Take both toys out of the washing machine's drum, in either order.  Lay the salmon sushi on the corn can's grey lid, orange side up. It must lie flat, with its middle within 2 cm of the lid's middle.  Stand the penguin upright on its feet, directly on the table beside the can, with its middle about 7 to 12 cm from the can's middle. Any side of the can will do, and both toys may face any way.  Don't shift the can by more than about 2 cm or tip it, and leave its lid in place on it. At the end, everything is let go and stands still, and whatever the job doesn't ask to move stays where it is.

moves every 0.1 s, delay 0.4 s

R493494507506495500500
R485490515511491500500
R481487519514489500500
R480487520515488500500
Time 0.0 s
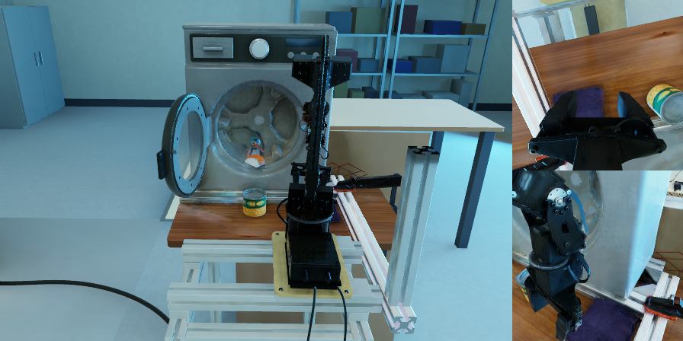C523 R534609483492599489402494519050

R480486521516488500500
R479484522516489501500
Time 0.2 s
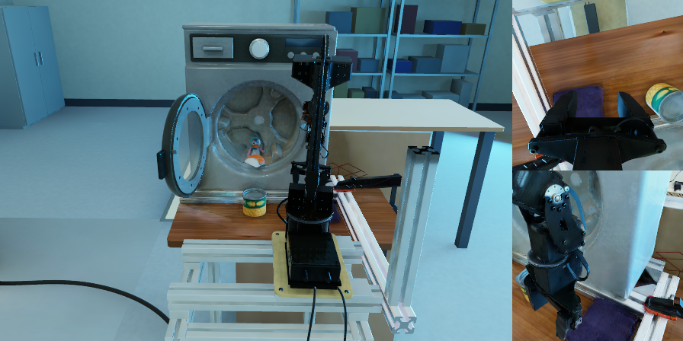C523 R532608484492600494401493515050

R478484521516490502500
R477484522516490502500
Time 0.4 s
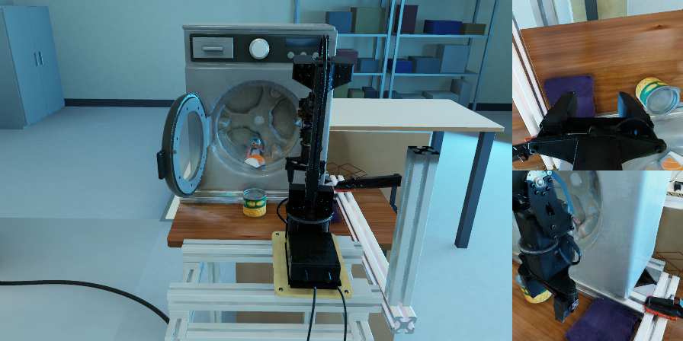C523 R529605488493600504400493506050

R477484522516491502500
R477485522516492502500
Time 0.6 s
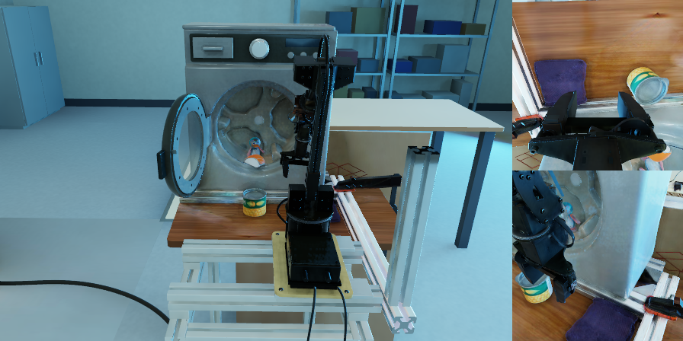C523 R526602492492599515400492498050

R477485523517492502500
R477486524517492502500
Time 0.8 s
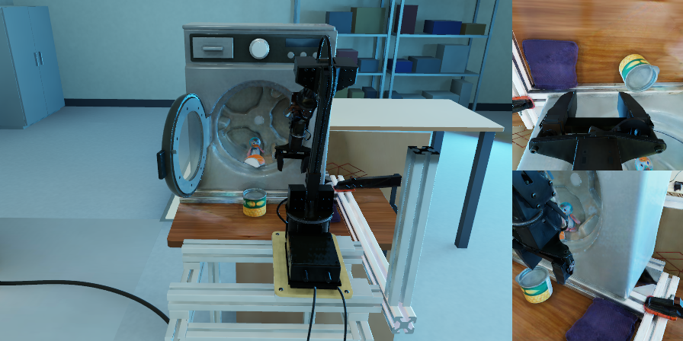C523 R522599497490596526401492491050

R478487526517494503500
R478490527516495503500
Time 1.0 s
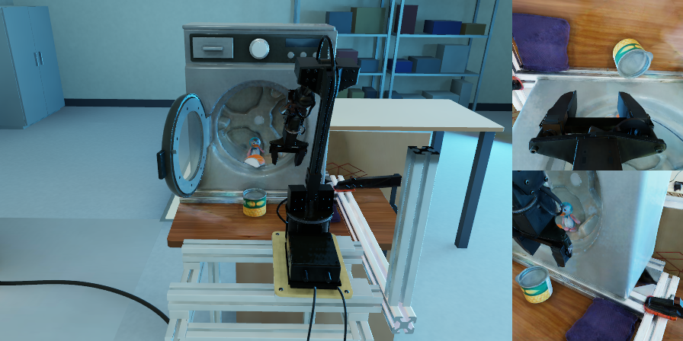C523 R518596501487592536401492486050

R480495526514496502500
R483500523512497502500
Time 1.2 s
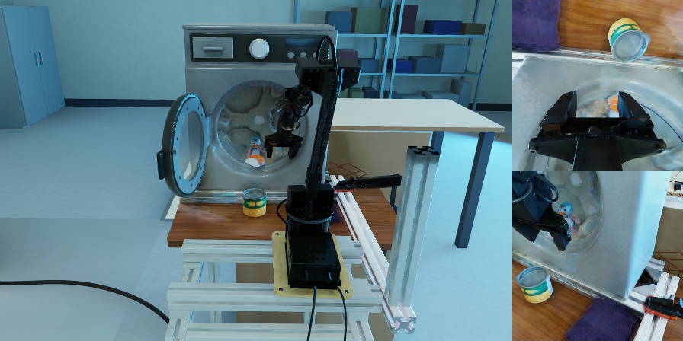C523 R514592506484586548402493480050

R486501519509497502500
R490502510504498501500
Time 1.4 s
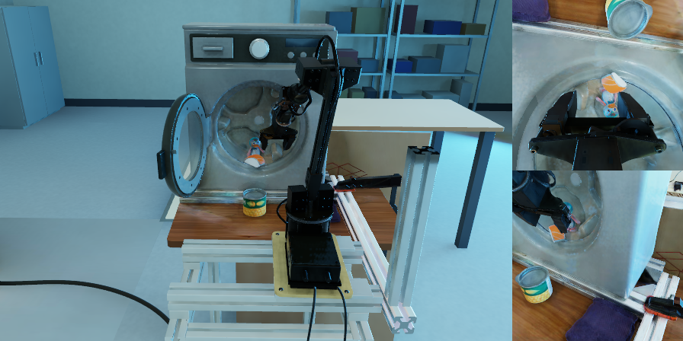C523 R511589512481579559403494477050

R491503509504499500500
R490502511505499500500
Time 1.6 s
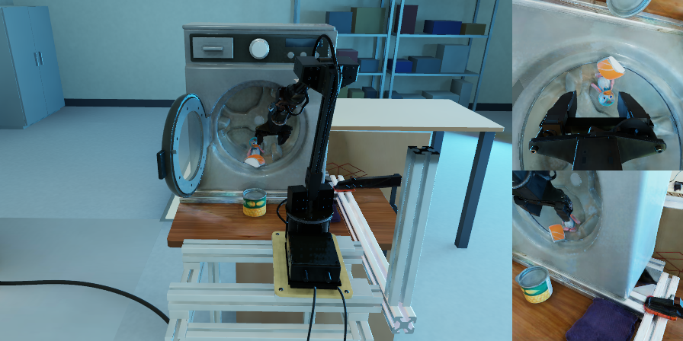C523 R508588517479572566403495475050

R490503510504498501500
R492503509503499501500
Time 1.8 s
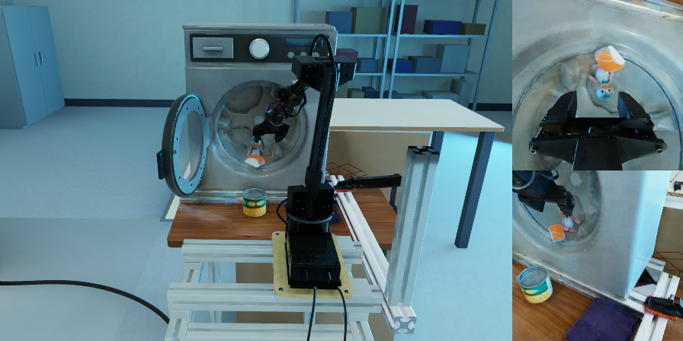C523 R507588520478569568404496474050

R493503507503499500500
R492503507503499501500
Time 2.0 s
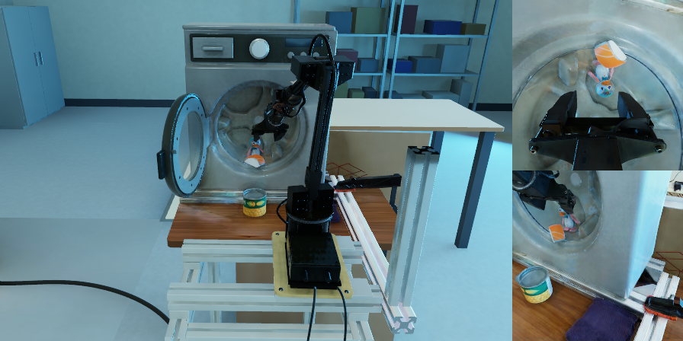C523 R506587522478567571404497474050

R492502507503499501500
R492503507502499501500
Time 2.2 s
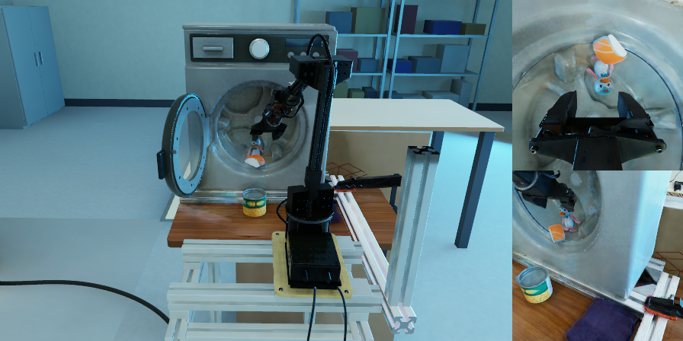C523 R506587524478564573404497473050

R493503505
R494502503
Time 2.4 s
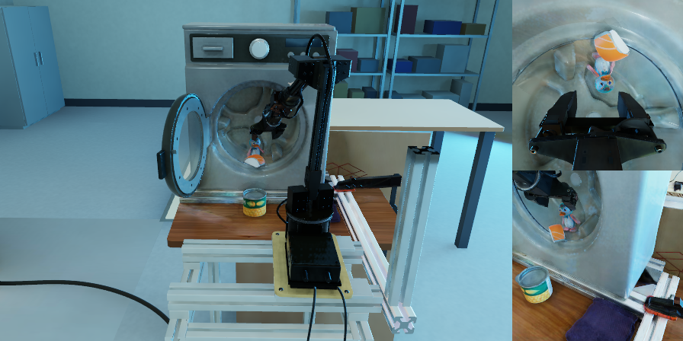C523 R505587525478562575404498473050

R495503501
R495503501
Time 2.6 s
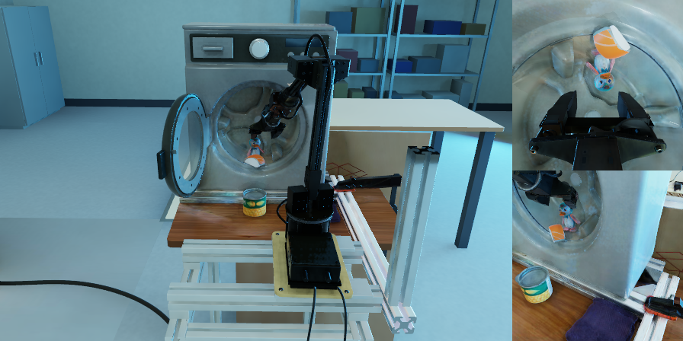C523 R505587526478560576404498473050

R495503501
R495503501
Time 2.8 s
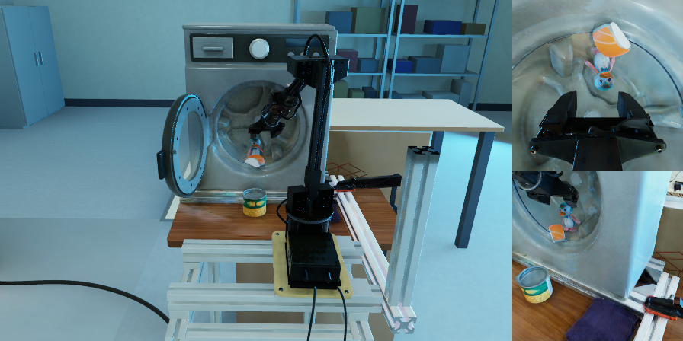C523 R505587527477560577404498473050

R496501500
R498502500
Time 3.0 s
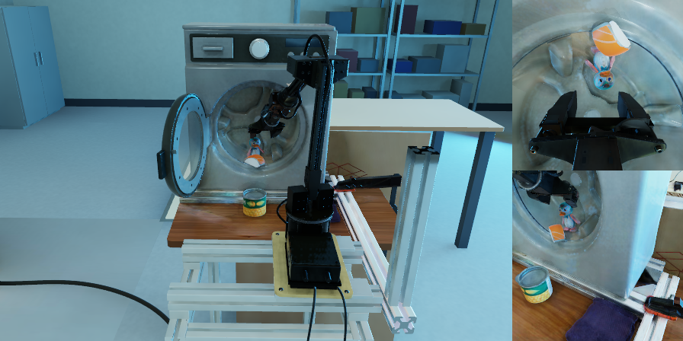C523 R504587527477560577404498473050

hold
hold
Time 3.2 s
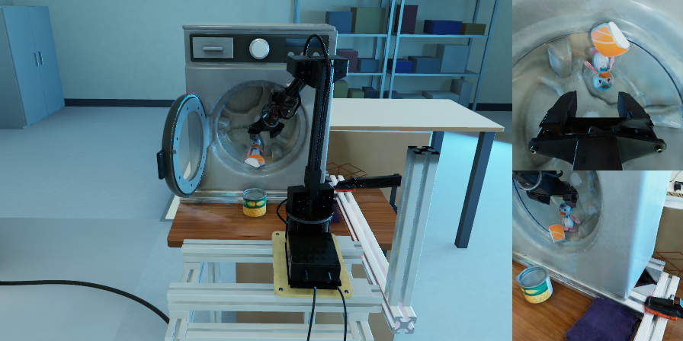C523 R504587527477560576404498473050

hold
hold
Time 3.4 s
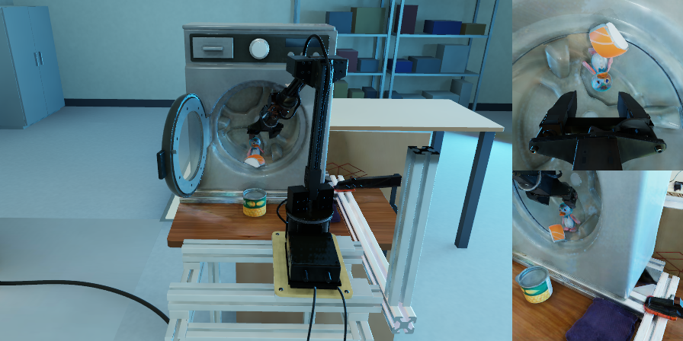C523 R503587527477560576404498472050

R497508508501500500500
R494515517
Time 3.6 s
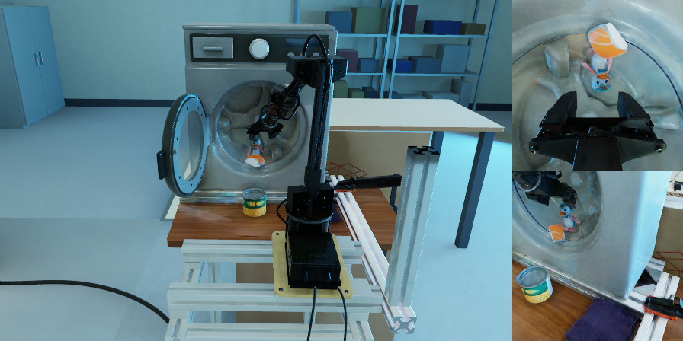C523 R503588527477561576404498472050

R493520519
R493521518
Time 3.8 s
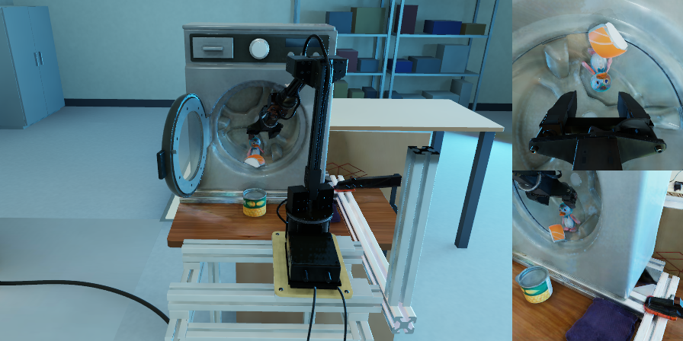C523 R503588527477560576404498472050

R495514513
R497508506
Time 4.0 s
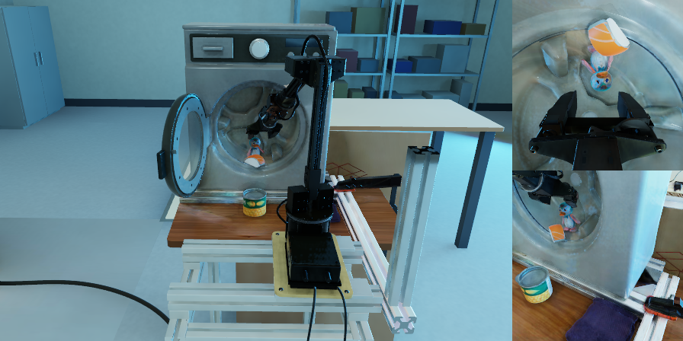C523 R502589529477559577404498473050

R500502503500500500466
R500500501500500500466
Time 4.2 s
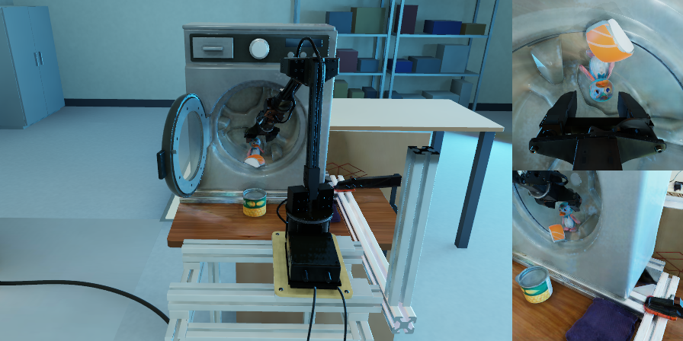C523 R501594535477559577404498472050

R500499500500500500480
R500500500500500501485
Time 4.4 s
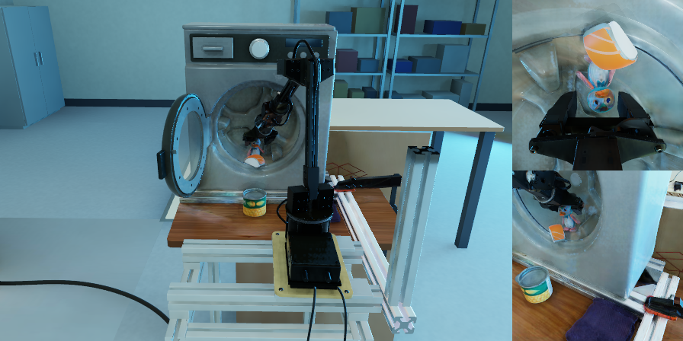C523 R500596536477560577404498472050

R501500500500500501485
R501501500499500500485
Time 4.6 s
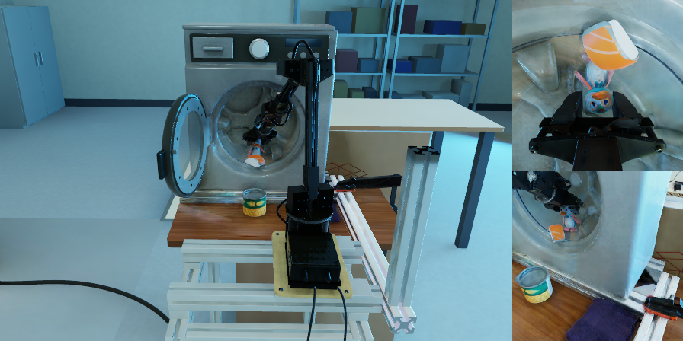C523 R500596536477560577404499472032

R504499502
R505497503500502500490
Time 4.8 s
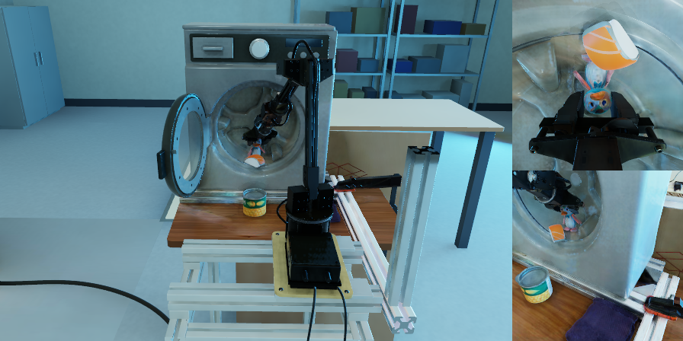C523 R500596536476560577404498472032

R504493503
R504491502
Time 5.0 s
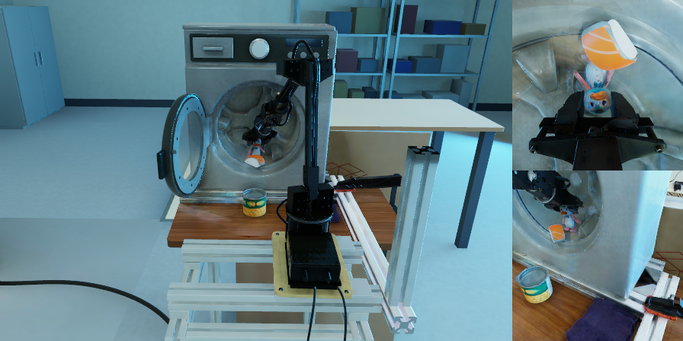C523 R500596536476560577404499471032

R504483502
R503477501
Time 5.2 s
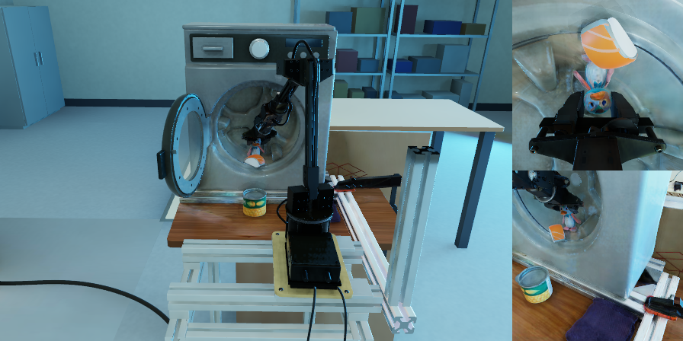C523 R499595536476559577404498471032

R502471502
R502472501
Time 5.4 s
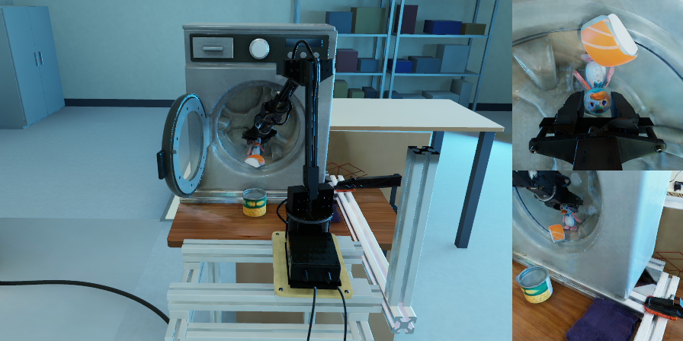C523 R500595537476560576404498472032

R503482501
R503491501
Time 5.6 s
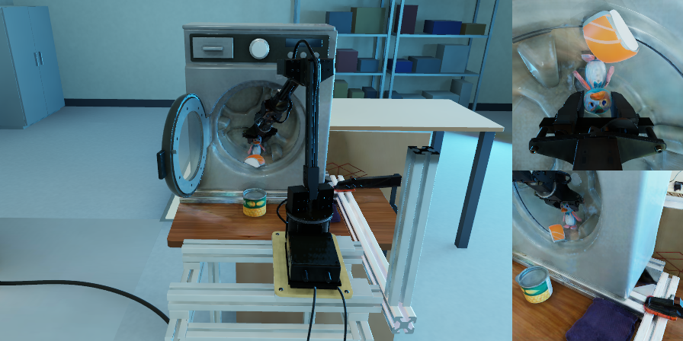C523 R500591537477561576404498472032

R503496501
R503497501
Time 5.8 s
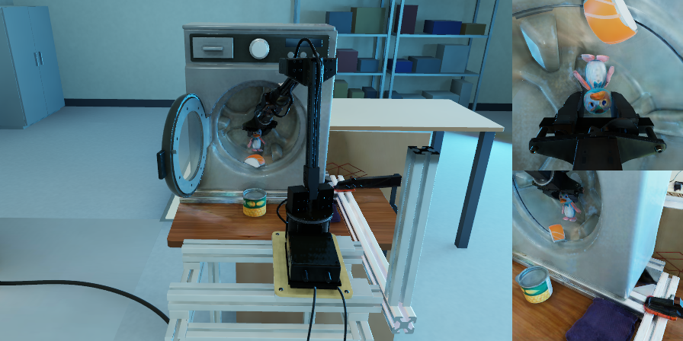C523 R500586537476561576404498472032

R503496501
R503496501
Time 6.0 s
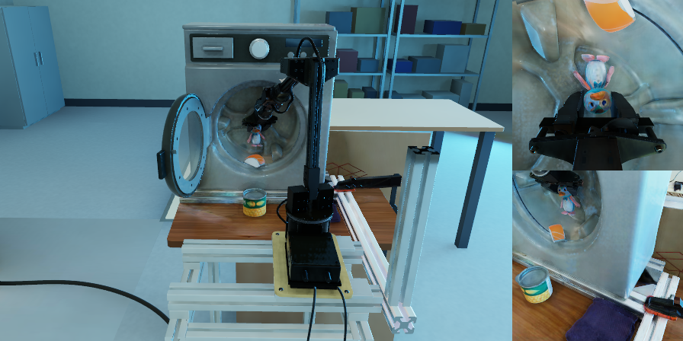C523 R500585537476560576404498471032

R502497500
R503498501
R501499500
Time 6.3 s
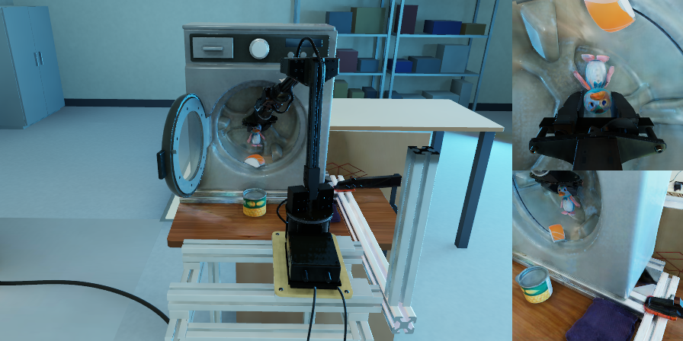C523 R500585537476561576404498471032

hold
hold
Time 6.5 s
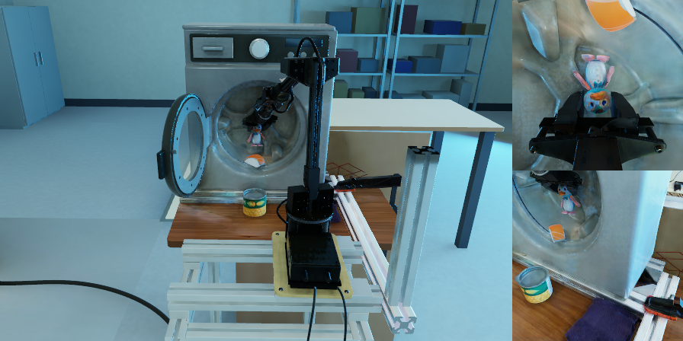C523 R500585537476560576404498471032

hold
hold
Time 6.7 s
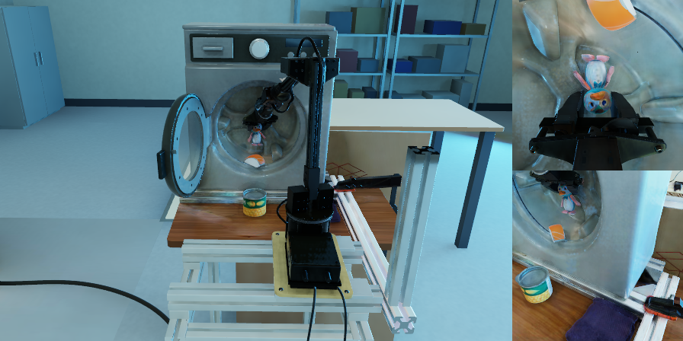C523 R500585537476560576404498471032

R494498487500497500490
R487496473500494499490
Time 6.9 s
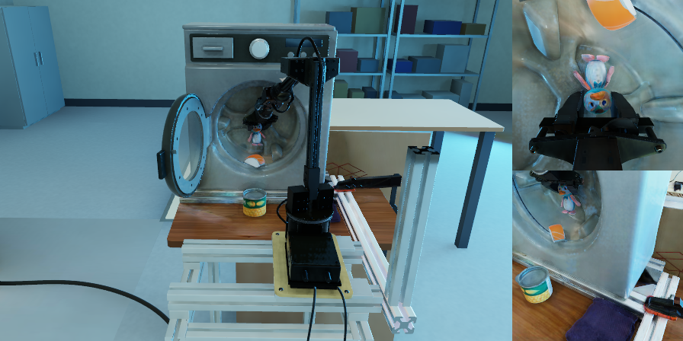C523 R500584537476560576404498472032

R483496465500491499490
R484500474499492499490
R484500474499492499490
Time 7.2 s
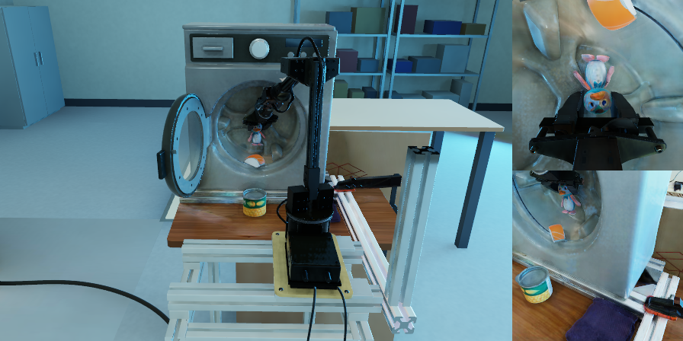C523 R500583536476560577404498472032

R483500468499490498490
R480499463499488498490
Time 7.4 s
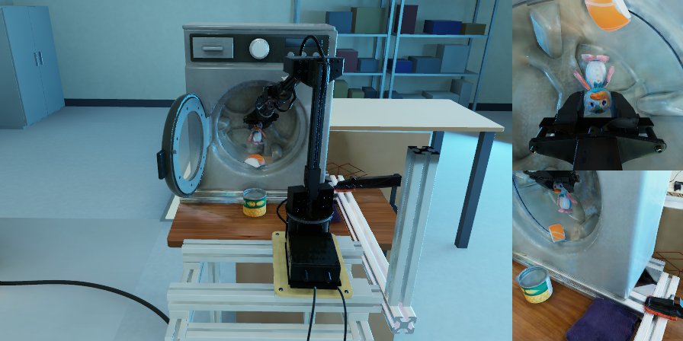C523 R498582530473559576405499467032

R485500473499492498490
R485501474500491499490
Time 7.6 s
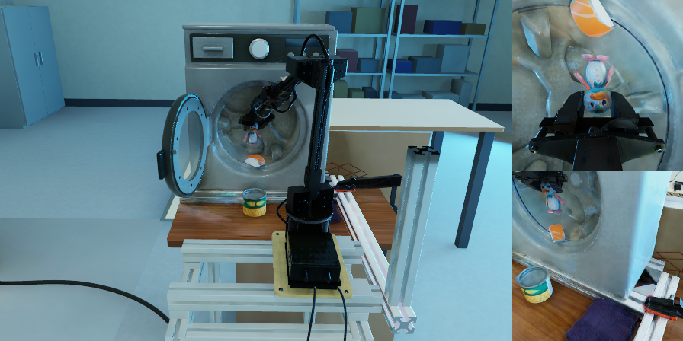C523 R496581526471559575407499464032

R483502467499489498490
R481501462499487498490
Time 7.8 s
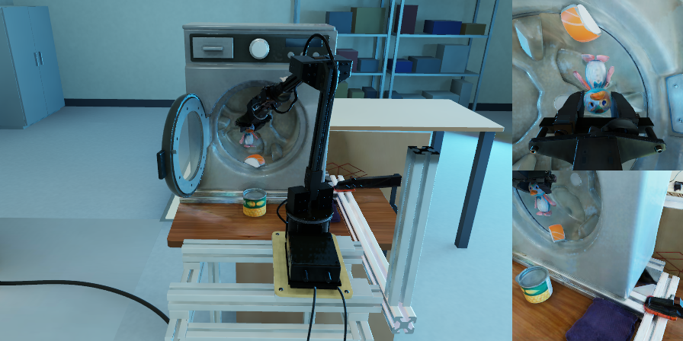C523 R493580520466559573410500457032

R486501473500490499490
R487508474499491499490
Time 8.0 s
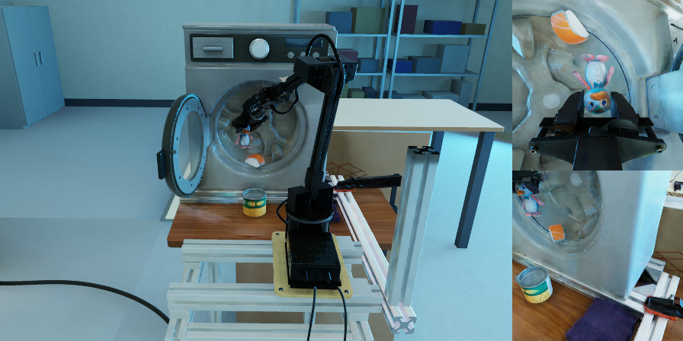C523 R491580515463559571412501453032

R485514468499488498490
R483515463499486498490
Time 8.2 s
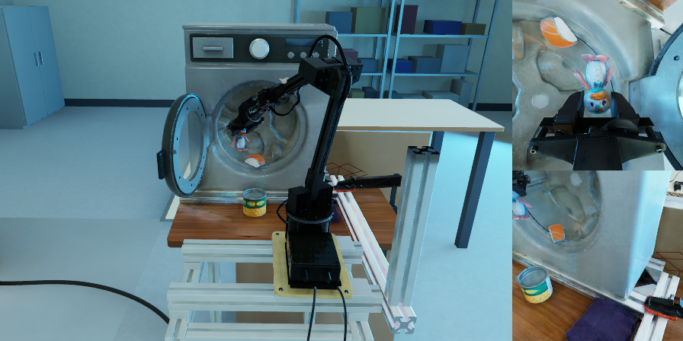C523 R487579509458560568416502446032

R487510475500491499490
R491518481500493500490
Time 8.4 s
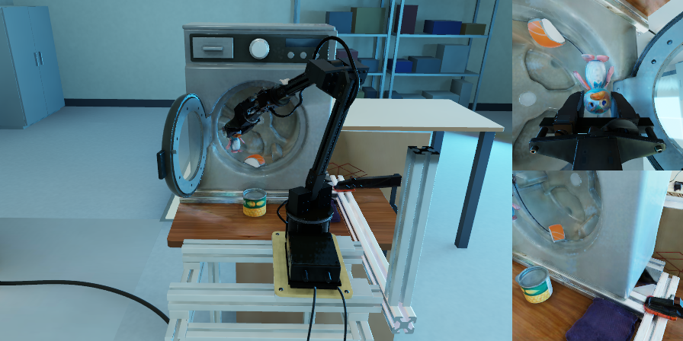C523 R485580505455560566418502442032

R491530481499493499490
R491537478497492498490
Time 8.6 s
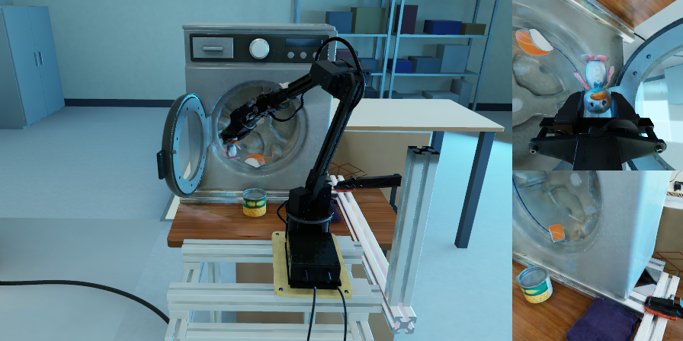C523 R482583498450561561424503435032

R494528484497495498490
R498529490498497498490
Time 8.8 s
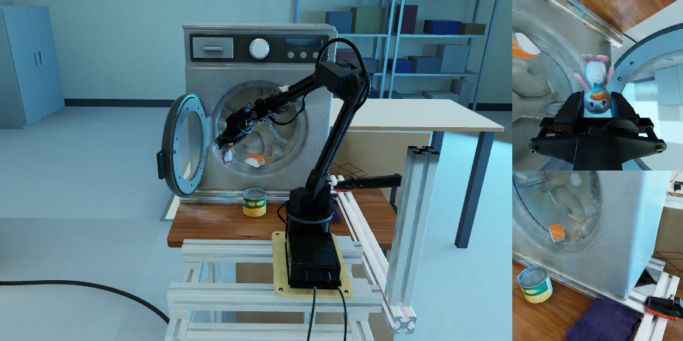C523 R480584495447559561426503433032

R499536494
R500545492498499496490
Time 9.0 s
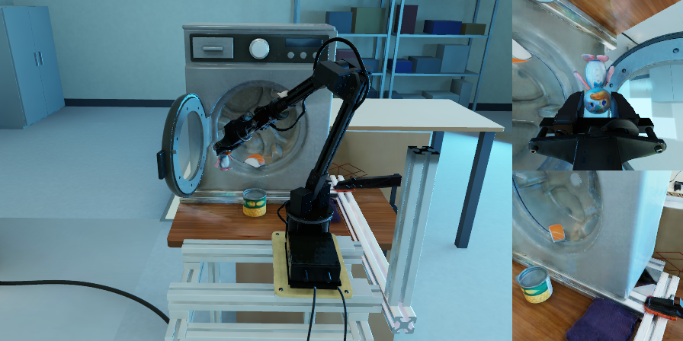C523 R478590492444559558429503429032

R501533493497499496490
R500531493498498497490
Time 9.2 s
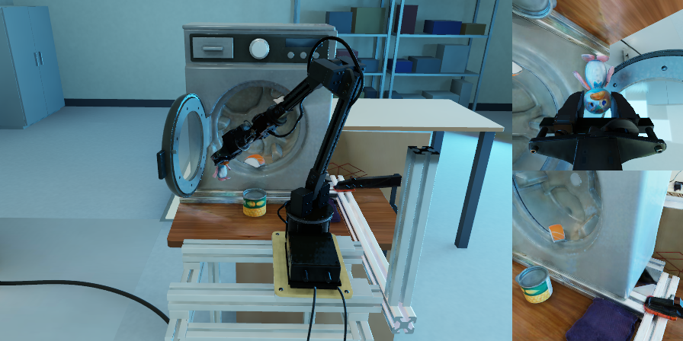C523 R477593491443558558430502429032

R500532494
R502535493497499496490
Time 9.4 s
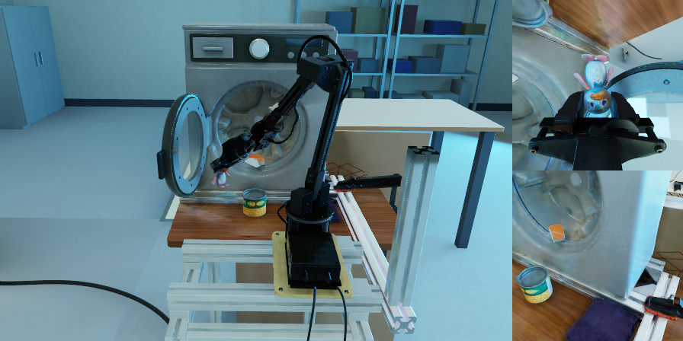C523 R477601491443558558430502429032

R502528493498499496490
R502522494499500497490
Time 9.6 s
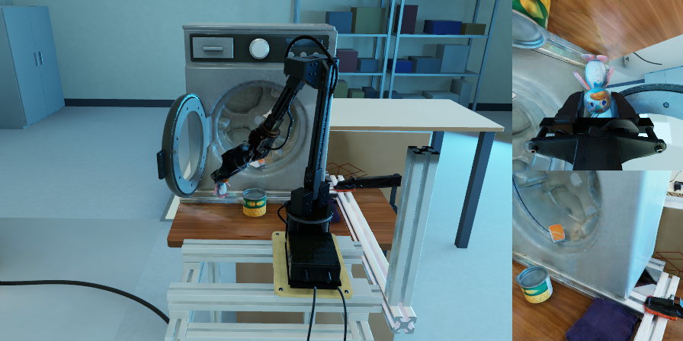C523 R477605491443557559430504428032

R502519494498499498490
R501516494499498498490
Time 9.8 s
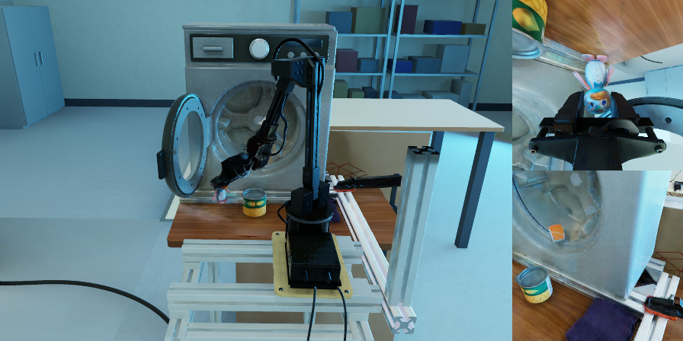C523 R477612491444559558430504428032

R502514495499499497490
R502512495
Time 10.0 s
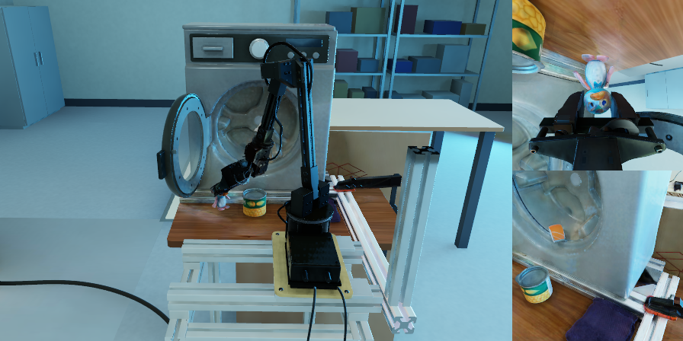C523 R477615490444559559430504429032

R501511495
R500510496
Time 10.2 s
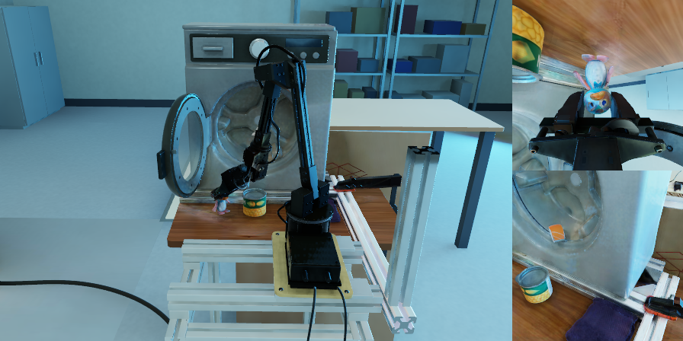C523 R477617490444559558430504429032

R501510496
R501509496
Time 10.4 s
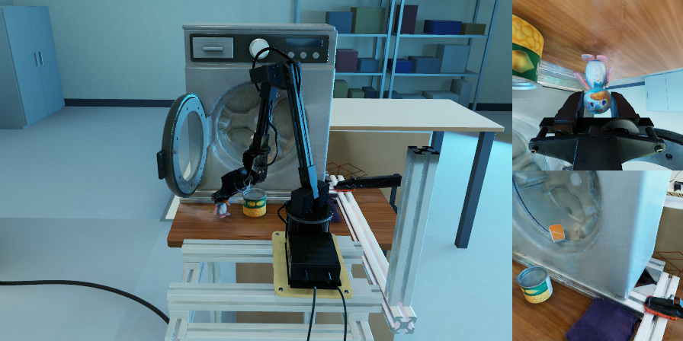C523 R477619490445560558430505429032

R501506496
R501505496
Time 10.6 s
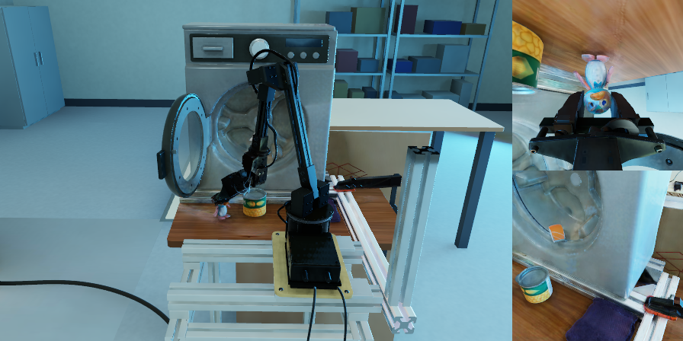C523 R477621490445560558430505429032

R501505496
R501505496
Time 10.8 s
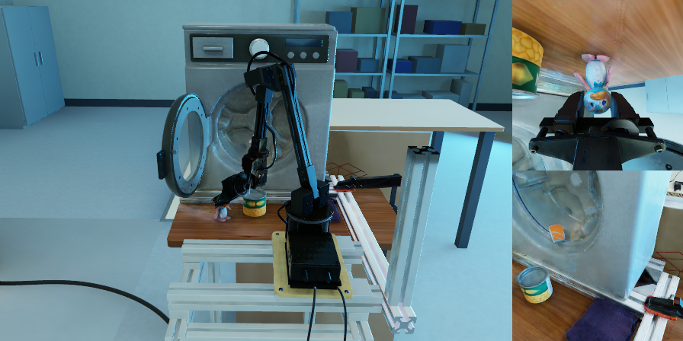C523 R477622490445560558430505429032

R501505496
R501504497
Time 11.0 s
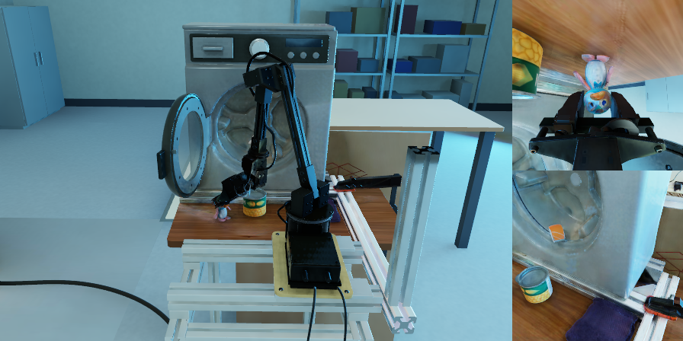C523 R477622490445560558430505429032

R500502498
R500502498
R500502498
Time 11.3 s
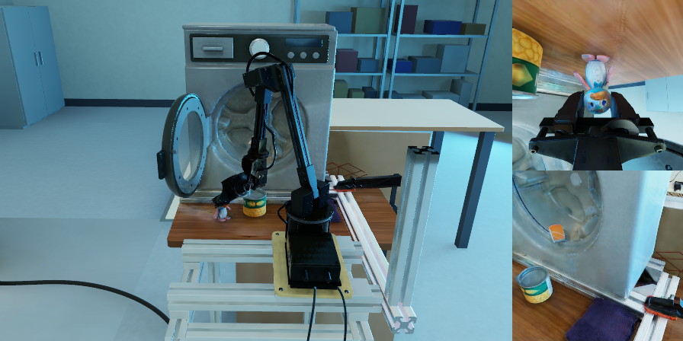C523 R477622490444559558430505429032

R500502498
hold
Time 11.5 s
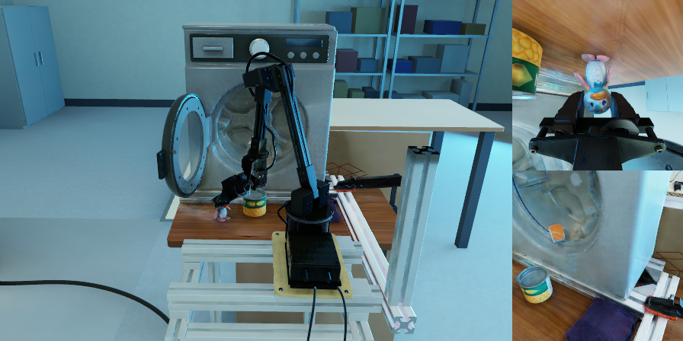C523 R477622490444559558430505429032

R500502499
hold
R500501499500500500520
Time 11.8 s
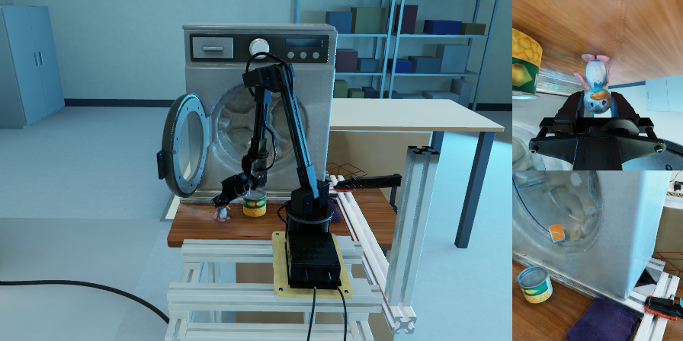C523 R477622490445559559430505429032

R500501499500500500520
R501500500500500500513
R500495503
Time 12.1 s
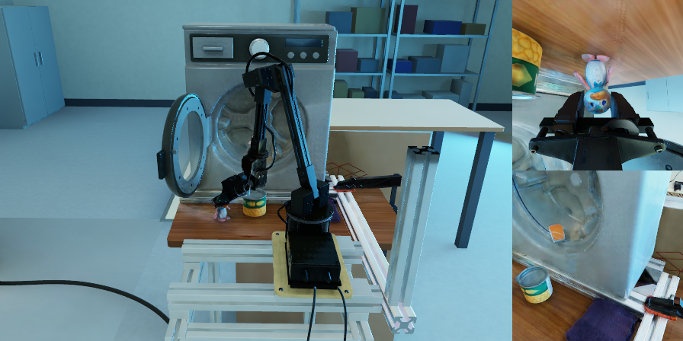C523 R477622490445559559430505429032

R500496503
R500498502
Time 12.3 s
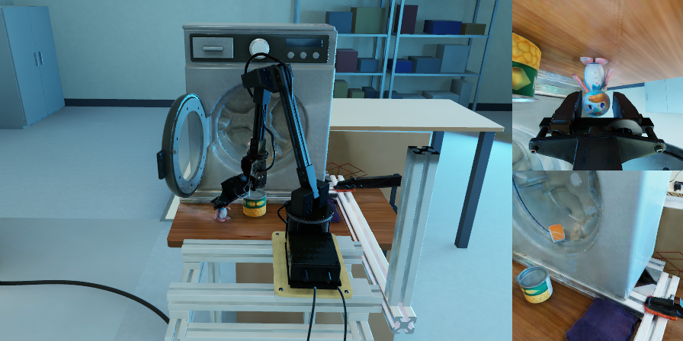C523 R477624488445561557431505427049

R500498502
R500498501
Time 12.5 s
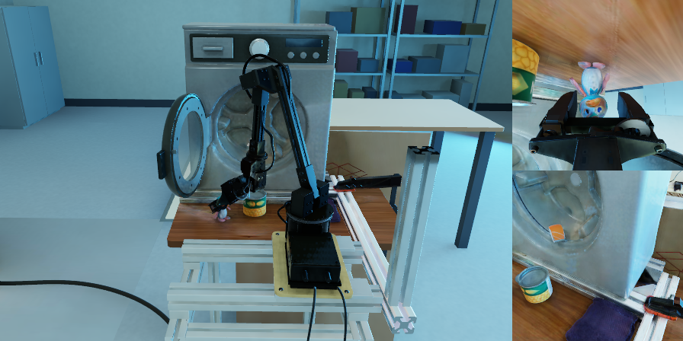C523 R477623488445561557431505427049

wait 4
R504484496
R508467492
R515456499500501495500
R521455505500501489500
R524454515498503492500
R525456522495504494500
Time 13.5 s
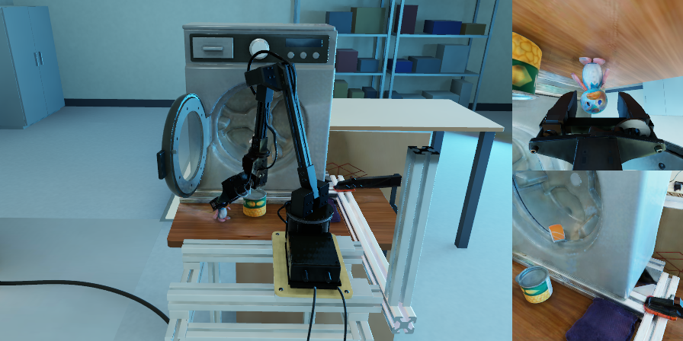C523 R479617487445562556431504428049

R523468531496505497500
R519480534498503500500
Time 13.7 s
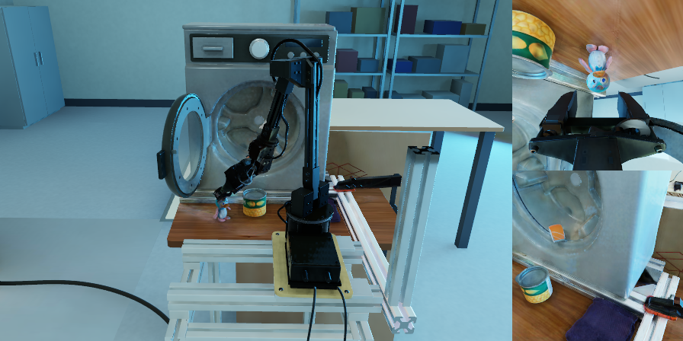C523 R482612486451568554432509427049

R519488531497504499500
R517494532497503499500
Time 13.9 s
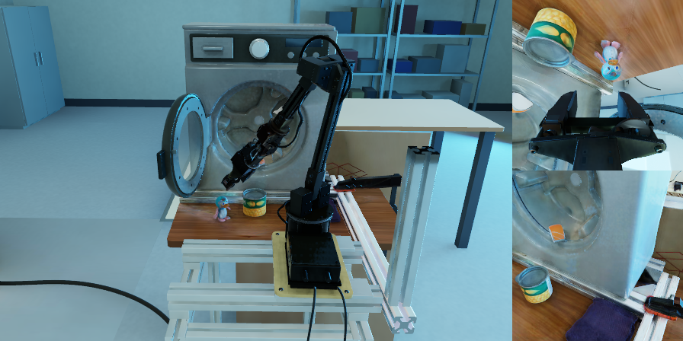C523 R489602489459576551432511428049

R516499534498500499500
R515501531497501500500
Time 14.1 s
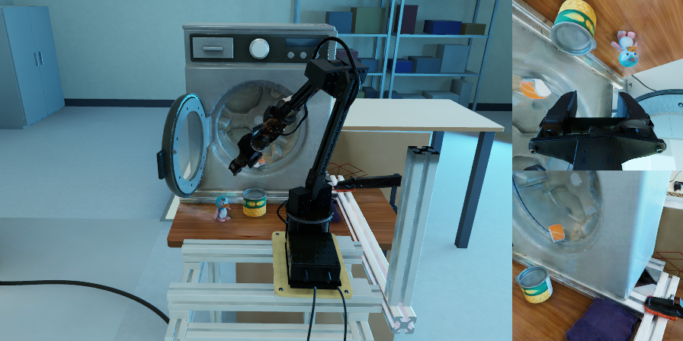C523 R493597495458575551432511428049

R510501521
R507501516499499501500
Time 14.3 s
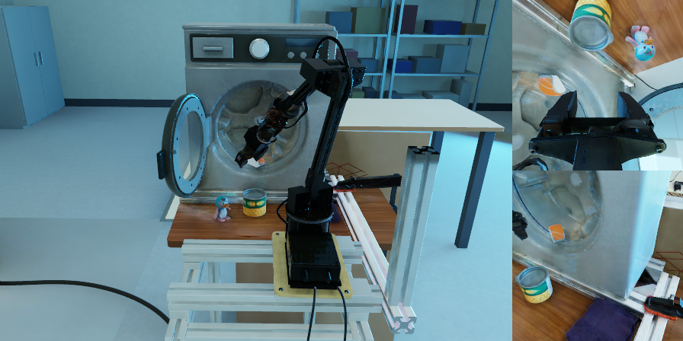C523 R496595501460577550431510428049

R507500517
R508500516500500501500
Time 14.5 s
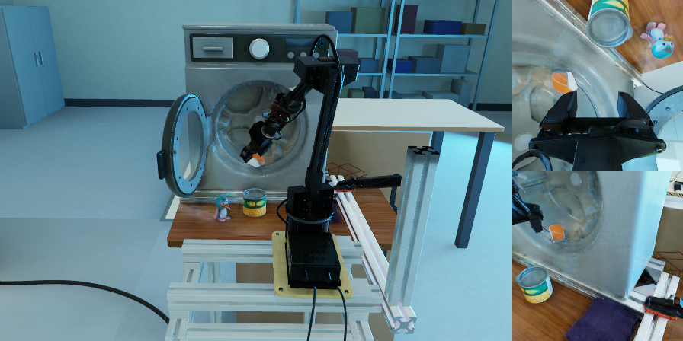C523 R499595507460578548431509428049

R506500514501499501500
R505501511
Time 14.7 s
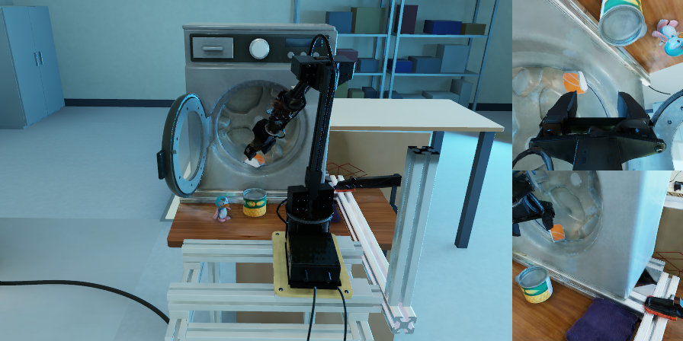C523 R500595510459578548432509427049

R504501510500499501500
R503500509
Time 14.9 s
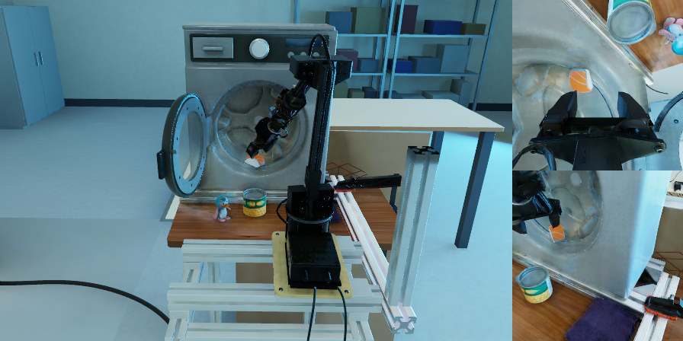C523 R502595513458577548432509427049

R503501508
R504500507500499501500
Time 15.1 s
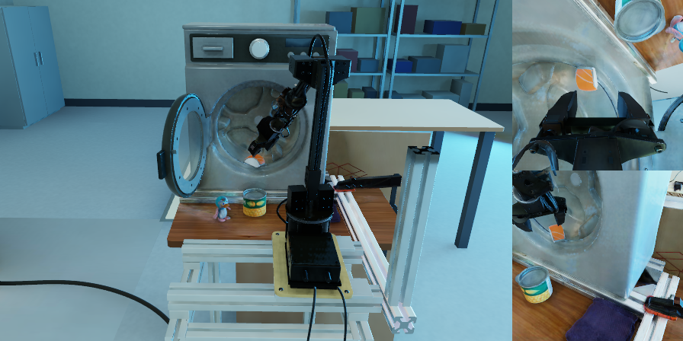C523 R503595515458577548432509427049

R504500508
R503501506
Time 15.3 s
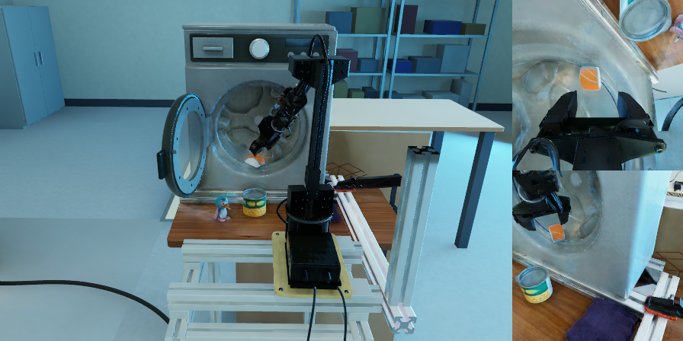C523 R503595517457576548433508426049

R501501504
R500501502
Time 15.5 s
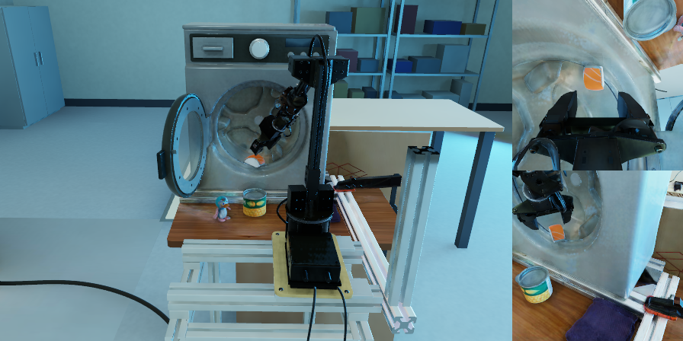C523 R504594517456576547434508425049

hold
hold
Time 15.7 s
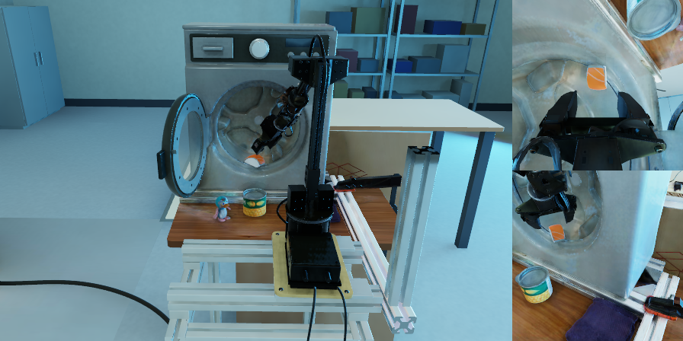C523 R505595519456576548434508426049

hold
hold
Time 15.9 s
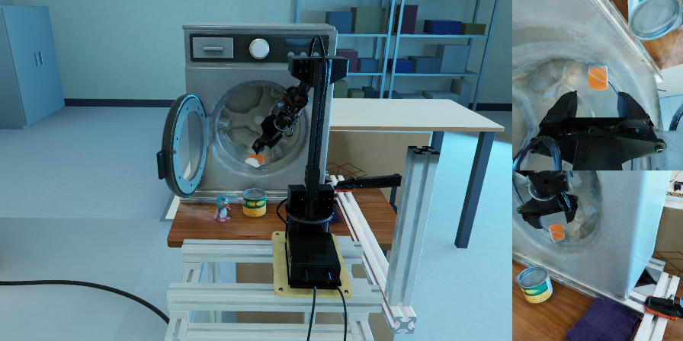C523 R505595519456576548434508426049

hold
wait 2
R495507505
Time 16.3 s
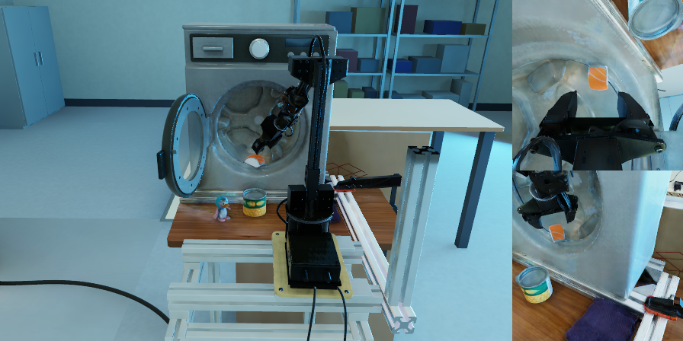C523 R505595519456576547434508426049

R491515509
R489520511
R487520511
R490514507
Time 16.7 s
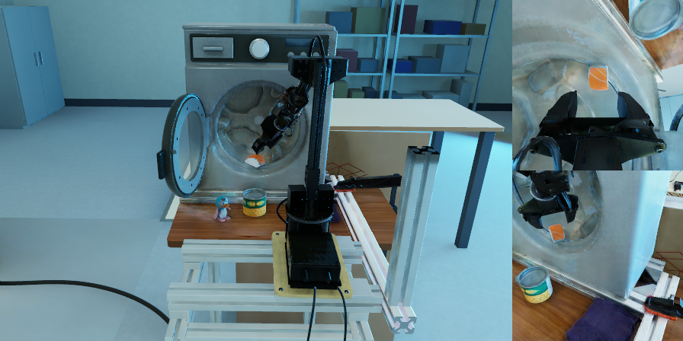C523 R504595520455576547434507425049

R494508503
R496502502501500500463
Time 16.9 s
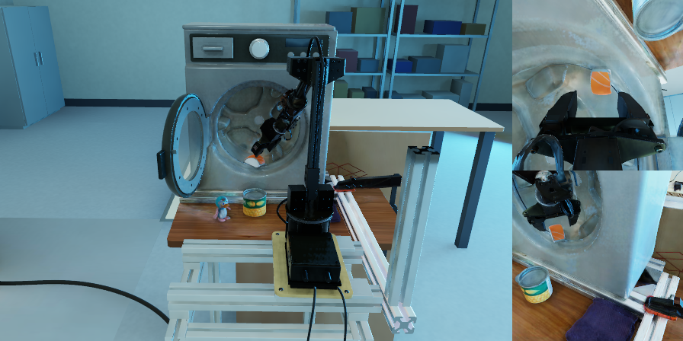C523 R503599522455576547433507426049

R497500501501500500463
R498500500501500499478
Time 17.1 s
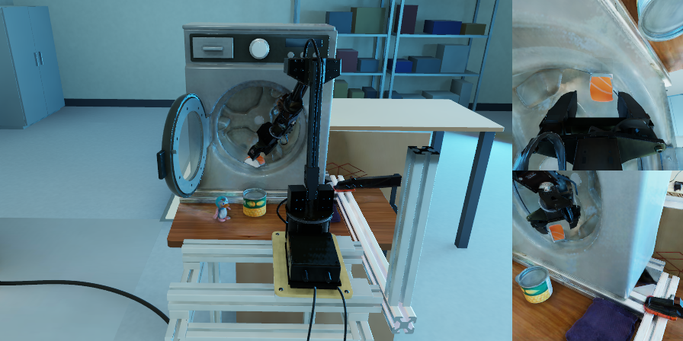C523 R501603524455576547433506426049

R499501500500500499485
R499501499500499500485
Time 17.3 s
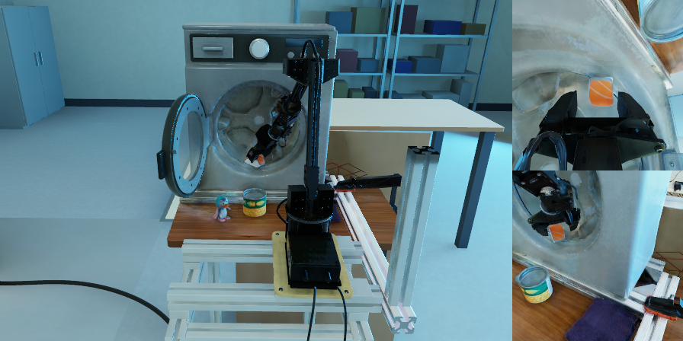C523 R501603524455576547433506426035

R499500499500499500485
R498493499
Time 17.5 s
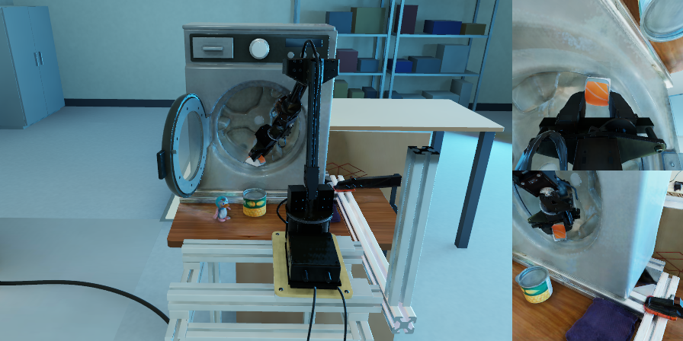C523 R501603525455576547433507426028

R499485498
R500482492
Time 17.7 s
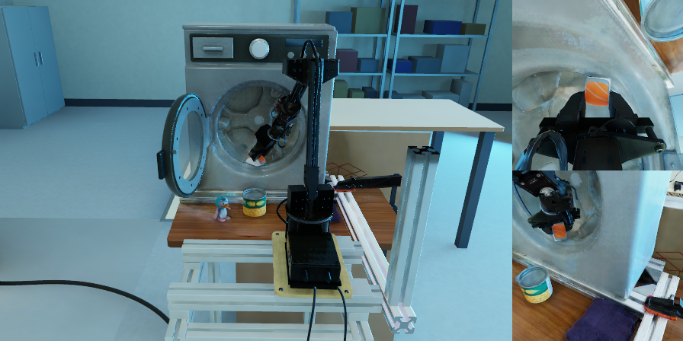C523 R501603525455576548433507426028

R499477486
R499485490
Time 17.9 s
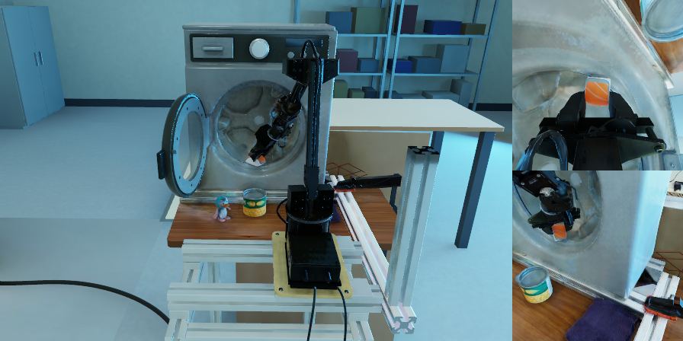C523 R501603525456576547433507426028

R499495495
R501500497
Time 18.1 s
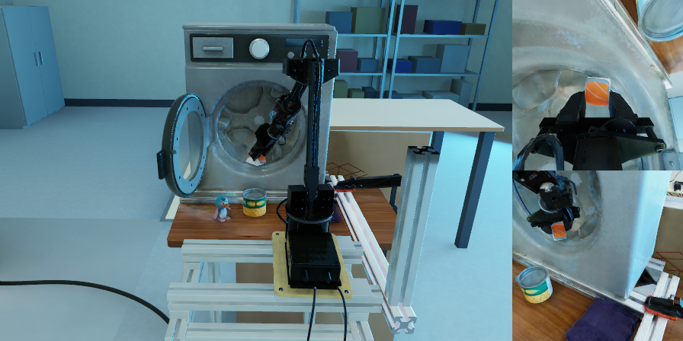C523 R501600524456577547433507426028

R500500497
R500500497
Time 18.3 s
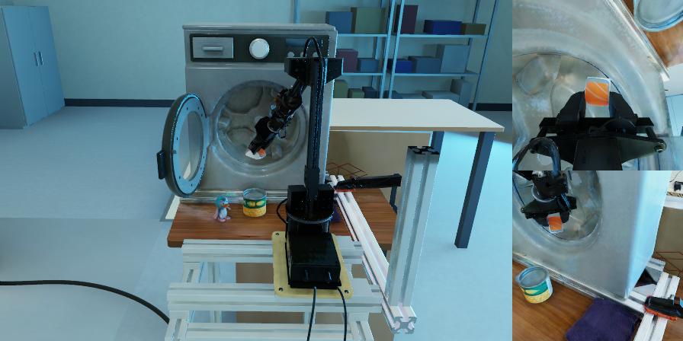C523 R500596522456575548433508426028

R500500497
R501500498
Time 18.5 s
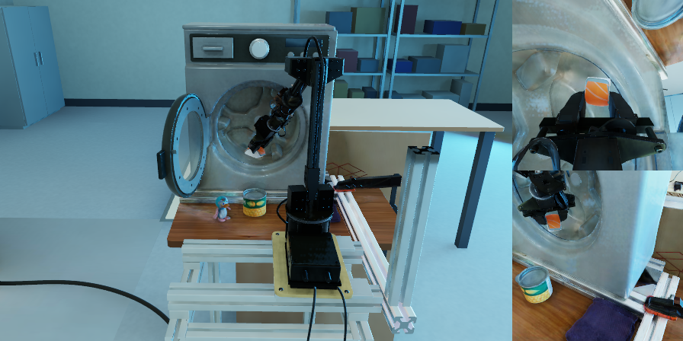C523 R500596522456576548433508426028

hold
hold
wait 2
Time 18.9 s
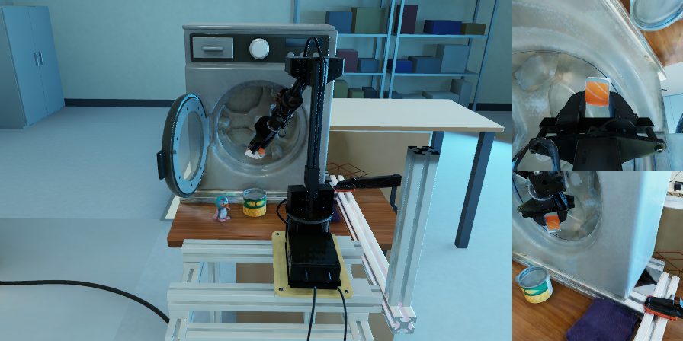C523 R500596522455576548433507426028

R501501484497504498490
R501502469494508497490
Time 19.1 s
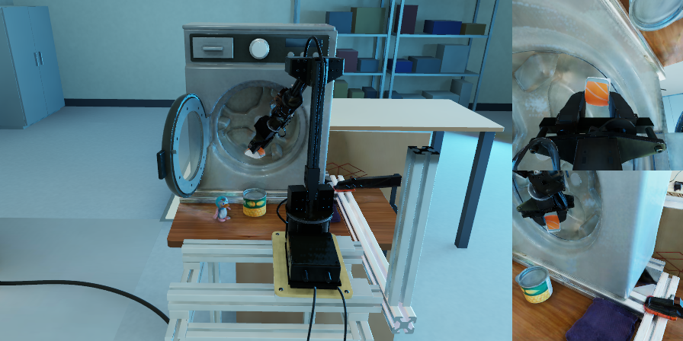C523 R500596522455576547433507426028

R498500467495507497490
R499506470497509496490
R499513471499511496490
R498515474499508496490
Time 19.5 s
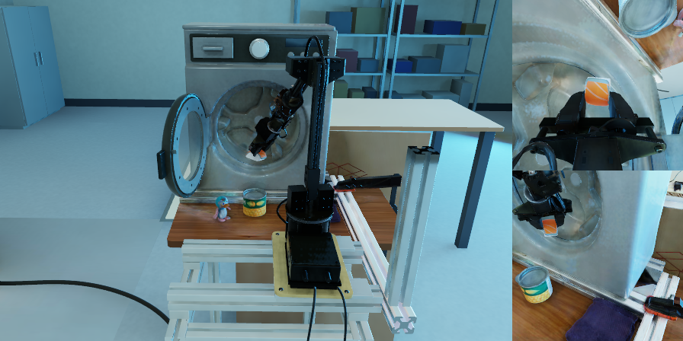C523 R501597515460580545429503430028

R497518485500505498490
R498521494502504500490
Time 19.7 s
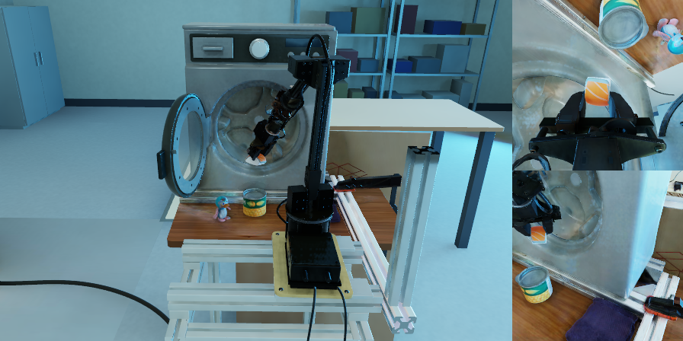C523 R501598509466583545423503436028

R499521496501504500490
R499521496499504499490
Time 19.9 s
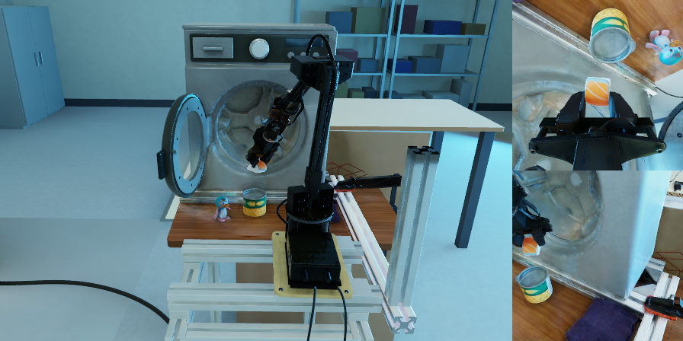C523 R501602503473585546418505442028

R498515498500502499490
R499513498
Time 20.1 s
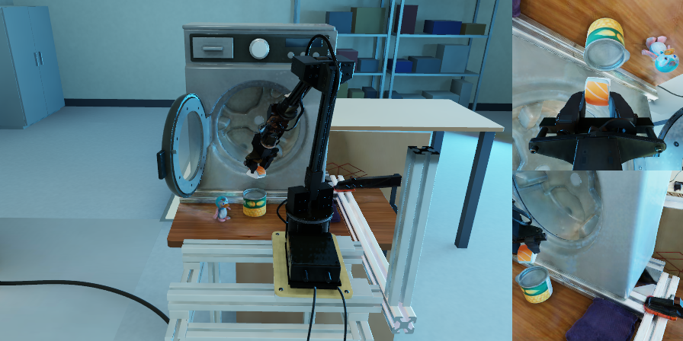C523 R501605502474582550416506446028

R499511499
R499510499
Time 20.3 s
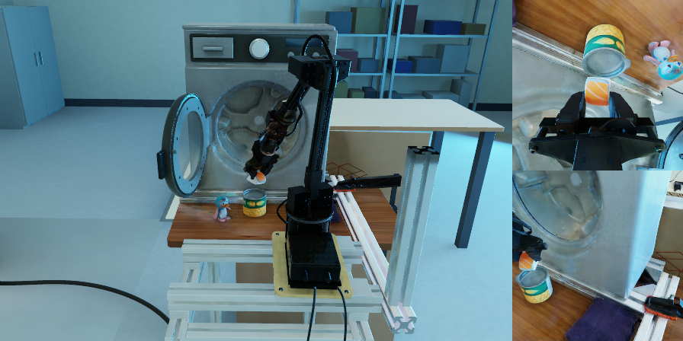C523 R501609501476583550414506449028

R499509499
R499508500
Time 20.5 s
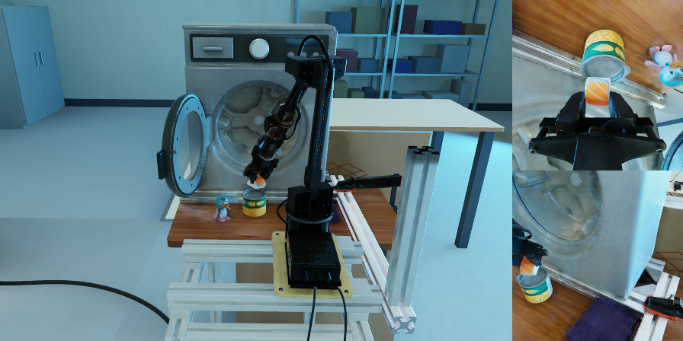C523 R501611501476583551414506449028

R499509499500500501490
R499508500
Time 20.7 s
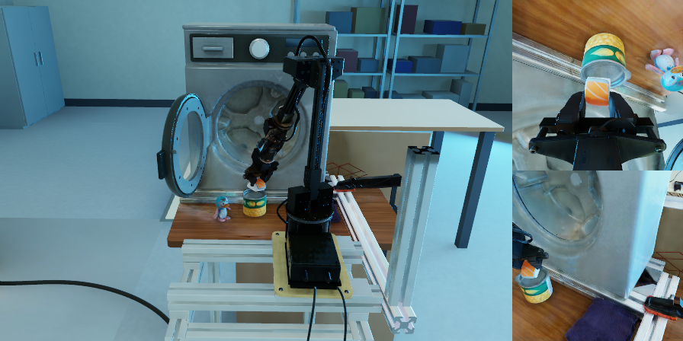C523 R501613501477583551414507450028

R499505499
R500503499
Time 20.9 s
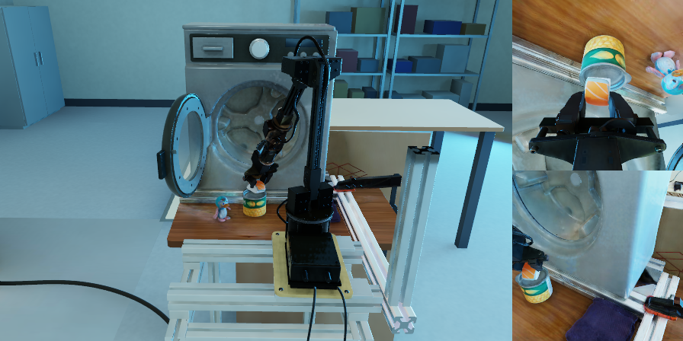C523 R501614501477583551414507450028

R500503500
R500502499
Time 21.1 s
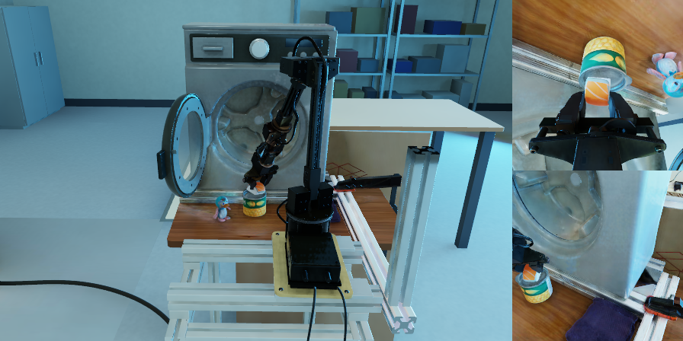C523 R501615501476582552414506450028

R501503499
R500503499
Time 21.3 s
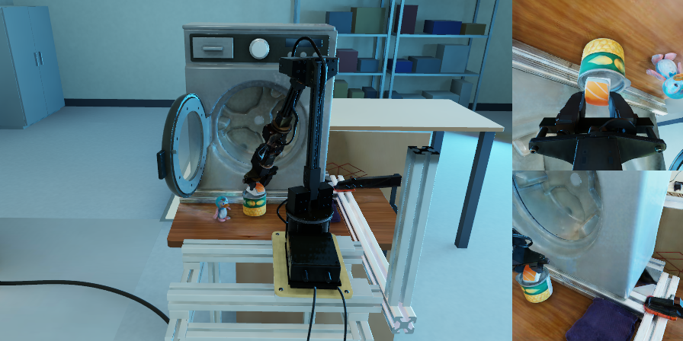C523 R501615501476582552414506450028

R500502500
R501502500
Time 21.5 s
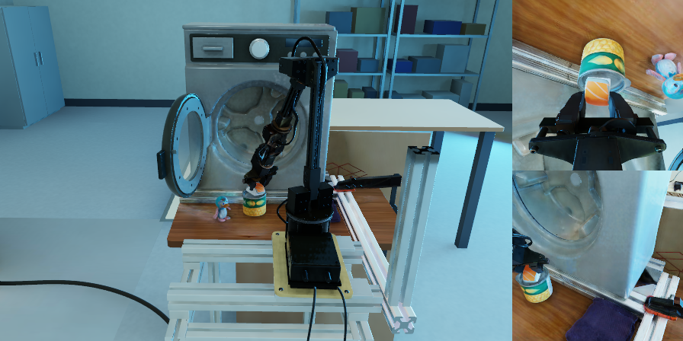C523 R501615501476582552414506450028

hold
hold
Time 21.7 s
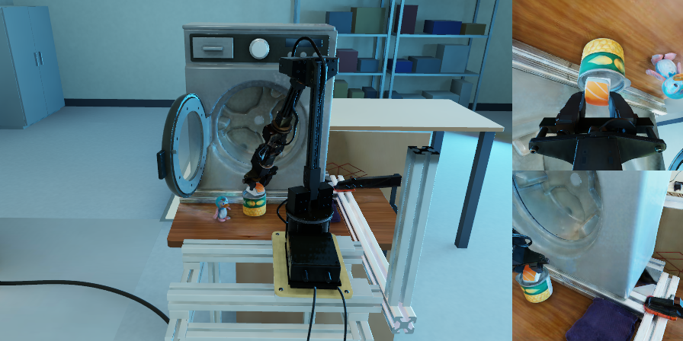C523 R501615501476582552414506450028

hold
hold
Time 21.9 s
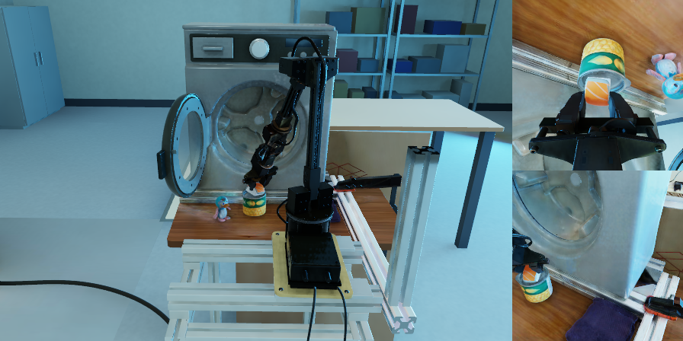C523 R501615501476582552414506449028

R500500499499500500514
R500500500499500500514
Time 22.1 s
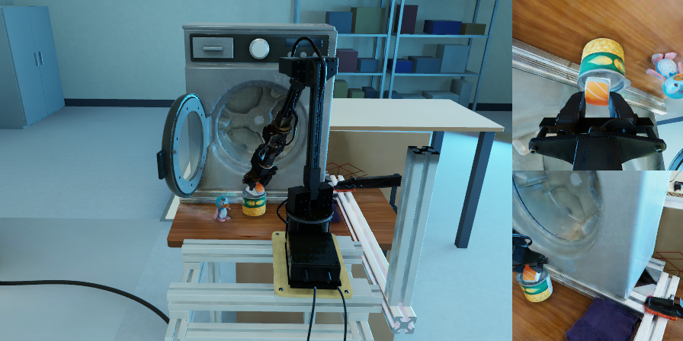C523 R501615501475582552414506449028

R500500501500500500510
R500498501
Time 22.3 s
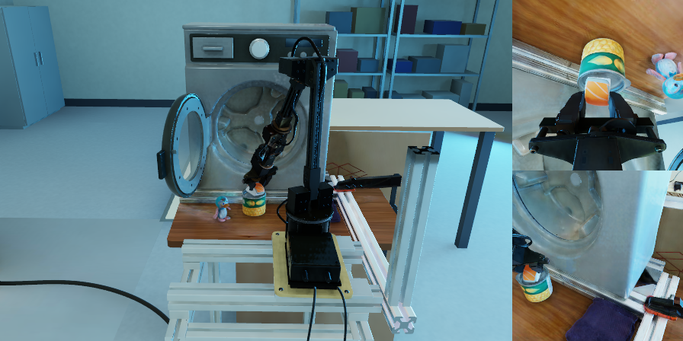C523 R501615501475582552414506449028

R499497501
R499498501
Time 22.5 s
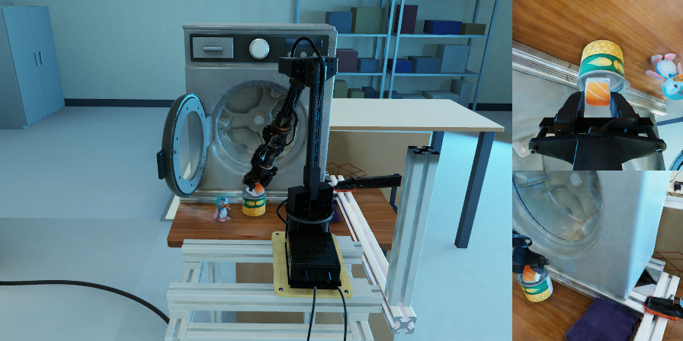C523 R501616501476583550414506449040

hold
R502486497506500502500
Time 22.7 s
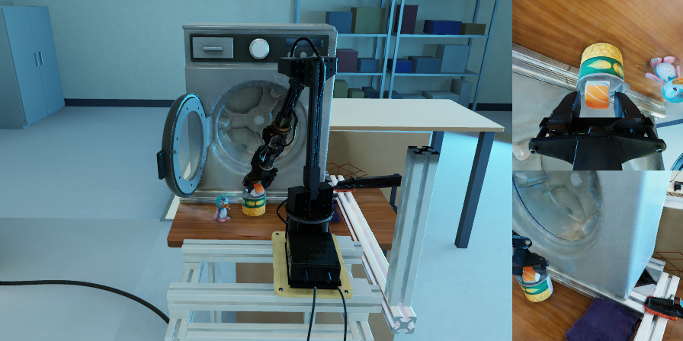C523 R501616501476583550414506449041

R504473493511500505500
R504466491513500506506
R504466491513500506506
R504466490513499506506
R503466490514499507500
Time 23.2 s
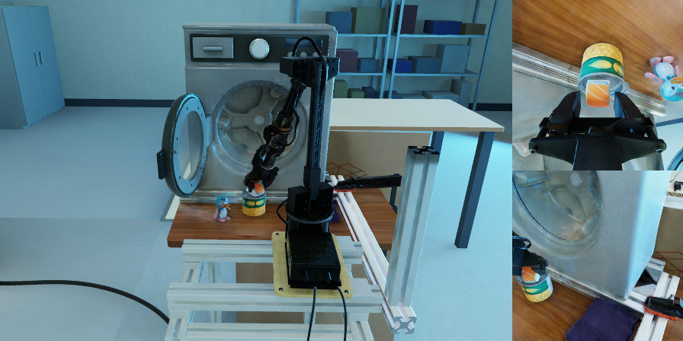C523 R502612499474579555414507450041

R501479495509499505500
R500493498503499501500
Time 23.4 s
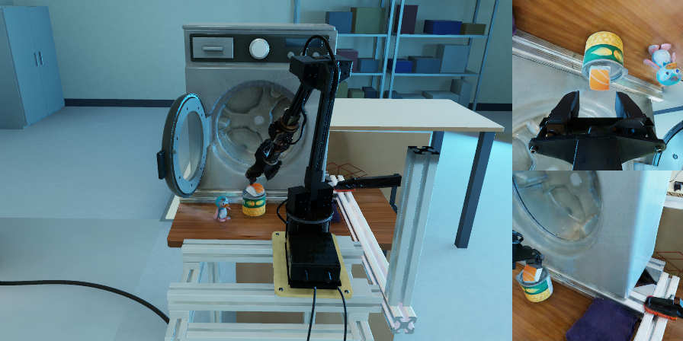C523 R503605497471573562413507451046

hold
hold
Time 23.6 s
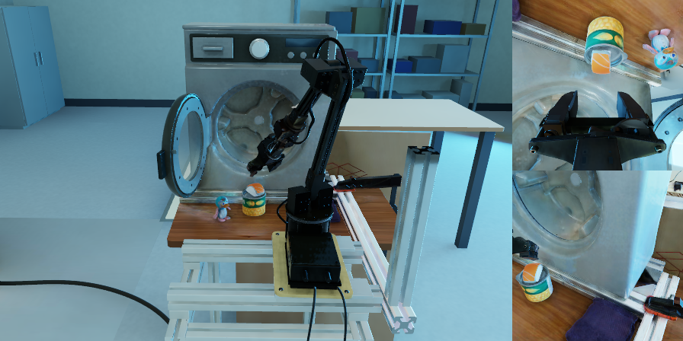C523 R504598496468565569413508452049

hold
hold
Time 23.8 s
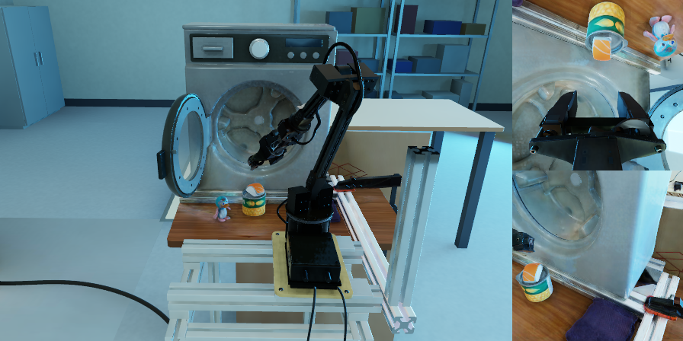C523 R504596495467562571413509452049

hold
hold
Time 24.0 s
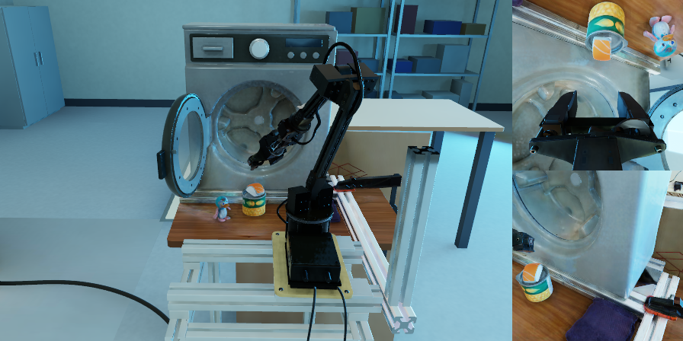C523 R504597495467563571413509452049

hold
hold
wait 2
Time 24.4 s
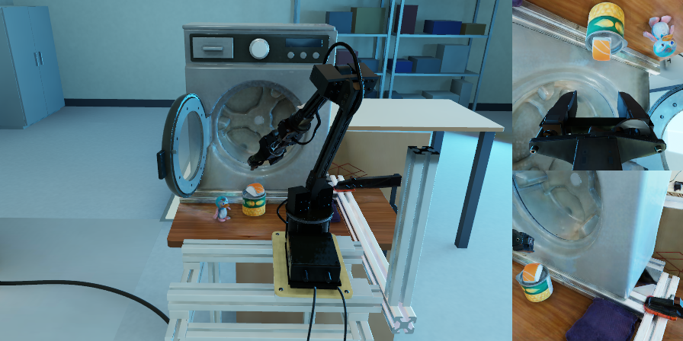C523 R504597495467563571413509451049

hold
hold
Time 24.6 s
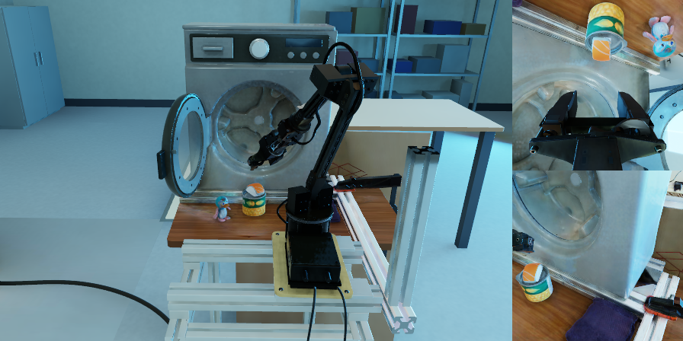C523 R504597495467563570413509451049

hold
hold
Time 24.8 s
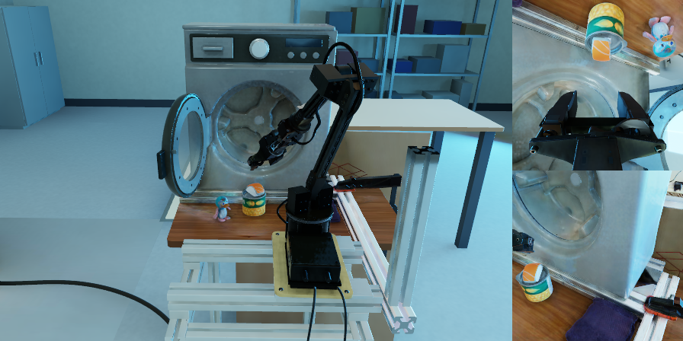C523 R504597495467563570413509451049

done
